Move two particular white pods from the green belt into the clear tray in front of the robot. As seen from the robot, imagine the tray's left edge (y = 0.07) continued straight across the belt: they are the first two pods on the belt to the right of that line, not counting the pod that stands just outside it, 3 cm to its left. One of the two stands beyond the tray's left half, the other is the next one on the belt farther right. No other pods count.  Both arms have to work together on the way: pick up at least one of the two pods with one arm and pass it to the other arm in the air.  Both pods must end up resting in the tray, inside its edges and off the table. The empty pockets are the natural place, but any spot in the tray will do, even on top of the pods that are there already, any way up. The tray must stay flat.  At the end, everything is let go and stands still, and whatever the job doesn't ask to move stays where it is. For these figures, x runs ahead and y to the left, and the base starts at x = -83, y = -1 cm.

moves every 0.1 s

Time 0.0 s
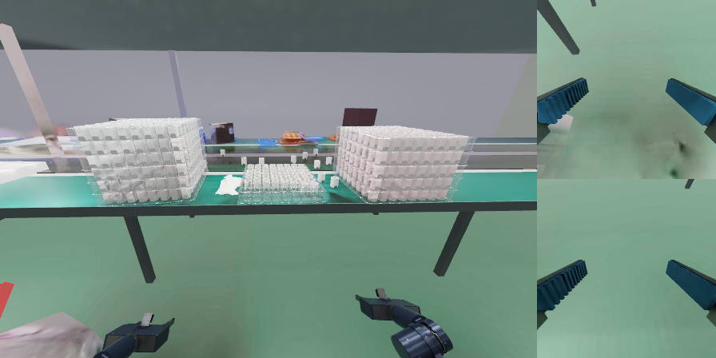C521 R599683383499564577600503498092e606646254 L391696367498565576600502500092e388649238 E500521

R498497496 L510495497500501497500
R499493492500501499500 L522489495500502493500
R496488484500503499500 L542480489498504486500
R494483478500504499500e512500487 L557471484497505481500
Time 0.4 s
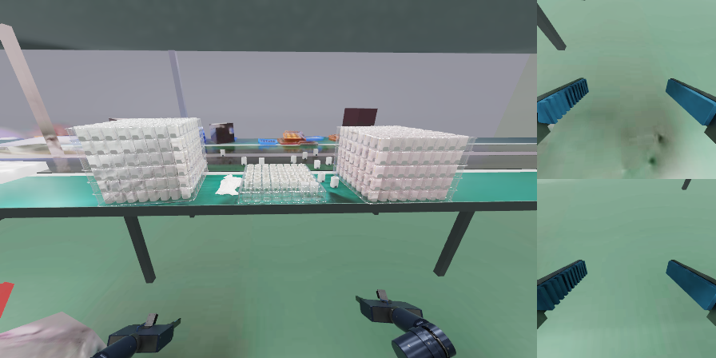C521 R597679378501564577600504495092e605647251 L403690363511566575599488496092e387649236 E500521

R493481476500504499494e515499488 L562469481498506479494
R495482475499503498494 L563469481498506479494
R493481476499503499495 L563469481497505480495
R493481476500504499500 L562468482497505480500
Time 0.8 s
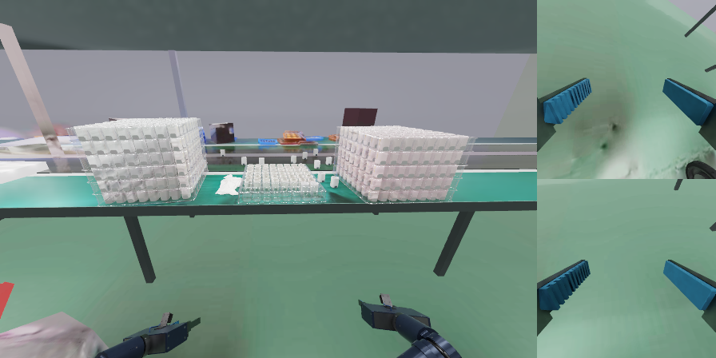C521 R593671367506564576599503490085e606647246 L429678355535562570591460489084e391649234 E500521

R493481476500504499500 L562467482498506479500
R492481475500504499500e494501490 L562467481498506479500
R492481475500504500494e494501491 L562468481497506479494
R493482476500503499494 L562467481497506479494
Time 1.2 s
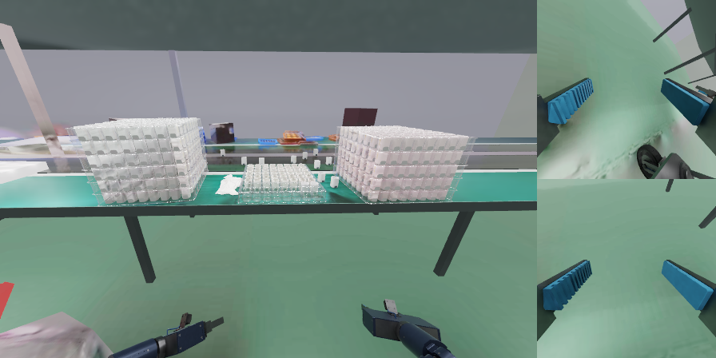C521 R590663358510564576599503485082e602647242 L452667348556552565576437485080e396650233 E500521

R493482476500503499495 L562466481498506480500
R493481476499504499500 L562466481498505480500
R492481475499504499495 L562466481497505479494
R492481476500504500500 L561466481497506479495
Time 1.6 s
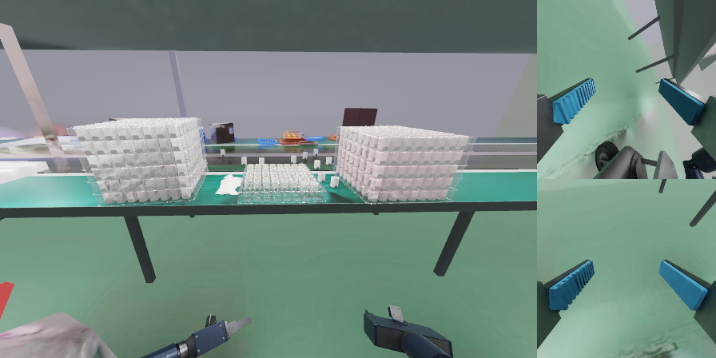C521 R585654346515564575598502479075e595647238 L481652339576532557550415481074e407649230 E500521

R493481476500504500500 L561466481497506479500
R493481475500504499500 L561465481497506479500
R492482475500504499494 L560465481498506479494
R492482476500504499494 L560466482498505479494
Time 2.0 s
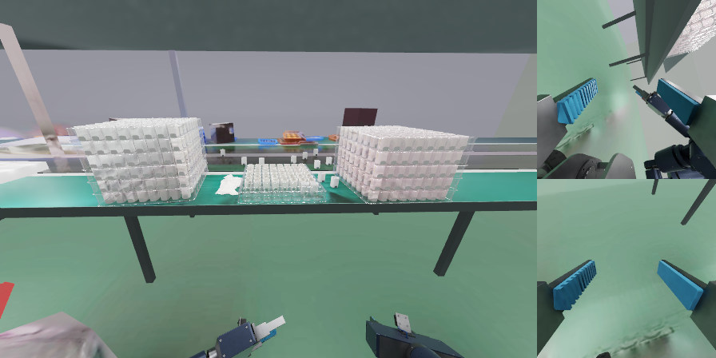C521 R582646336520564574596502473071e587647235 L508639330587509549521404481069e415648230 E500521

R493481476499504499495 L559465482497505479495
R493481475499504499500 L559464481497506479500e508500516
R494486482 L543473486498505485500e501501519
R497492489 L527483492498503491500
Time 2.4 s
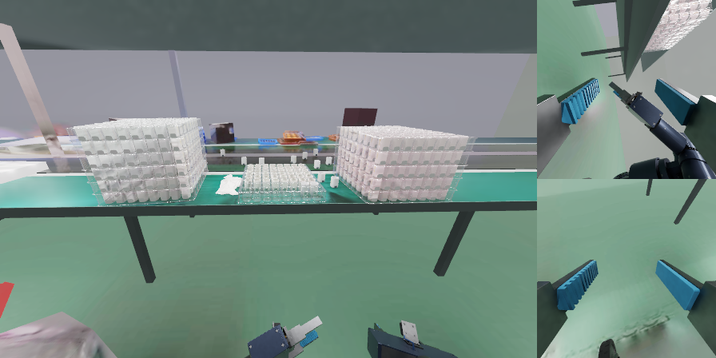C521 R578639327523564573595501470068e580645234 L529628324590489542496401484066e419647234 E500521

R500497495 L513490497499501495500
R501500498 L504494500
L500496501
R502500500 L500496501
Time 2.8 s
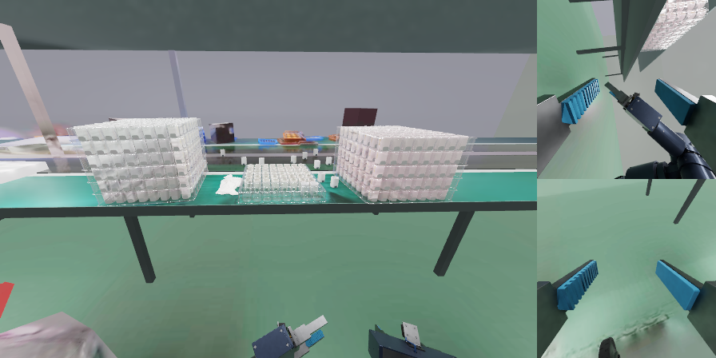C521 R578639326523564573595501470067e579645234 L531627323590487542493401484066e420647235 E500521

R502500500 L501496501
L501496500
L500498500
hold
R501493500e500493500 L500492500e500493500
R500486500e500486500 L500485500e500486500
R500482500e500482500 L500482500e500482500
R500483500e500482500 L500482500e500482500
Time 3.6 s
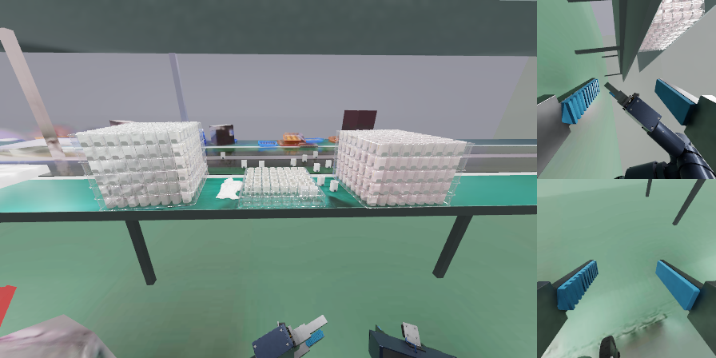C522 R582636324524564573595500469067e582642232 L535624322590487541493401485066e423645234 E500521

R500483500e500483500 L500482500e500483500
R500482500e500482500 L500482500e500482500
R500482500e500482500 L500482500e500482500
R500482500e500482500 L500482500e500482500
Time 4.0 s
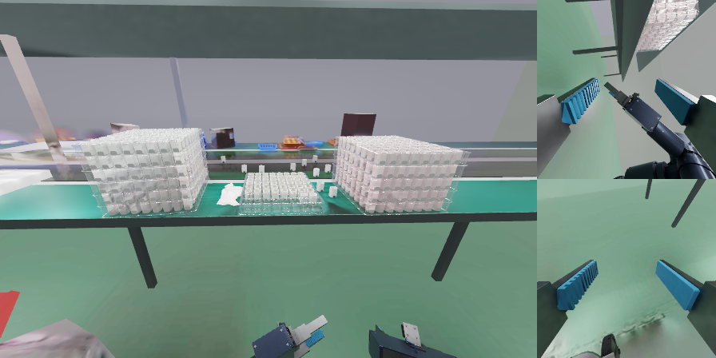C521 R583638324524564573595500469067e583644232 L536626322590487541493401485066e424647235 E500521

R500482500e500483500 L500482500e500483500
R500482500e500483500 L500482500e500482500
R500482500e500483500 L500482500e501482500
R501483500e500482500 L500482500e500482500
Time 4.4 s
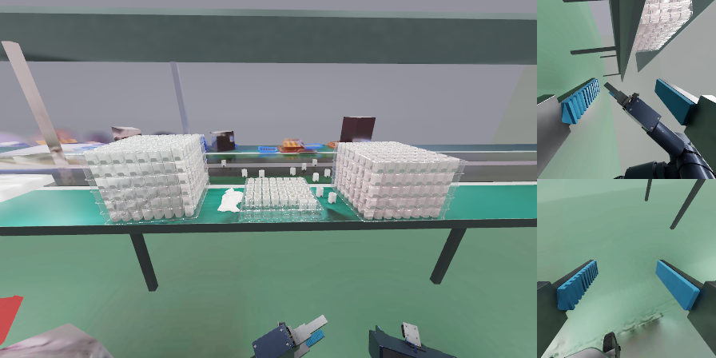C521 R577638321523564573595500470067e578644229 L530625317590487542493401484066e419646229 E500521

R501483500e500483500 L500482500e500483500
R500482500e499482500 L500482500e500482500
R500482500e500482500 L500482500e500482500
R500482500e500482500 L500482500e500482500
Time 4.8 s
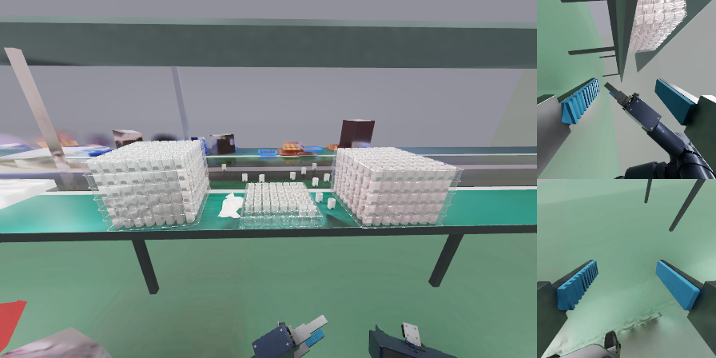C521 R582635322524564573595500468067e581641230 L534623320591487540493401485066e422644234 E500521

R500482500e500482500 L500482500e500482500
R500482500e500482500 L500482500e500482500
R500482500e500483500 L500482500e500482500
R500483500e500483500 L500482500e500483500
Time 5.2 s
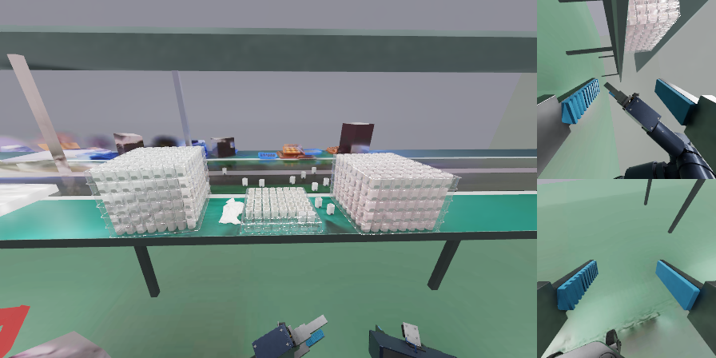C521 R581636322524564573595500469067e581642230 L533623320590487541493401485066e422644232 E500521

R500483500e500483500 L500482500e500483500
R500482500e500482500 L500482500e500482500
R500482500e500482500 L500482500e500482500
R500482500e500482500 L500482500e500482500
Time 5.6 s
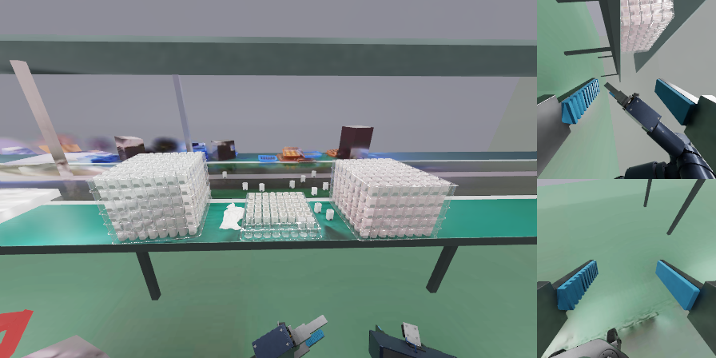C521 R583635324524564573595500468067e583641232 L536622322590487541493401485066e424643235 E500521

R500482500e500482500 L500483500e500482500
R500482500e500482500 L500482500e500482500
R500482500e500483500 L500482500e500483500
R500483500e500483500 L500482500e500483500
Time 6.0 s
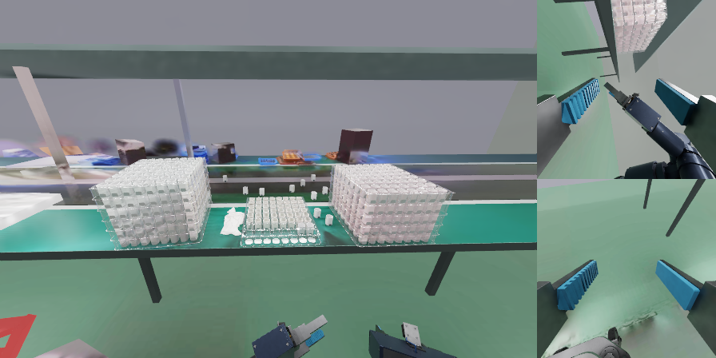C521 R579634321524564573595500469067e579640229 L531622318590487541493401484066e420643231 E500521

R500483500e500483500 L501482500e500482500
R500482500e500482500 L500482500e500482500
R500482500e500482500 L500482500e500482499
R500482500e500482500 L500482500e500482500
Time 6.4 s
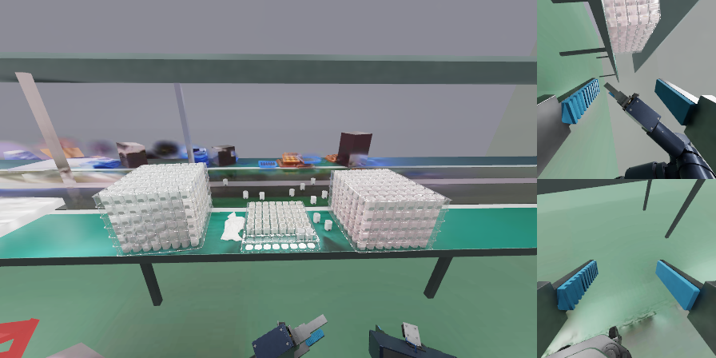C522 R581637325525564573595500468067e580643233 L533624323591487540493402484066e421645237 E500521

R500482500e500482500 L500482499e500482500
R500482500e500482500 L500482500e500482500
R500483500e500483500 L500482500e500483500
R500483500e500483500 L500482500e500483500
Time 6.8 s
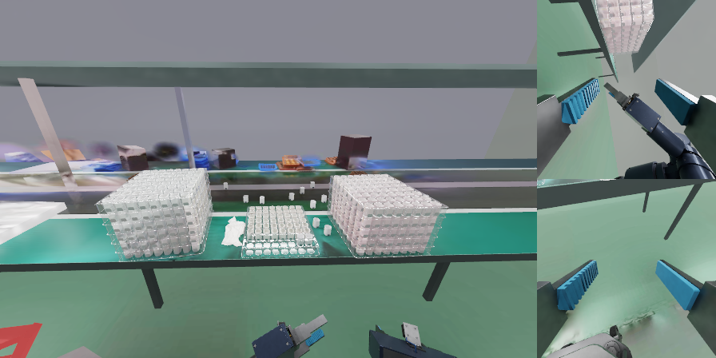C521 R580637323524564573595500469067e580643231 L533624321590487541493401484066e421645234 E500521

R500482500e500482500 L500482500e500482500
R500482500e500482500 L500482500e500482500
R500482500e500482500 L500482500e500482500
R500483500e500482500 L500482500e500482500
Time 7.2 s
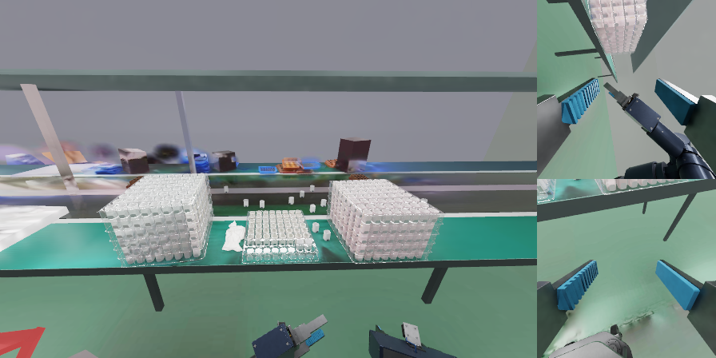C521 R582636324523564573595500470067e583642232 L535623321590487542493402484066e424644233 E500521

R500482500e500482500 L500482500e500482500
R500482500e500482500 L500482499e500482500
R500482500e500483500 L500482499e500483500
R500482500e500483500 L500482500e501483500
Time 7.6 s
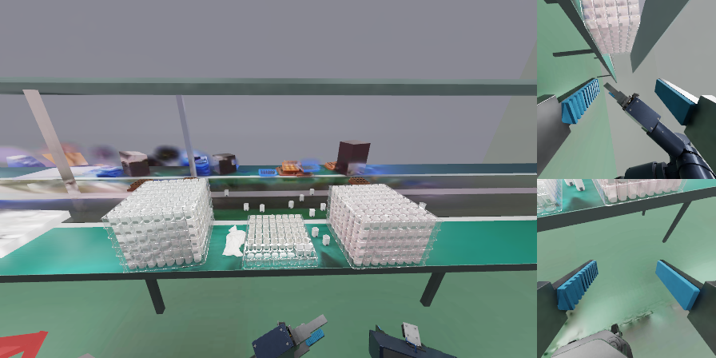C521 R582634324524564573595500468067e582640232 L535622321590487541493402484066e423643234 E500521

R500483500e500483500 L501482500e501482500
R500483500e500482500 L501482500e500482500
R500482500e500482500 L500482500e500482500
R500482500e500482500 L500482500e500482500
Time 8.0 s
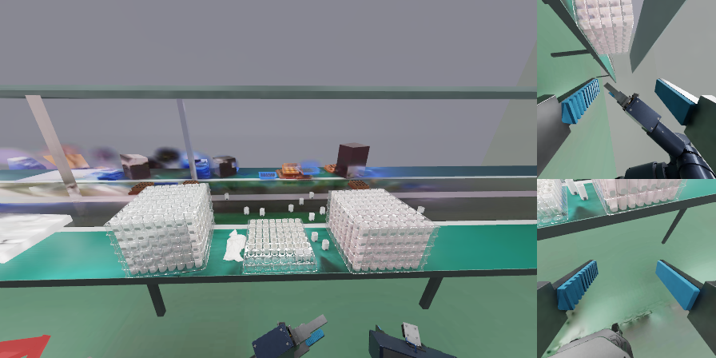C521 R580636324524564573595500468067e579642232 L533624322590487541493402484066e420645235 E500521

R501482500e500482500 L500482500e500482500
R501482500e500483500 L500482500e500483500
R500482500e500482500 L500482500e500483500
R500483500e500482500 L500482500e500482500
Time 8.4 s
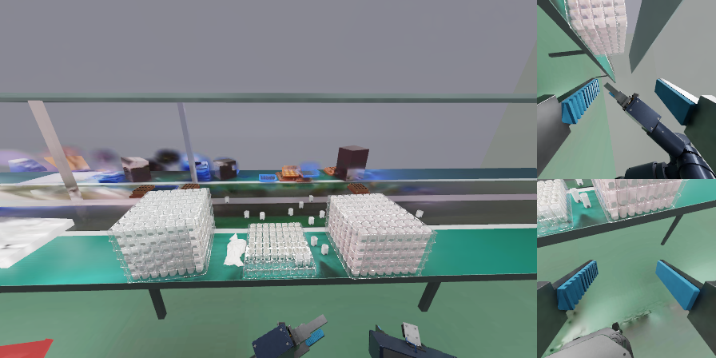C521 R581635323524564573595500468067e580641231 L533622321590487541493401484066e421643234 E500521

R500483500e500482500 L500482500e500482500
R500482500e500482501 L500482500e500482500
R500482500e500482500 L500482500e500482500
R500482500e500482500 L500482500e500482500
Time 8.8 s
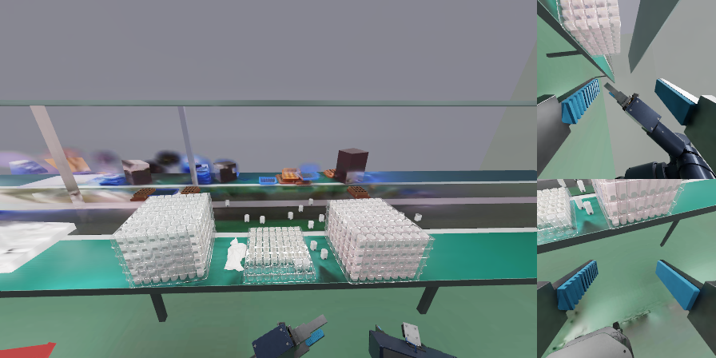C521 R580635324524564573595500469067e580642232 L533623322590487541493401484066e421645234 E500521

R500482500e500483500 L500482500e500483500
R500488500e500489500 L500488500e500489499
R500496500e500496500 L500496500e500496499
Re501499499 Le500499500
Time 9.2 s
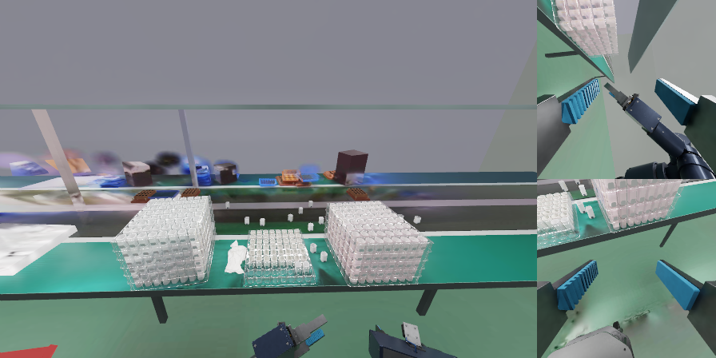C522 R584636325524564573595500469067e584643234 L537624323590487541493401484066e425645235 E500521

Re501499499 Le499499500
Re501499500 Le500499500
Re501499500 Le500499499
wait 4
B505499506
B510499511
B515498515
B518498517
B520497518
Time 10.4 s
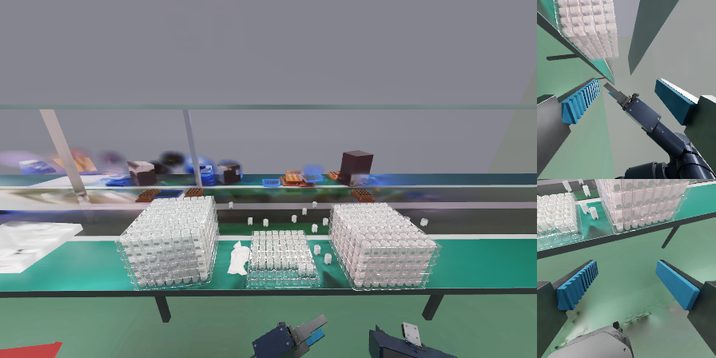C522 R584636326523564573595500469067e584643234 L536624323590487542493402484066e425645235 E500521

B520497518
B520496519
B521496519
B521496519
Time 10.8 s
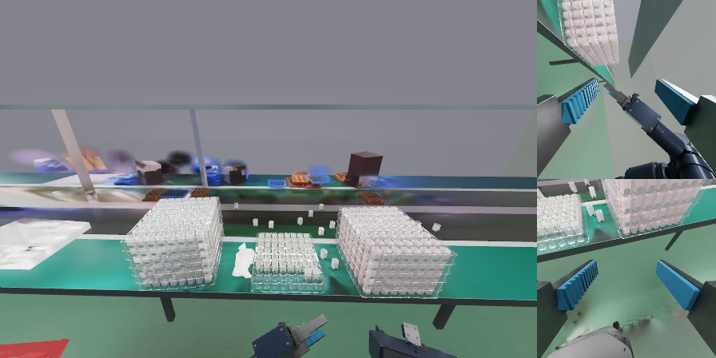C521 R585635326524564573595500469067e584641234 L537623324590487541493402484066e425644237 E500521

B521496519
B521496519
B520497519
B520497519
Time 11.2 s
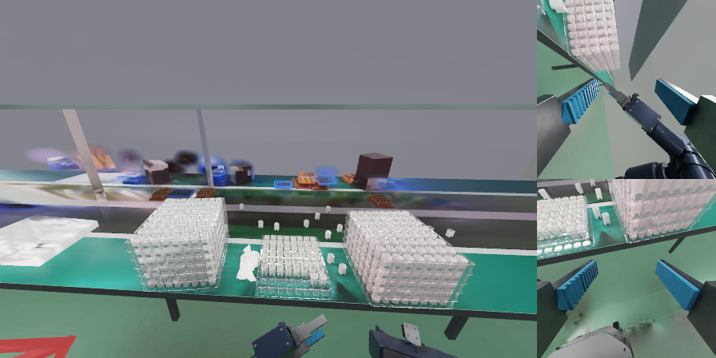C521 R581636324524564573595500469067e581642232 L534623322590487541493402484066e422645234 E500521

B520497519
B520496519
B521496519
B521496519
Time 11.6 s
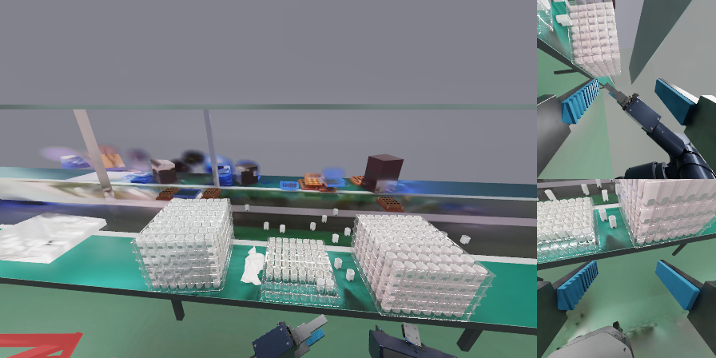C522 R581636324523564573595500470067e581643232 L533624321590487542493402484066e422645233 E500521

B521496519
B521496519
B520496519
B520496519
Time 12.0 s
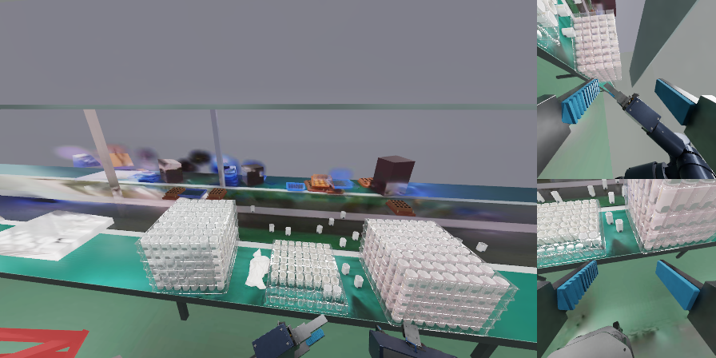C521 R576637327524564573595500469067e575643235 L528624324590487541493402484066e417646237 E500521

B520496519
B520497519
B520497519
B520497519
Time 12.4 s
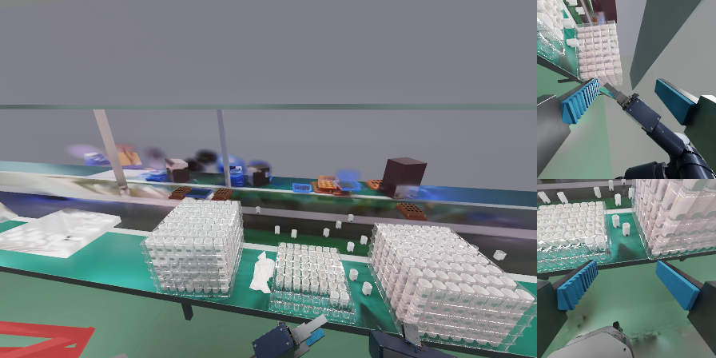C522 R582637323524564573595500468067e581643231 L535624321590487541493402484066e423646234 E500521

B521497519
B521497519
B521497519
B521498519
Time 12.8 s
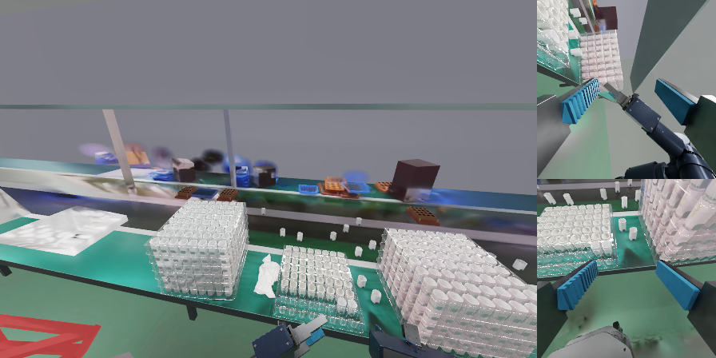C521 R580636325524564573595500469067e580642233 L532623322590487541493402484066e421644235 E500521

B521498518
B521499519
B521499519
B521499519
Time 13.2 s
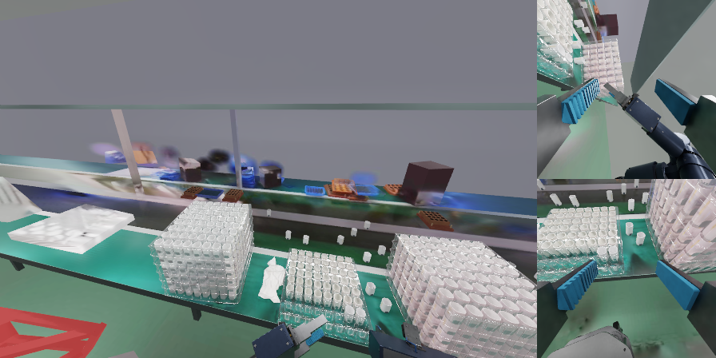C521 R582633327523564573595500470067e583639235 L535620324590487542493402484066e424642236 E500521

B521498519
B521498519
B521498519
B521498519
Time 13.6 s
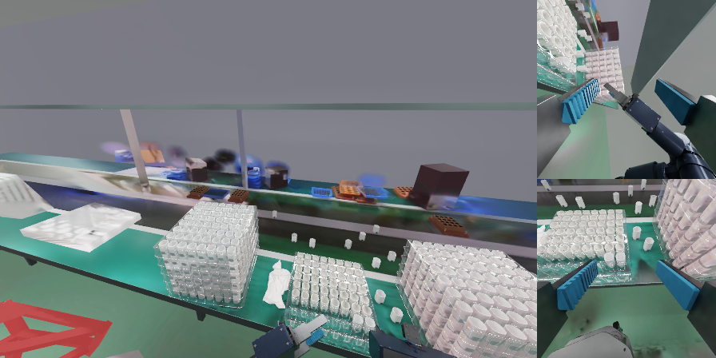C522 R582634324523564573595500470067e582641232 L534622321590487542493402484066e423643233 E500521

B521498519
B521499519
B521499519
B521499519
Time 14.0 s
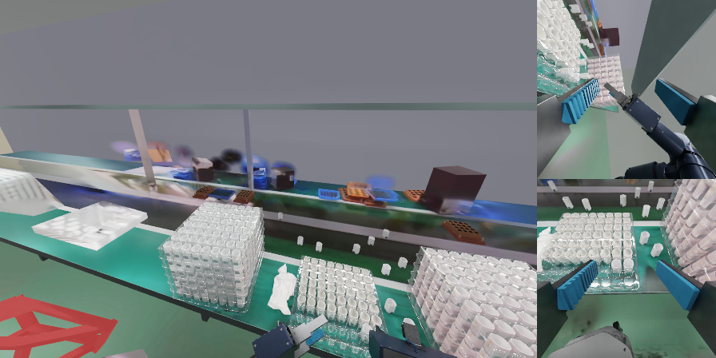C522 R584638326522564573596500472067e587644235 L537625323589487544493402484066e428647232 E500521

B521498519
B520498519
B520498519
B520498519
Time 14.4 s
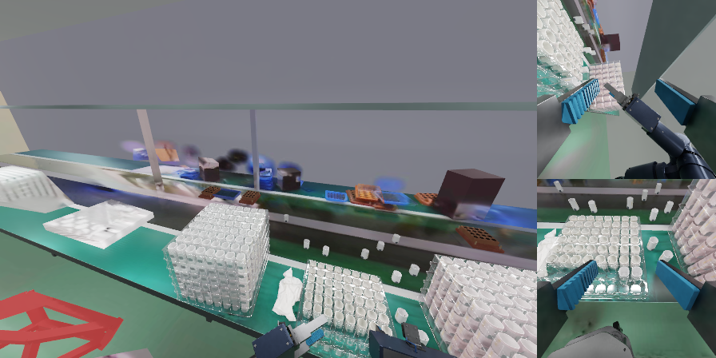C522 R581638322524564573595500469067e580644230 L533625320590487541493402484066e422646232 E500521

B521498519
B521498519
B521498518
B521498519
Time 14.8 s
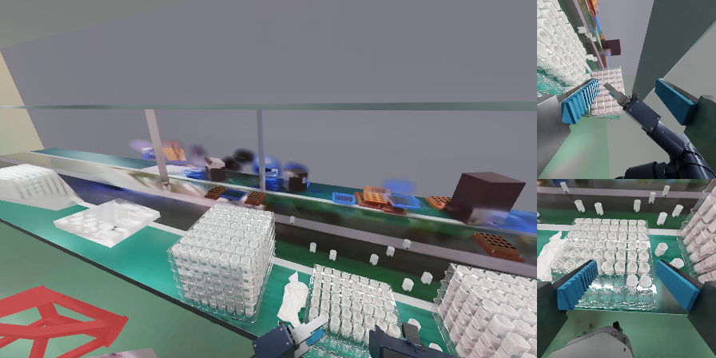C521 R581635327523564573595500469067e581642235 L533623324590487542493402484066e422644236 E500521

B521498519
B521498519
B521498519
B521498519
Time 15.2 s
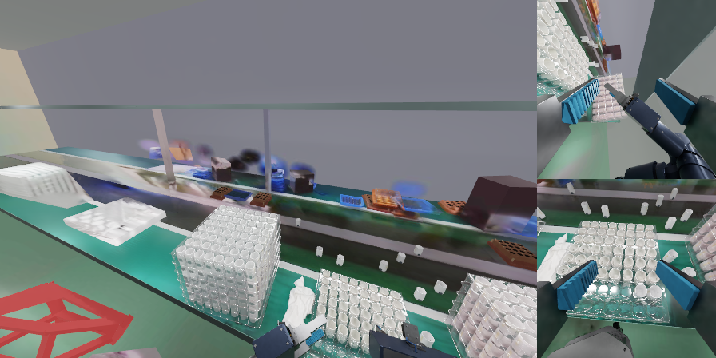C521 R578638329523564573595500469067e578644237 L531625326590487542493402484066e420647238 E500521

B521498519
B521498519
B521498519
B521498519
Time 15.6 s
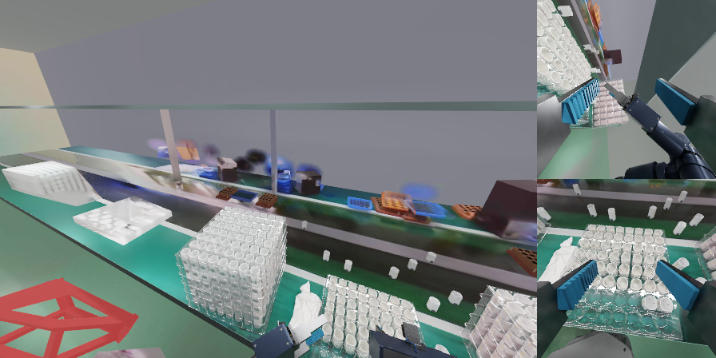C521 R581637325523564573595500470067e582644233 L534625322590487542493402484066e423646234 E500521

B516499514
B511500509
B507500505
hold
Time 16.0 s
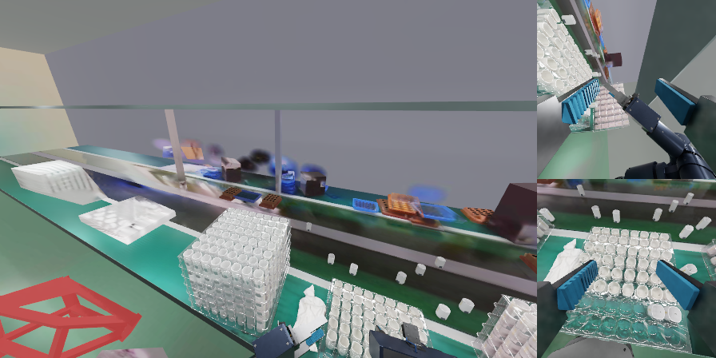C522 R582637322524564573595500469067e582643231 L534624320590487541493402484066e423646232 E500521

hold
hold
hold
hold
E339625
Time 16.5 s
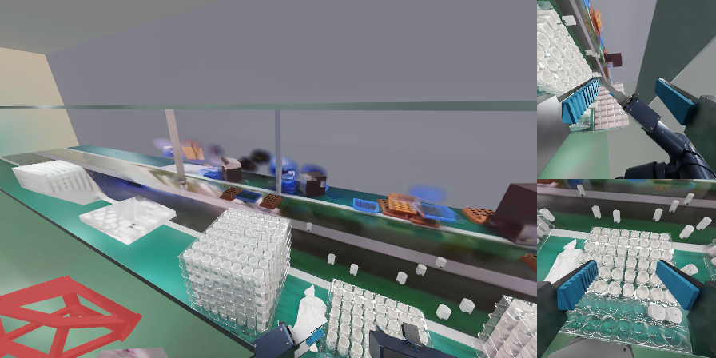C521 R583636324524564573595500469067e583642232 L535623321590487541493402484066e424645233 E496524

E339625
E382582
E452523
E491501
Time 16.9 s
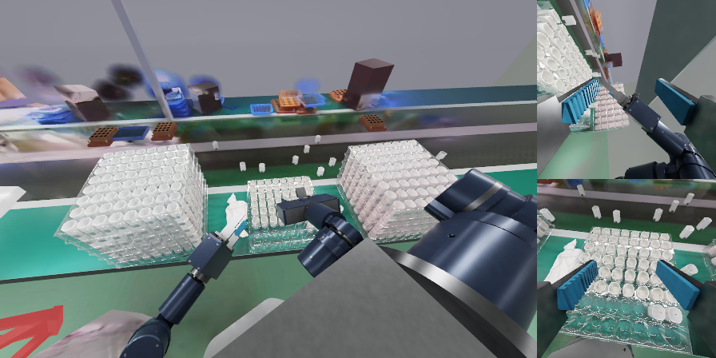C546 R522630349482564574597500523067e570636271 L483617322555487582502402483066e434638189 E468546

hold
hold
R496502509
R493504519
R485508538499499500500
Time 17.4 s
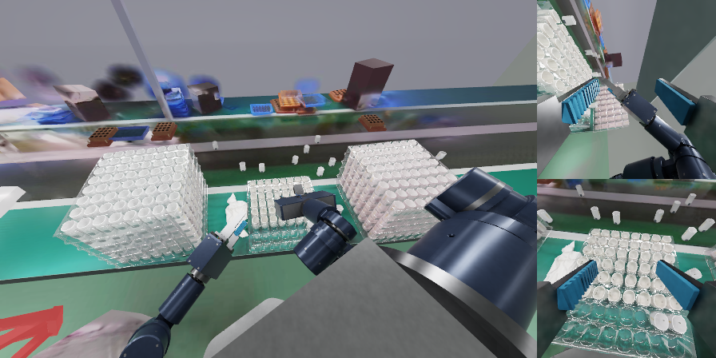C546 R520631355482565574597500523067e568636276 L483617322555487582502402483066e434638189 E468546

R479512553
R477513558499498501500e493499549
R478513559499497500500e496497550
R478512560
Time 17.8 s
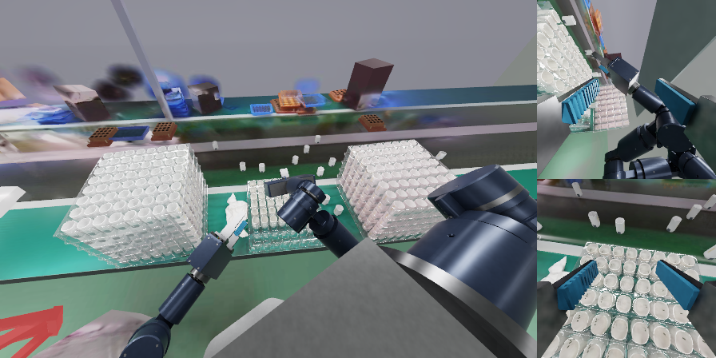C546 R510638380480566572596500526067e565635294 L483617322555487582502402483066e434638189 E468546

R477512559499498500500
R478512558499497500500
R478512559499498500500
R478512559499498500500
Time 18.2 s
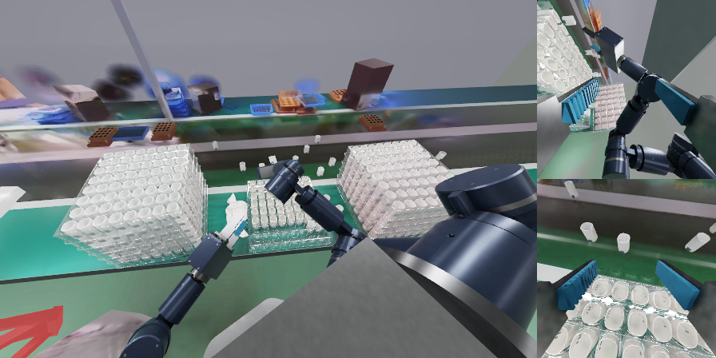C546 R500644405478568570595500530067e561630311 L483617322555487582502402483066e434638189 E468546

R477511559
R484508543500498500500
R490504528
R495502513
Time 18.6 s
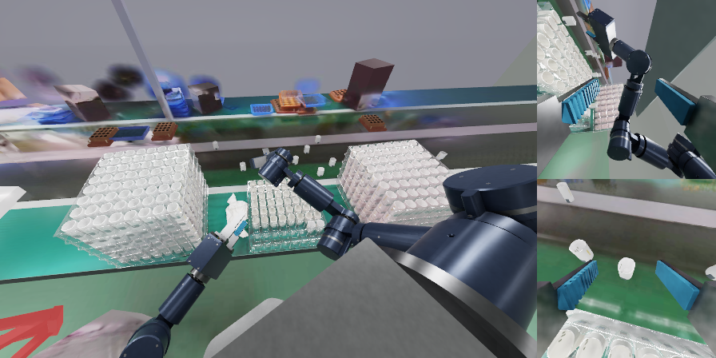C546 R494648421476568570595500532067e558624321 L483617322555487582502402483066e434638189 E468546

R498499503
hold
hold
R499505503
R499510505
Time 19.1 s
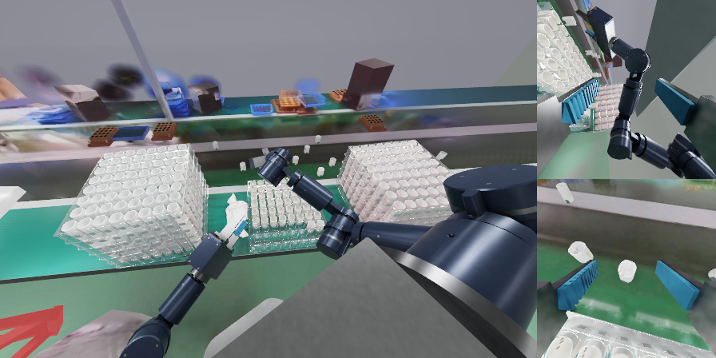C546 R494649422476568570595500532067e558623322 L483617322555487582502402483066e434638189 E468546

R497520509499500500489
R495529513499500500489
R496523510500500500494
R498514506
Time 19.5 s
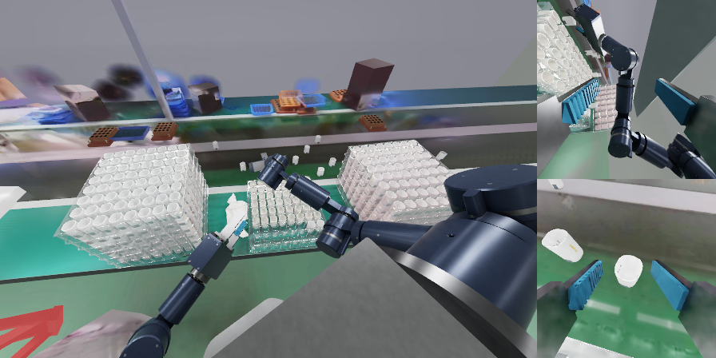C546 R492659425476568569595501532056e557623323 L483617322555487582502402483066e434638189 E468546

R499506503500500500460
R500501501500500500460
R500500500500500500463
R500500500500500500472
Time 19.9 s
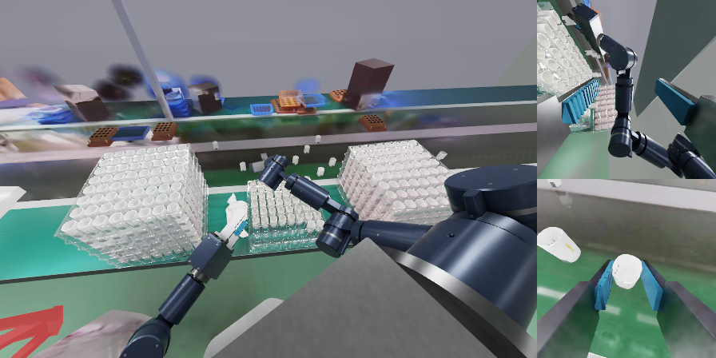C546 R492660426476568569595501532029e557623323 L483617322555487582502402483066e434638189 E468546

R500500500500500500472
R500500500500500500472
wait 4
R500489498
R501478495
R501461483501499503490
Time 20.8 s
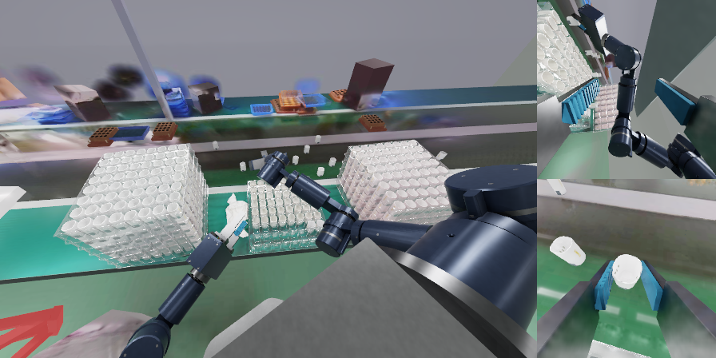C546 R493655425476568569595500532029e557622323 L483617322555487582502402483066e434638189 E468546

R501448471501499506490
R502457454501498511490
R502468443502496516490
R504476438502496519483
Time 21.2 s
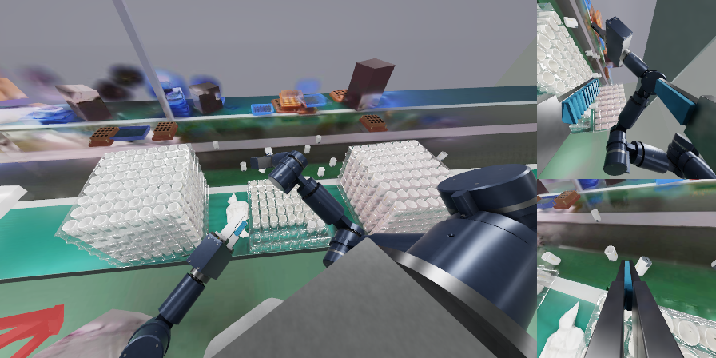C546 R493636407463561570592515536000e561630313 L483617322555487582502402483066e434638189 E468546

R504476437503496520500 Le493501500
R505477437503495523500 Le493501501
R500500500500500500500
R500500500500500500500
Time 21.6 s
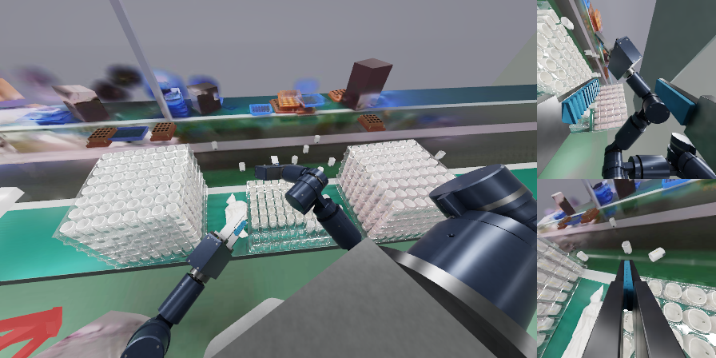C546 R493629390448550570586532540000e568636296 L482617322554486583502402483066e433639189 E468546

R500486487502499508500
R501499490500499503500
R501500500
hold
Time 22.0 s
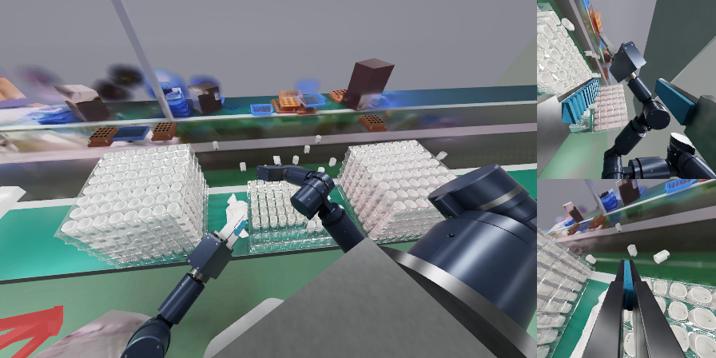C546 R494628388446547570584536541000e570637293 L482616322555486583502402483066e432639189 E468546

hold
hold
R500504506499499497514
R501509513497498494508
R503517527495497488515
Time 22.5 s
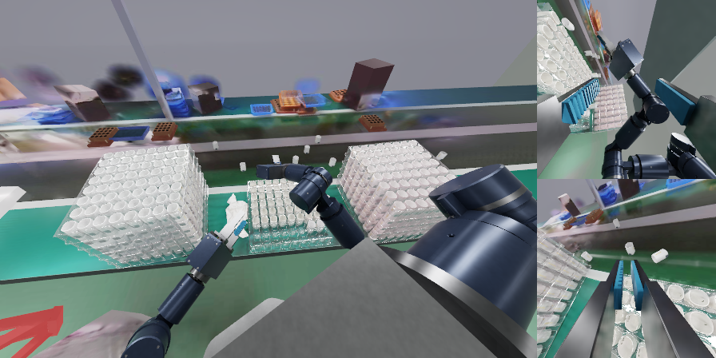C546 R494631392448553567585531542015e569635300 L482616322555486583502402483066e432639189 E468546

R505524539494495483516
R506524543493495482522e503476564
R506524543493495482518e504471562
R507524544494494481522
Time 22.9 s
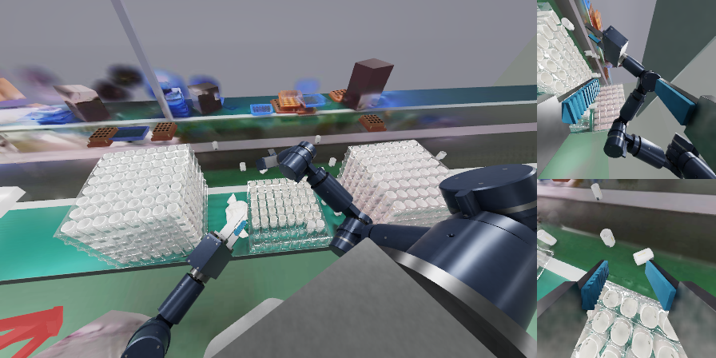C546 R496641407458570558587514546043e569627322 L482616322555486583502402483066e432639189 E468546

R506524543493495482517
R504516531495497487510
R502508520497498492506e503475527
R501505509498499497500e508485517
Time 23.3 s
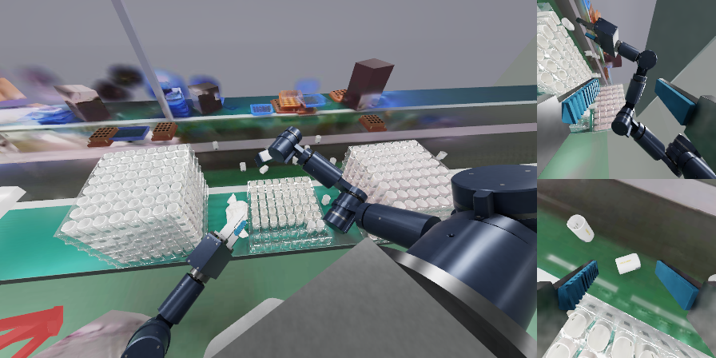C546 R497650420470582549586500551066e566615337 L482616322555486583502402483066e432639189 E468546

R503500505
hold
hold
R499504501
R498508503
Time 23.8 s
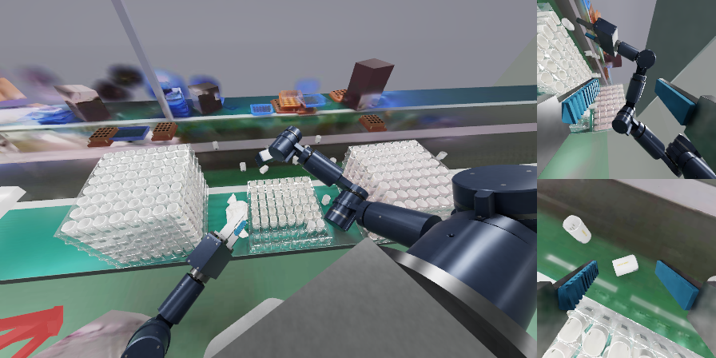C546 R498651421471582549586500551066e567613338 L482617322555486583502402483066e432639189 E468546

R496515506
R495521508e505495505
R494524508e505494506
R496524510
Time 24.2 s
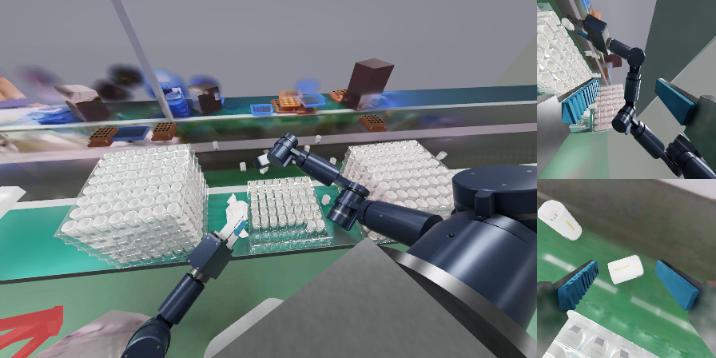C546 R496660425471582549586500551066e567612339 L482617322555486583502402483066e432639189 E468546

R496517507
R496510504
R498504502500500500460
R499501500500500500460e504497504
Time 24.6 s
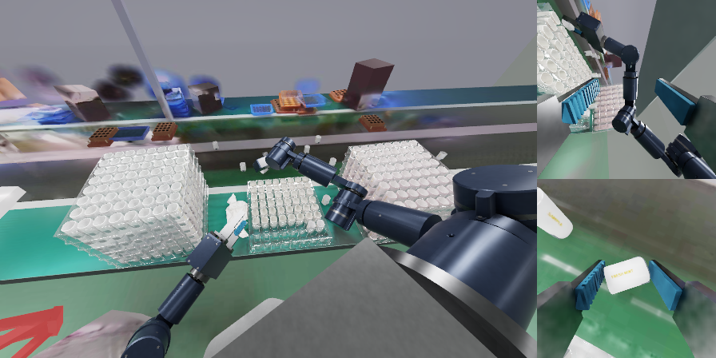C546 R495664426471582549586500551049e566612339 L482617322555486583502402483066e432639189 E468546

R500500500500500500460e504497504
R501500501500500500460
R500499500500500500460
R500499500500500500460
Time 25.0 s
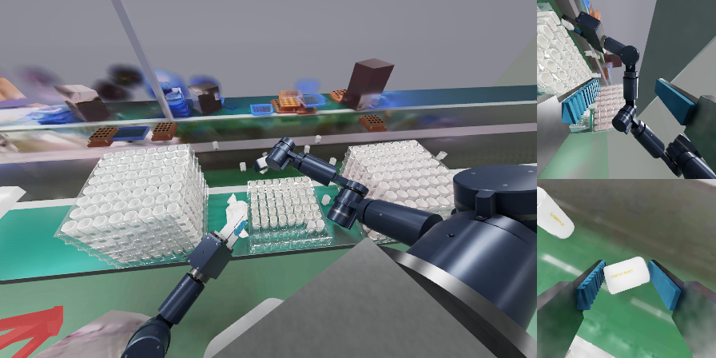C546 R494664426471582549586500551048e566611340 L482617322555486583502402483066e432639189 E468546

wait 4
R500490498500503500490
R500480496500506500490
R501460490501513500490
R502445483501520500490
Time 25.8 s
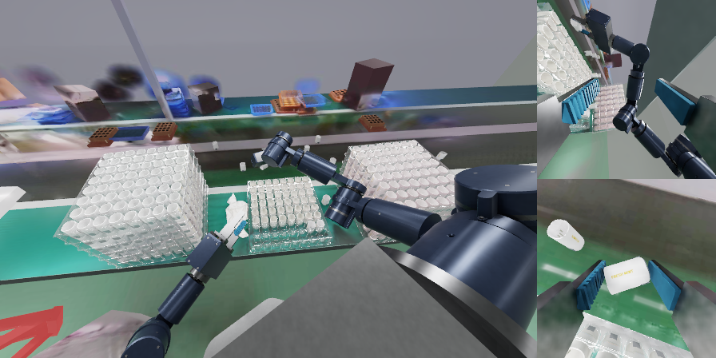C546 R495655424476582552591501540048e565610340 L482617322555486583502402483066e432639189 E468546

R502458464500520499490
R503475447500518499490
R504490439500516499490
R505497437500514500490
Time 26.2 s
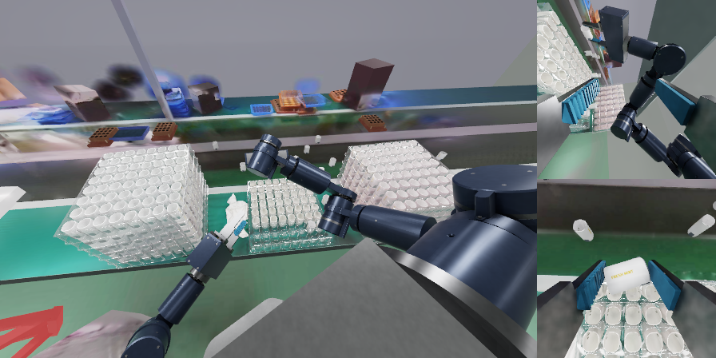C546 R497642401494582557599500510048e557613333 L482617322555486583502402483066e432639189 E468546

R510500436500510500490
R514500437500507499490
R519501439500503499490
R524502441
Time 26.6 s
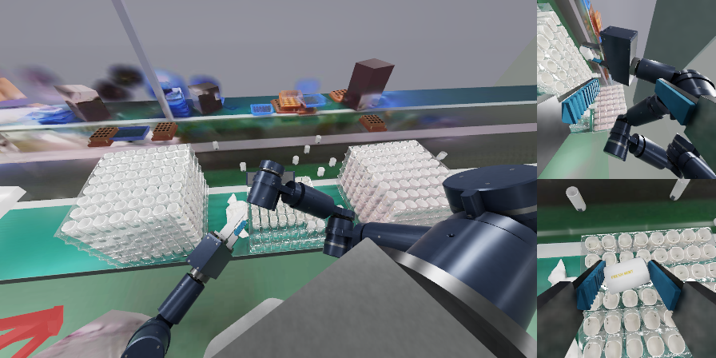C546 R503642374499582557600500502048e556623321 L482617322555486583502402483066e432639189 E468546

R529503444500497500490
R532502445500494500490e520525463
R535503446499492500490e523523461
R535503446499492500490
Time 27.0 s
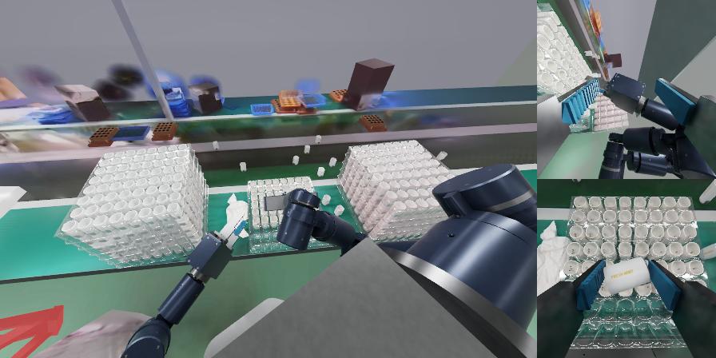C546 R517642351493582557599500511048e565632306 L482617322555486583502402483066e432639189 E468546

R530512457500494500490
R524522466500495500490
R513520482500497500490e529510467
R504515495e514506472
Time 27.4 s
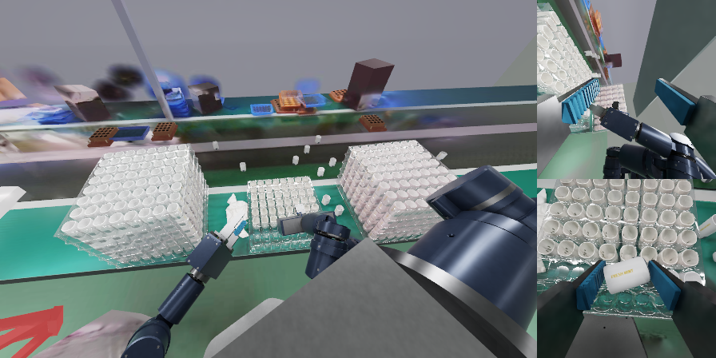C546 R525649339490582557598500518048e578637295 L482617322555486583502402483066e432639189 E468546

R501507499
hold
hold
hold
R499502500
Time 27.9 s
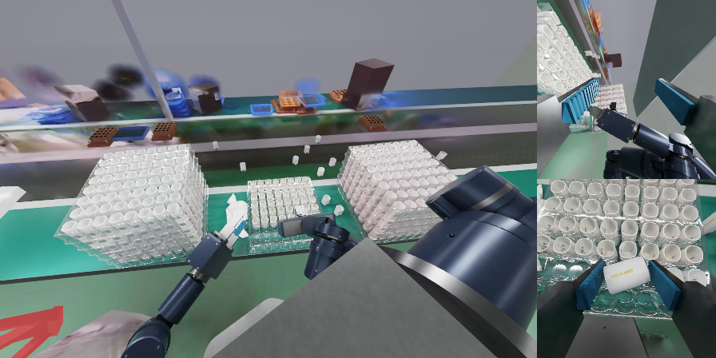C546 R525650339490582557598500517048e579637292 L482617322555486583502402483066e432639189 E468546

R499503501
R499506503
R499509504e504501489
R500511502e505502485
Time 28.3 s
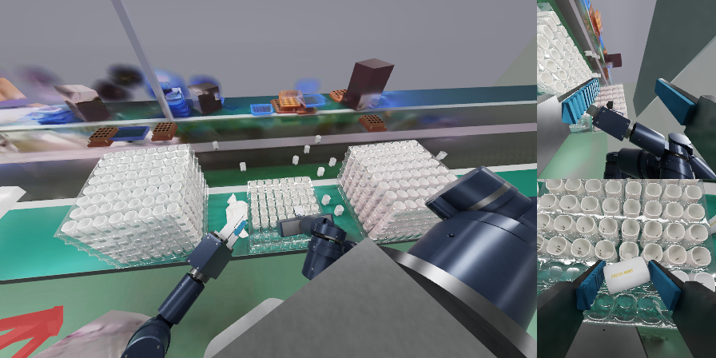C546 R524653340490582557598500517048e581638290 L482617322555486583502402483066e432639189 E468546

R500511500
R501508500
R501506500
R500503500
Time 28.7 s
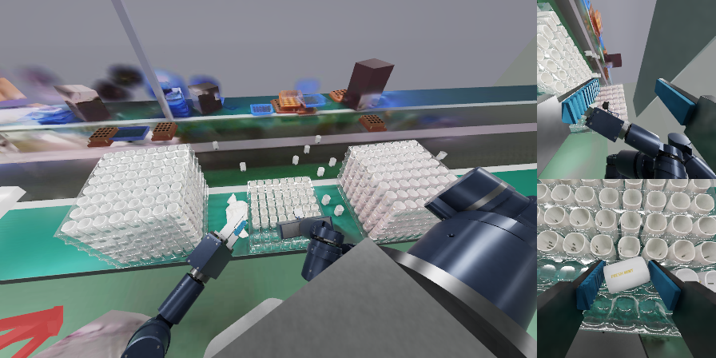C546 R524656341490582557599500517048e584638288 L482617322555486583502402483066e432639189 E468546

hold
hold
hold
R500500500500500500516
R500500500500500500516
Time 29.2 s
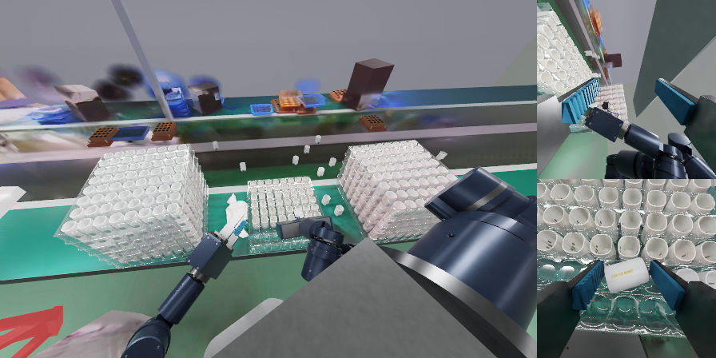C546 R524657341490582557599500517058e584638288 L482617322555486583502402483066e432639189 E468546

R500500500500500500511
hold
hold
hold
R500492501
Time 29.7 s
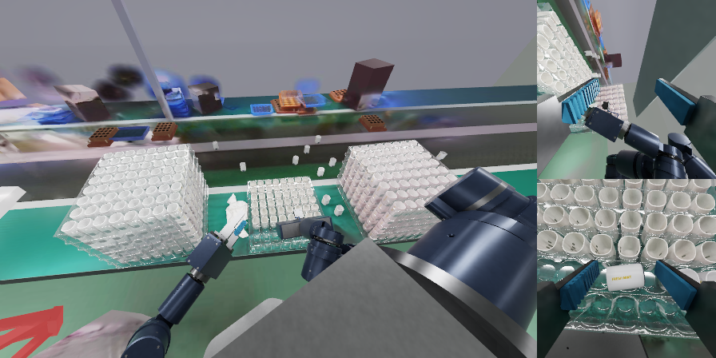C546 R524657341490582557599500517064e584638288 L482617322555486583502402483066e432639189 E468546

R500485501
R498471513500502500500
R497460525501505500500
R494470545503511500500e456490520
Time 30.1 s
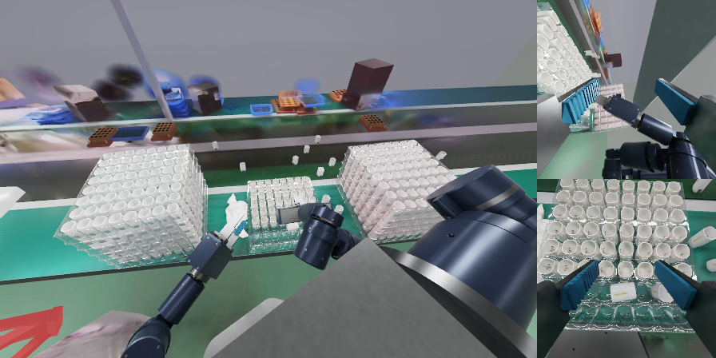C546 R524645346492581558599500514064e572636295 L482617322555486583502402483066e432639189 E468546

R493485561505515499500e465489520
R494491566505516500500
R495491567505516500500
R499494567505516499500
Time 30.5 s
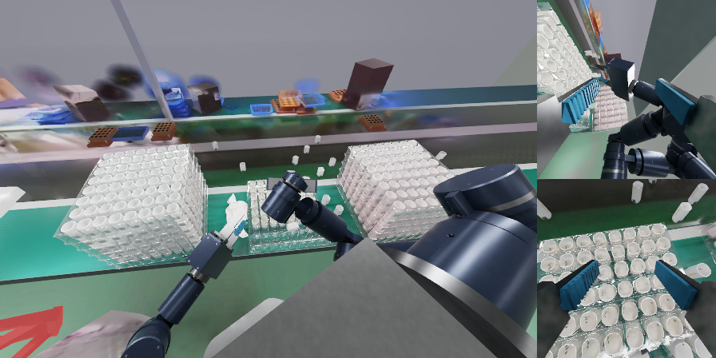C546 R522641377510577564599498487064e559630308 L482617322555486583502402483066e432639189 E468546

R503497567505515499500
R507501567505514499500e489483529
R510503567504513499500e490481529
R513506565504512499500
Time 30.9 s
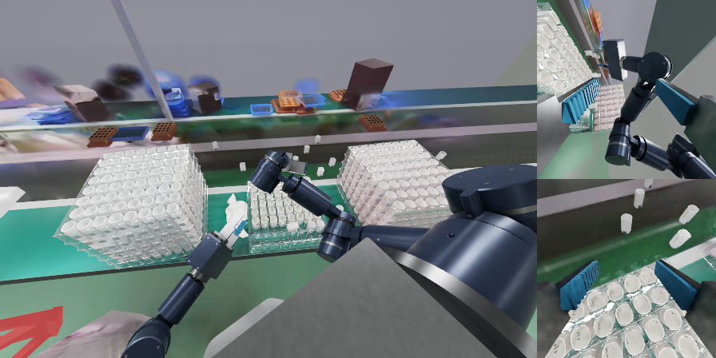C546 R526642405525572565594498466064e555622321 L482617322555486583502402483066e432639189 E468546

R515507565504512499500
R517509564503512500500
R519510564503511500500
R515507547503507499500
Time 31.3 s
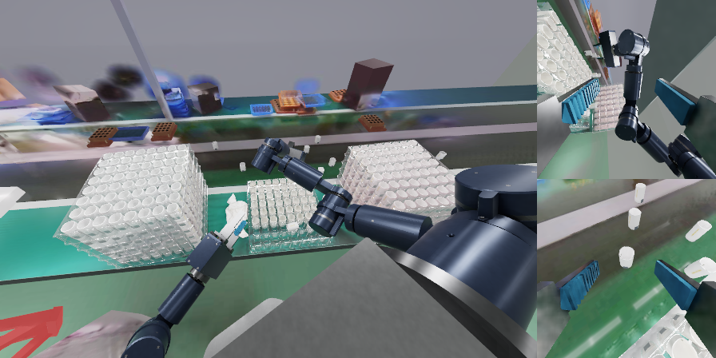C546 R533647432536569563587499451064e552611334 L482617322555486583502402483066e432639189 E468546

R510504529502505499500
R504502514
R500499504
hold
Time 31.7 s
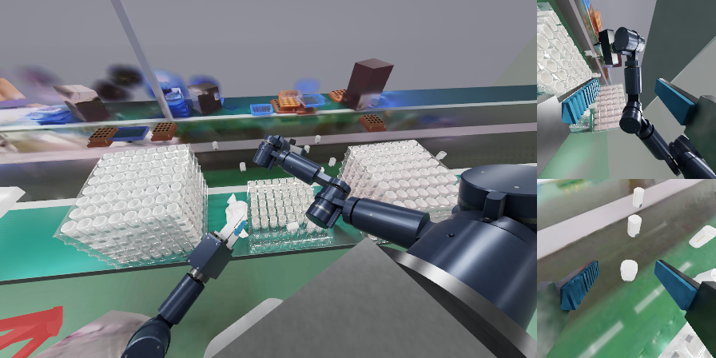C546 R535648437538568563585500448064e551607337 L482617322555486583502402483066e432639189 E468546

hold
R501503501
R502506502
R505513505500500500495
R507518508500500500495
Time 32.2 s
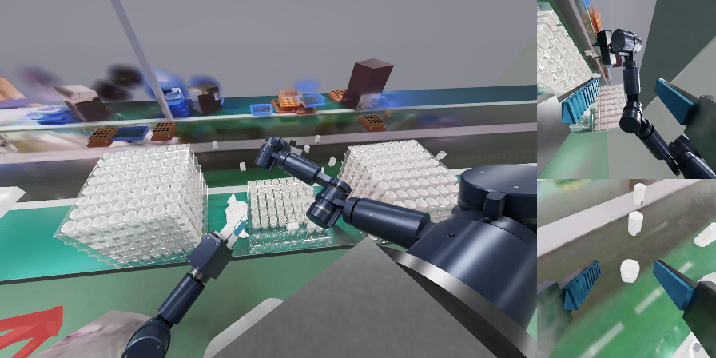C546 R536652439538568563586500448061e551607337 L482617322555486583502402483066e432639189 E468546

R508520508500500500494
R507520508500500500495
R505515505
R503509504
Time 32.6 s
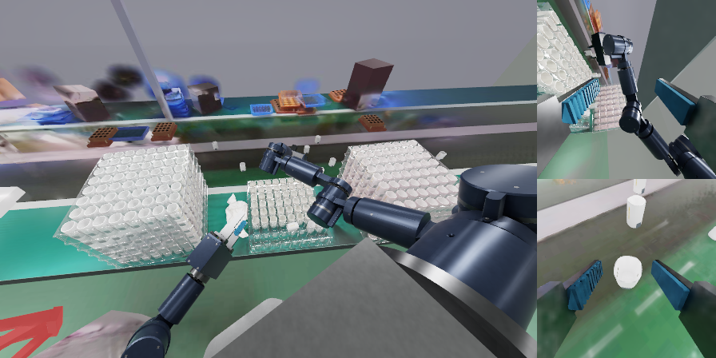C546 R538659441538568562586500448057e552607338 L482617322555486583502402483066e432639189 E468546

R501504502500499500460
R501501500500499500460
R501500500500500500462
R500500500500500500473
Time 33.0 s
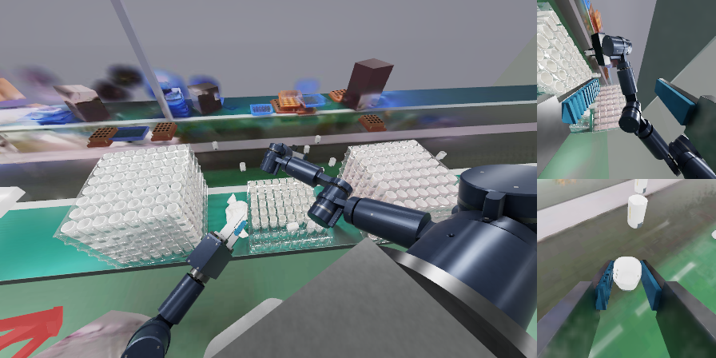C546 R539660442537568563586500449028e552607338 L482617322555486583502402483066e432639189 E468546

R500499500500500500473
R500500500500500500473
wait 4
R500489500
R500478500
R493462488503498504490
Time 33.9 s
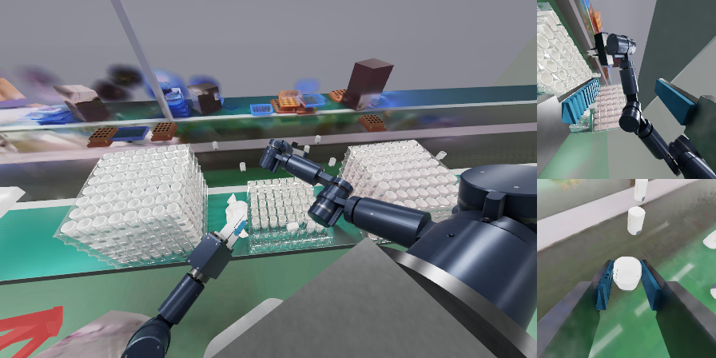C546 R537653441536568564587501450028e554609337 L482617322555486583502402483066e432639189 E468546

R487449477505495508490
R480461460507491512490
R473474449510489516490
R471481444511488517490
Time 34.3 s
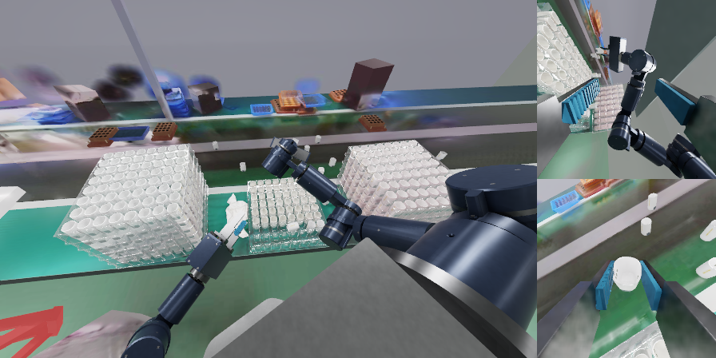C546 R528637423513564576590525464028e562623325 L482617322555486583502402483066e432639189 E468546

R471481443511487517490
R473481442512486519490
R475481442513485520490
R479482441513484521490
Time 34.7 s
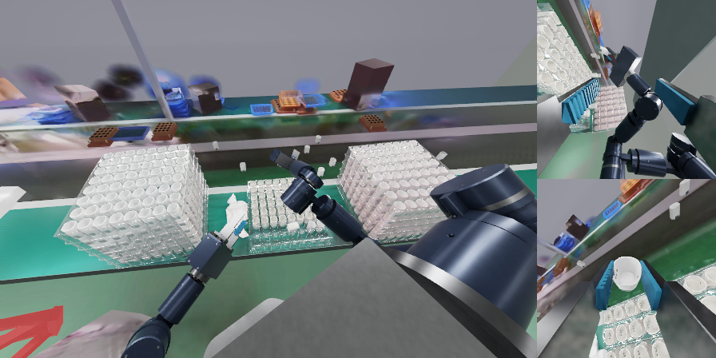C546 R517628402483550585585552487028e572635304 L482617322555486583502402483066e432639189 E468546

R481482440513484522490
R485484441514484521490
R487485443514483521490
R489486444514483520490 L502499502e498500502
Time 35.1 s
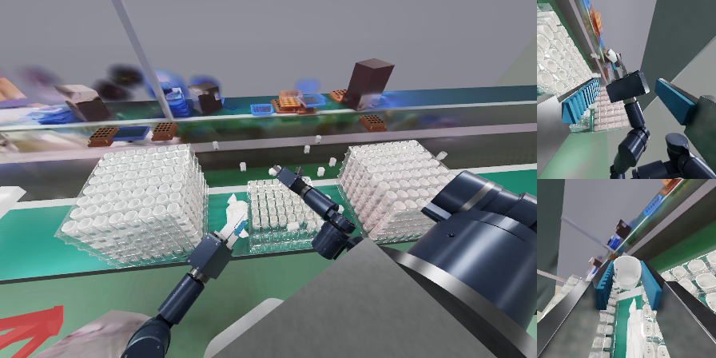C546 R509620377450519584561577519028e598637276 L482617322555486583502402483066e432639189 E468546

R493484453514486518490e507477409 L504497503e501499504
R495494467508490511490e481481426 L503498502
R494496461508489513490 L506496505
R493488451513486520490 L511492509
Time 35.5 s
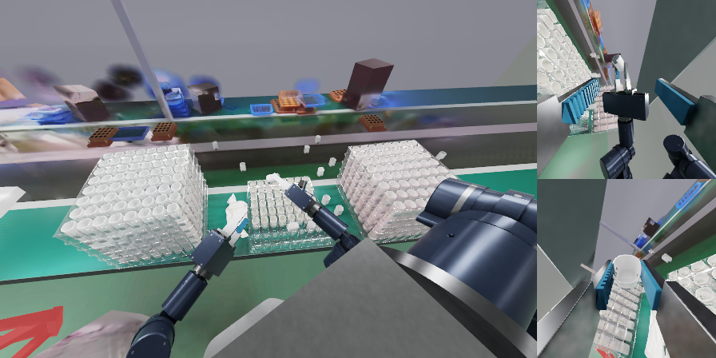C546 R506614359433490573535583544028e592628242 L485615324555487583502402483066e434638191 E468546

R493485440515483525490e457476458 L513490511500499500500
R496480438515482528490e488492487 L513490511
R500486460510488519490 L510493508
R499492477507493511490 L506495505e500499505
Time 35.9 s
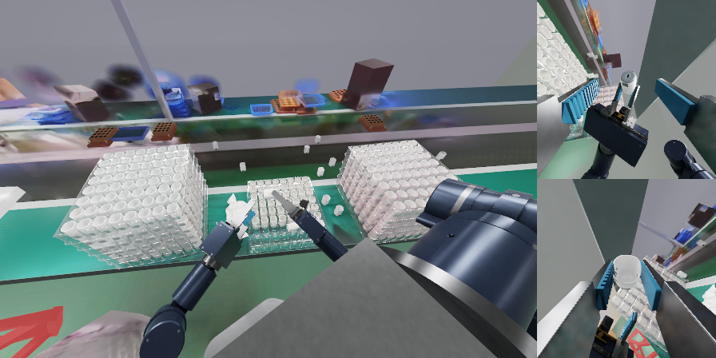C546 R504608338428456553499578562028e584623234 L490612328554487583502401483066e440635195 E468546

R499496489503496505490 L503498502e497500503
R500499497e507502503
Re506501502
hold
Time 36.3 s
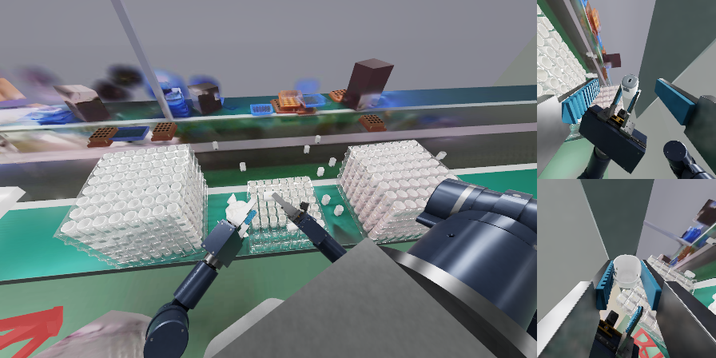C546 R504608337428454551495577563028e585624235 L490611328554487583502402483066e440635196 E468546

hold
hold
L504499504
L508497508
L515494516500499499493
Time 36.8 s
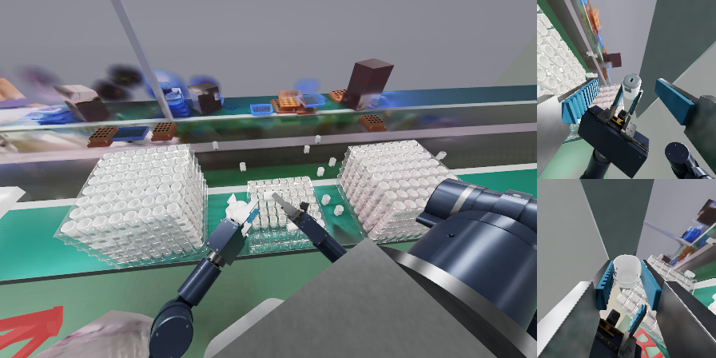C546 R504608337428454551495577563028e585624235 L493612331554487583502401483063e441634198 E468546

L522493523500499500493
L518493518500500500492e503492520
L511494511500500500494e496496515
L505498505501500501486
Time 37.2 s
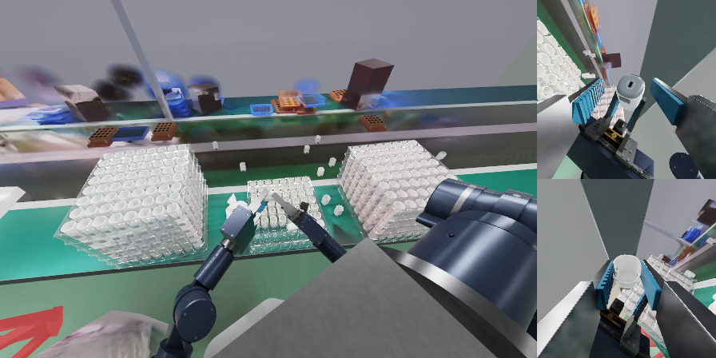C546 R504608337428454551495577563028e585624235 L499609337554487583502401483050e444631204 E468546

L501499502501500500486
L500499501500500500486
L500500500500500500486
L500500500500500500486
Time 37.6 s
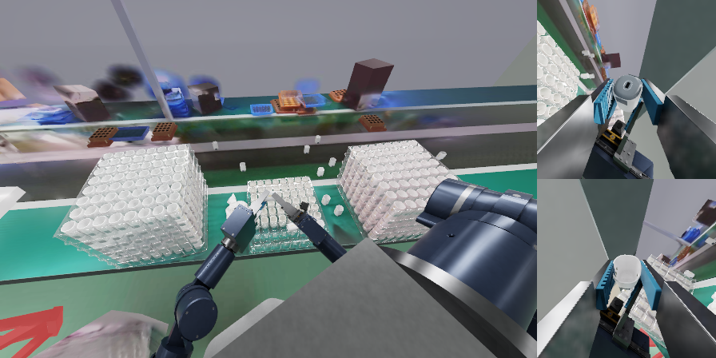C546 R504608337428454551495577563028e585624235 L499609338554487583502401483030e443631205 E468546

L500500500500500500486
L500500500500500500486
L500500500500500500493
L500500500500500500493
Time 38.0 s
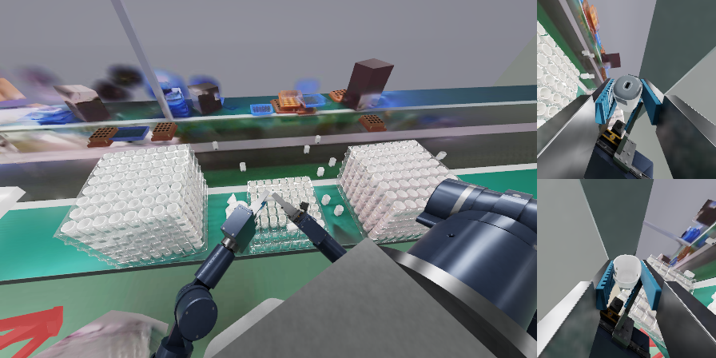C546 R504608337428454551495577563028e585624235 L499609338554487583502401483030e443631205 E468546

L500499500500500500493
hold
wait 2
R500499500500500500524
R500499500500500500524
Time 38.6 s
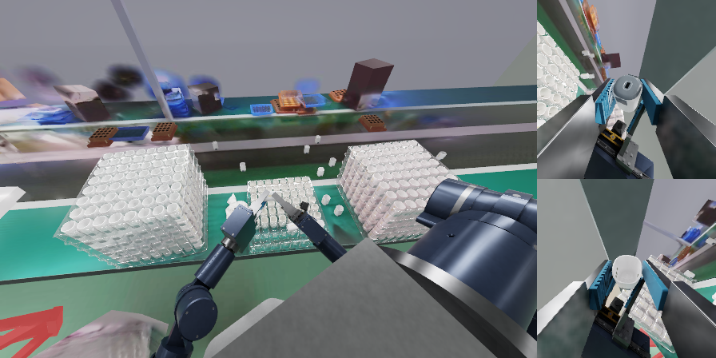C546 R504608337428454551495577563043e585624235 L499609338554487583502401483030e443631205 E468546

R500500501500500500516
hold
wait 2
R506500499
R511501499
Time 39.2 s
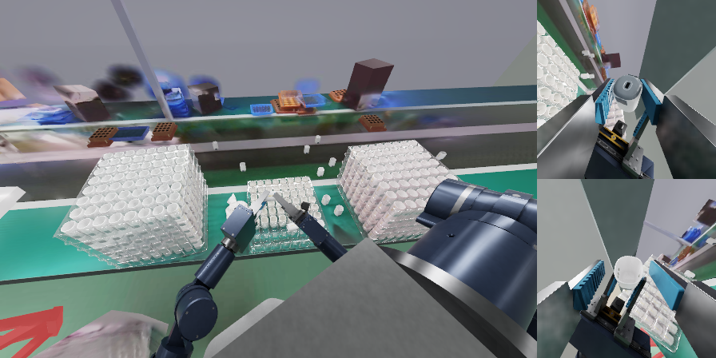C546 R506608337428454551495577563052e587624235 L499609337554487583502401483030e443631205 E468546

R523503499
R534504498
R541504498e536494499 L500504500501501505490
R545504499e539493501 L500507500502503509490
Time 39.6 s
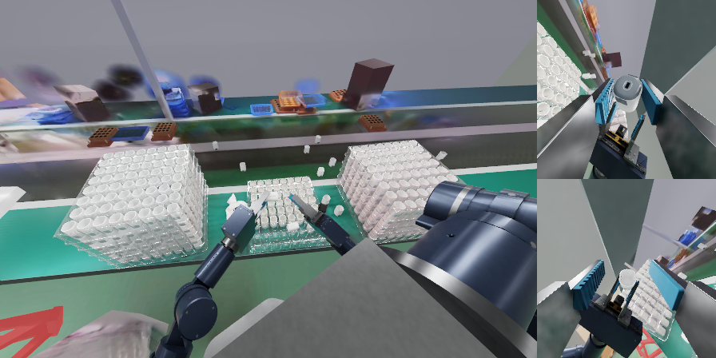C546 R521610336428453551495577563052e596622234 L500610337555488582506402482030e441632206 E468546

R535503499 L501513500504506518490e468504515
R523502500 L501518500506508526490
R511501500 L499520500507508529490
R503500500 L499521500506508529490
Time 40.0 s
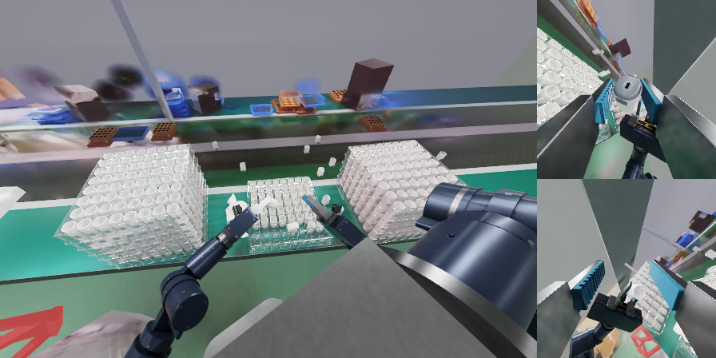C546 R529610336428454551495577564052e603621234 L499617337566504575538412471029e427632215 E468546

L499521500506508529490
L499520500506508529490
L499520500506508529490
L499520500506508528490
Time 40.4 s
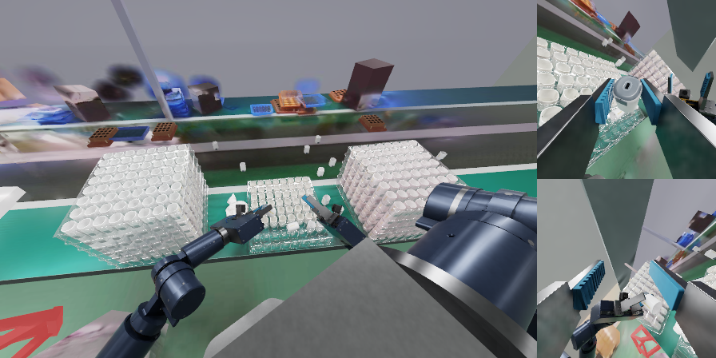C546 R529610336428454551495577564052e603621234 L499626337568527568567438458029e418627224 E468546

L499520500506508528490e496487518
L499520501507509529490e504487516
L500519500506508528490
L499520500506508528490
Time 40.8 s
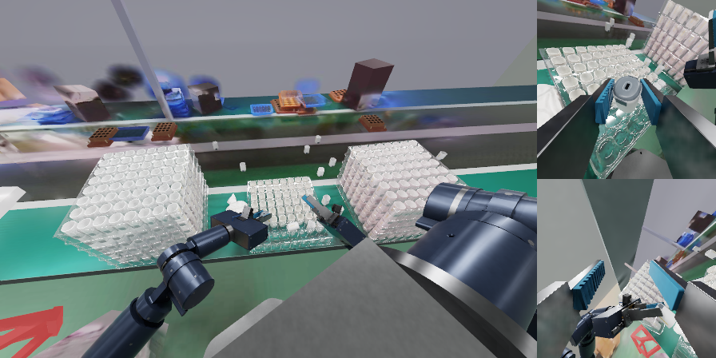C546 R529610336428454551495577563052e603621234 L499636337560549564579475444029e418622231 E468546

L499527501506508526490
L499532501505507524490e519497502
L499525500503504513490e524505492
L501515499
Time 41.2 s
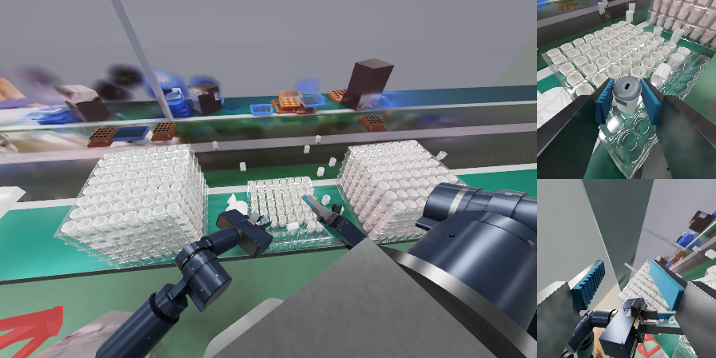C546 R529610336428454551495577563052e603621234 L499647337551559562577500437029e422620233 E468546

L500507500
Le505500498
Le505500499
hold
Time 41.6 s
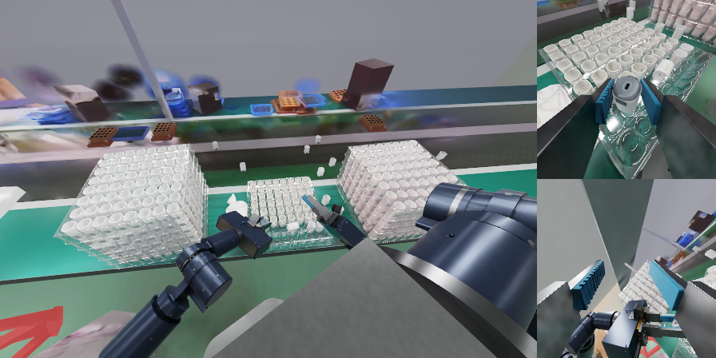C546 R529610336428454551495577563052e603621234 L498648337551559562578500437029e423621232 E468546

hold
hold
L501501500
L502503499
L503507499e513503494
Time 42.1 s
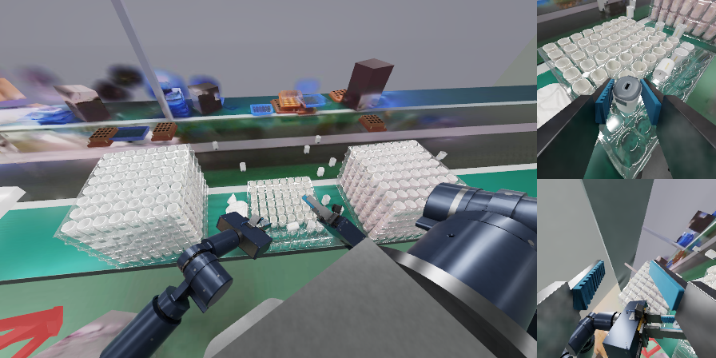C546 R529610336428454551495577563052e603621234 L499649337551560562578500437029e424621231 E468546

L504510499e516504492
L503512499
L501513500
L500510500
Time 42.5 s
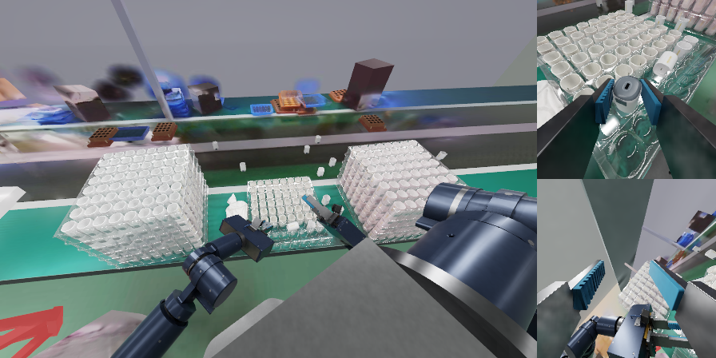C546 R529610336428454551495577563052e603621234 L500653337551559562578500437029e427623229 E468546

L500507500
L500503500e508501496
Le508500497
hold
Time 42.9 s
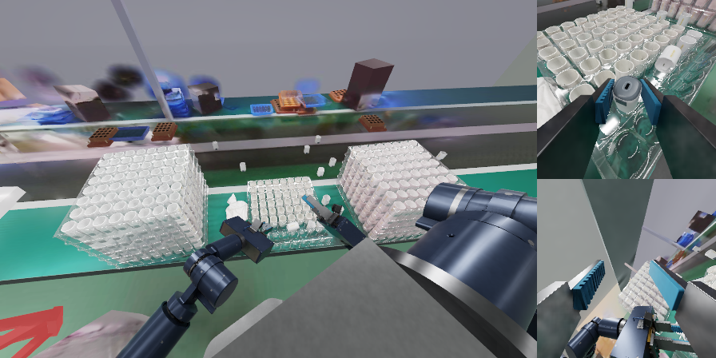C546 R529610336428454551495577563052e603621234 L500656337551560562577500437029e429623227 E468546

hold
hold
L500500500500500501505
L500501500
L500503500
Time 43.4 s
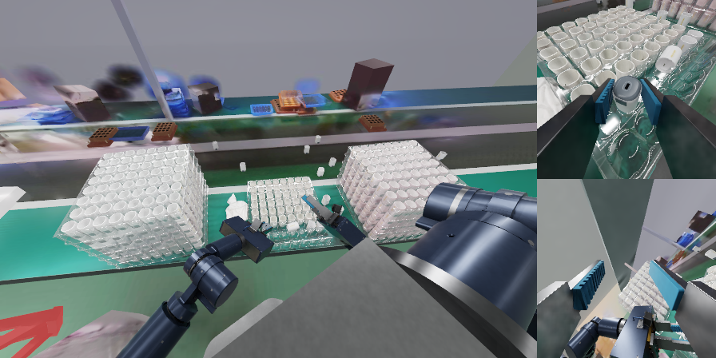C546 R529610336428454551495577563052e603621234 L499656337550560562578501437029e429623227 E468546

L500505500
L500505500
L500504500
L500503500e506501497
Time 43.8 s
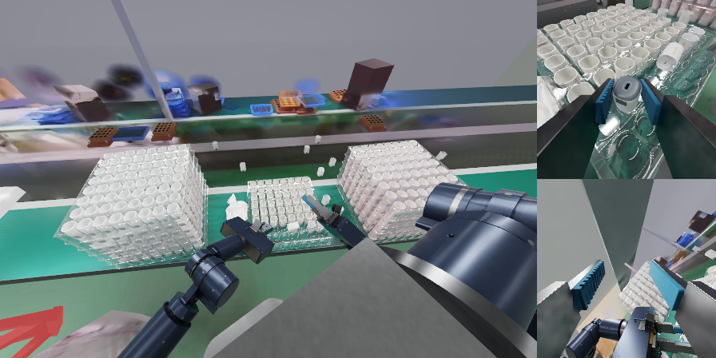C546 R529610336428454551495577563052e603621234 L500657337550560562577501437029e430623227 E468546

Le506500497
hold
hold
hold
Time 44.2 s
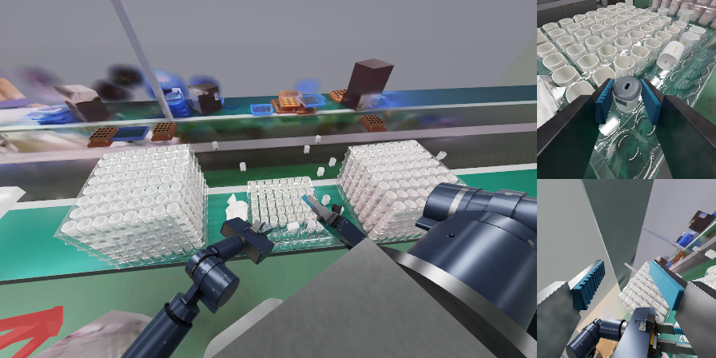C546 R529610336428454551495577563052e603621234 L500658337550560562578501437029e431624226 E468546

L500500500500500500515
L500500500500500500515
L500500500500500500505
hold
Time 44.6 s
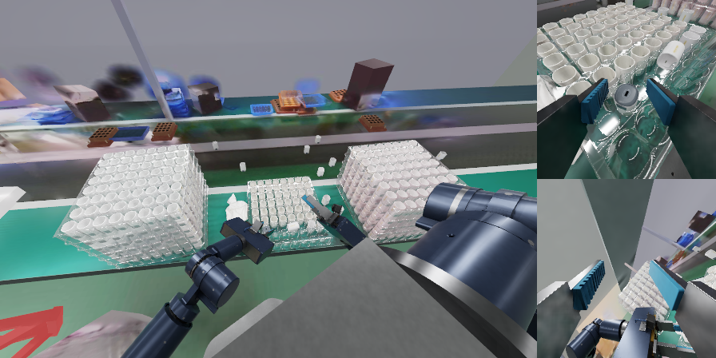C546 R529610336428454551495577563052e603621234 L500658337550560562578501437045e431624226 E468546

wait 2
L500494499
L500488500
L493476494501499499500
L486465488502498498500
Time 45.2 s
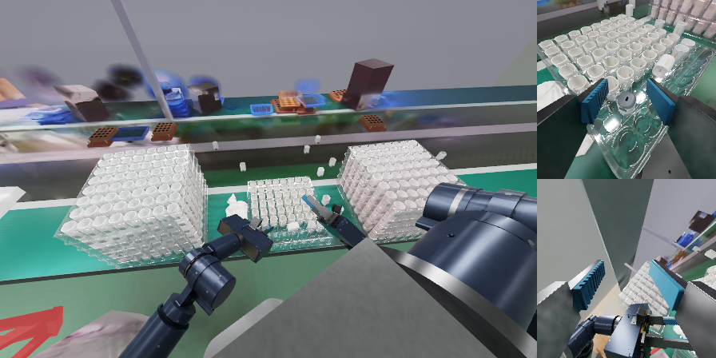C546 R529610336428454551495577563052e603621234 L498649335550558564578500438045e430625225 E468546

L477467479503497498510
L471470474504497497510
L477480479502497498505
L485488486501498499500
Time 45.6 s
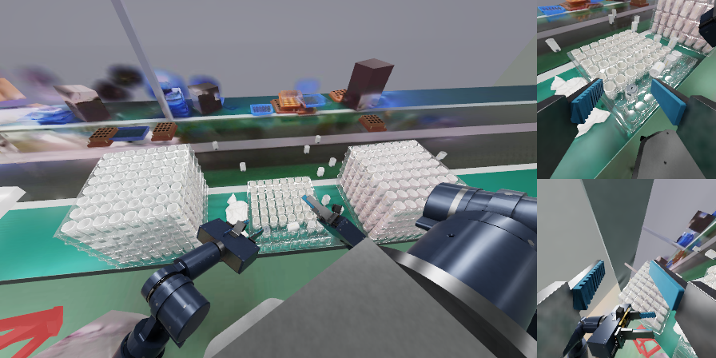C546 R529610336428454551495577563052e603621234 L488638327549554568581500441056e426630218 E468546

L494494494
L498500498e505501496
Le506501497
hold
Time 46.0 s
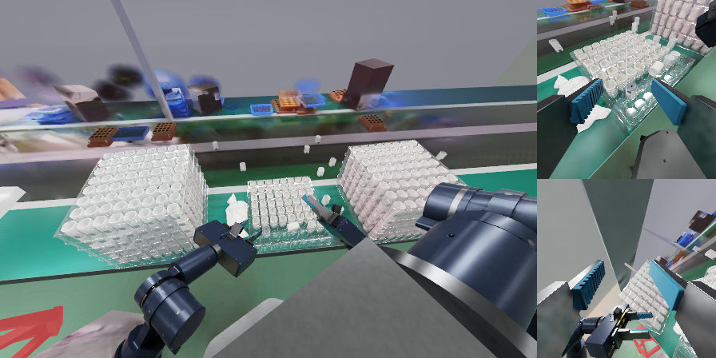C546 R529610336428454551495577563052e603621234 L487638325549554568581500441056e427631216 E468546

hold
hold
hold
hold
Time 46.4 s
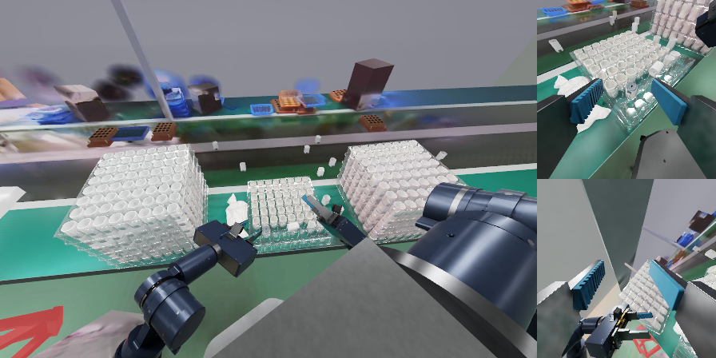C546 R529610336428454551495577563052e603621234 L487638325549554568581500441056e427631216 E468546

hold
hold
hold
hold
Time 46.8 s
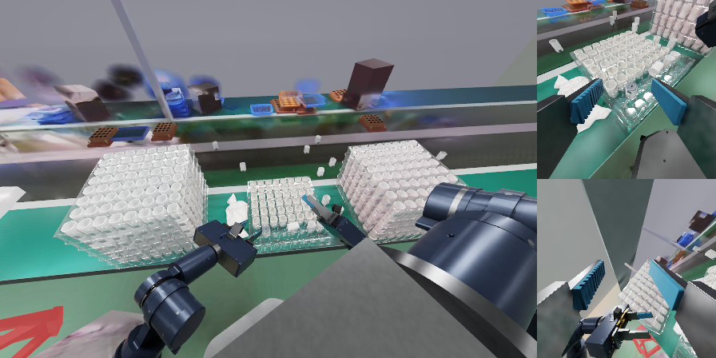C546 R529610336428454551495577563052e603621234 L487638325549554568581500441056e427631216 E468546

hold
hold
hold
hold
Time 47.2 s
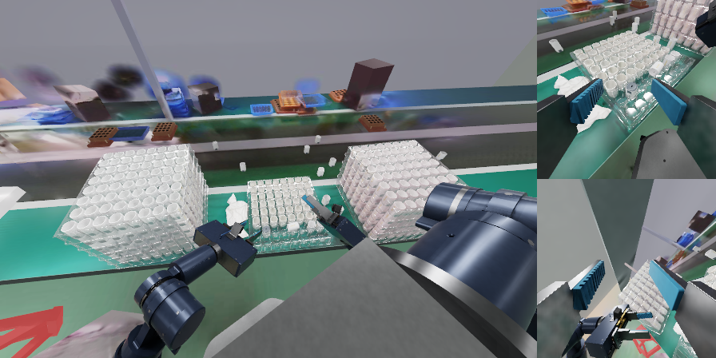C546 R529610336428454551495577563052e603621234 L487638325549554568581500441056e427631216 E468546

done
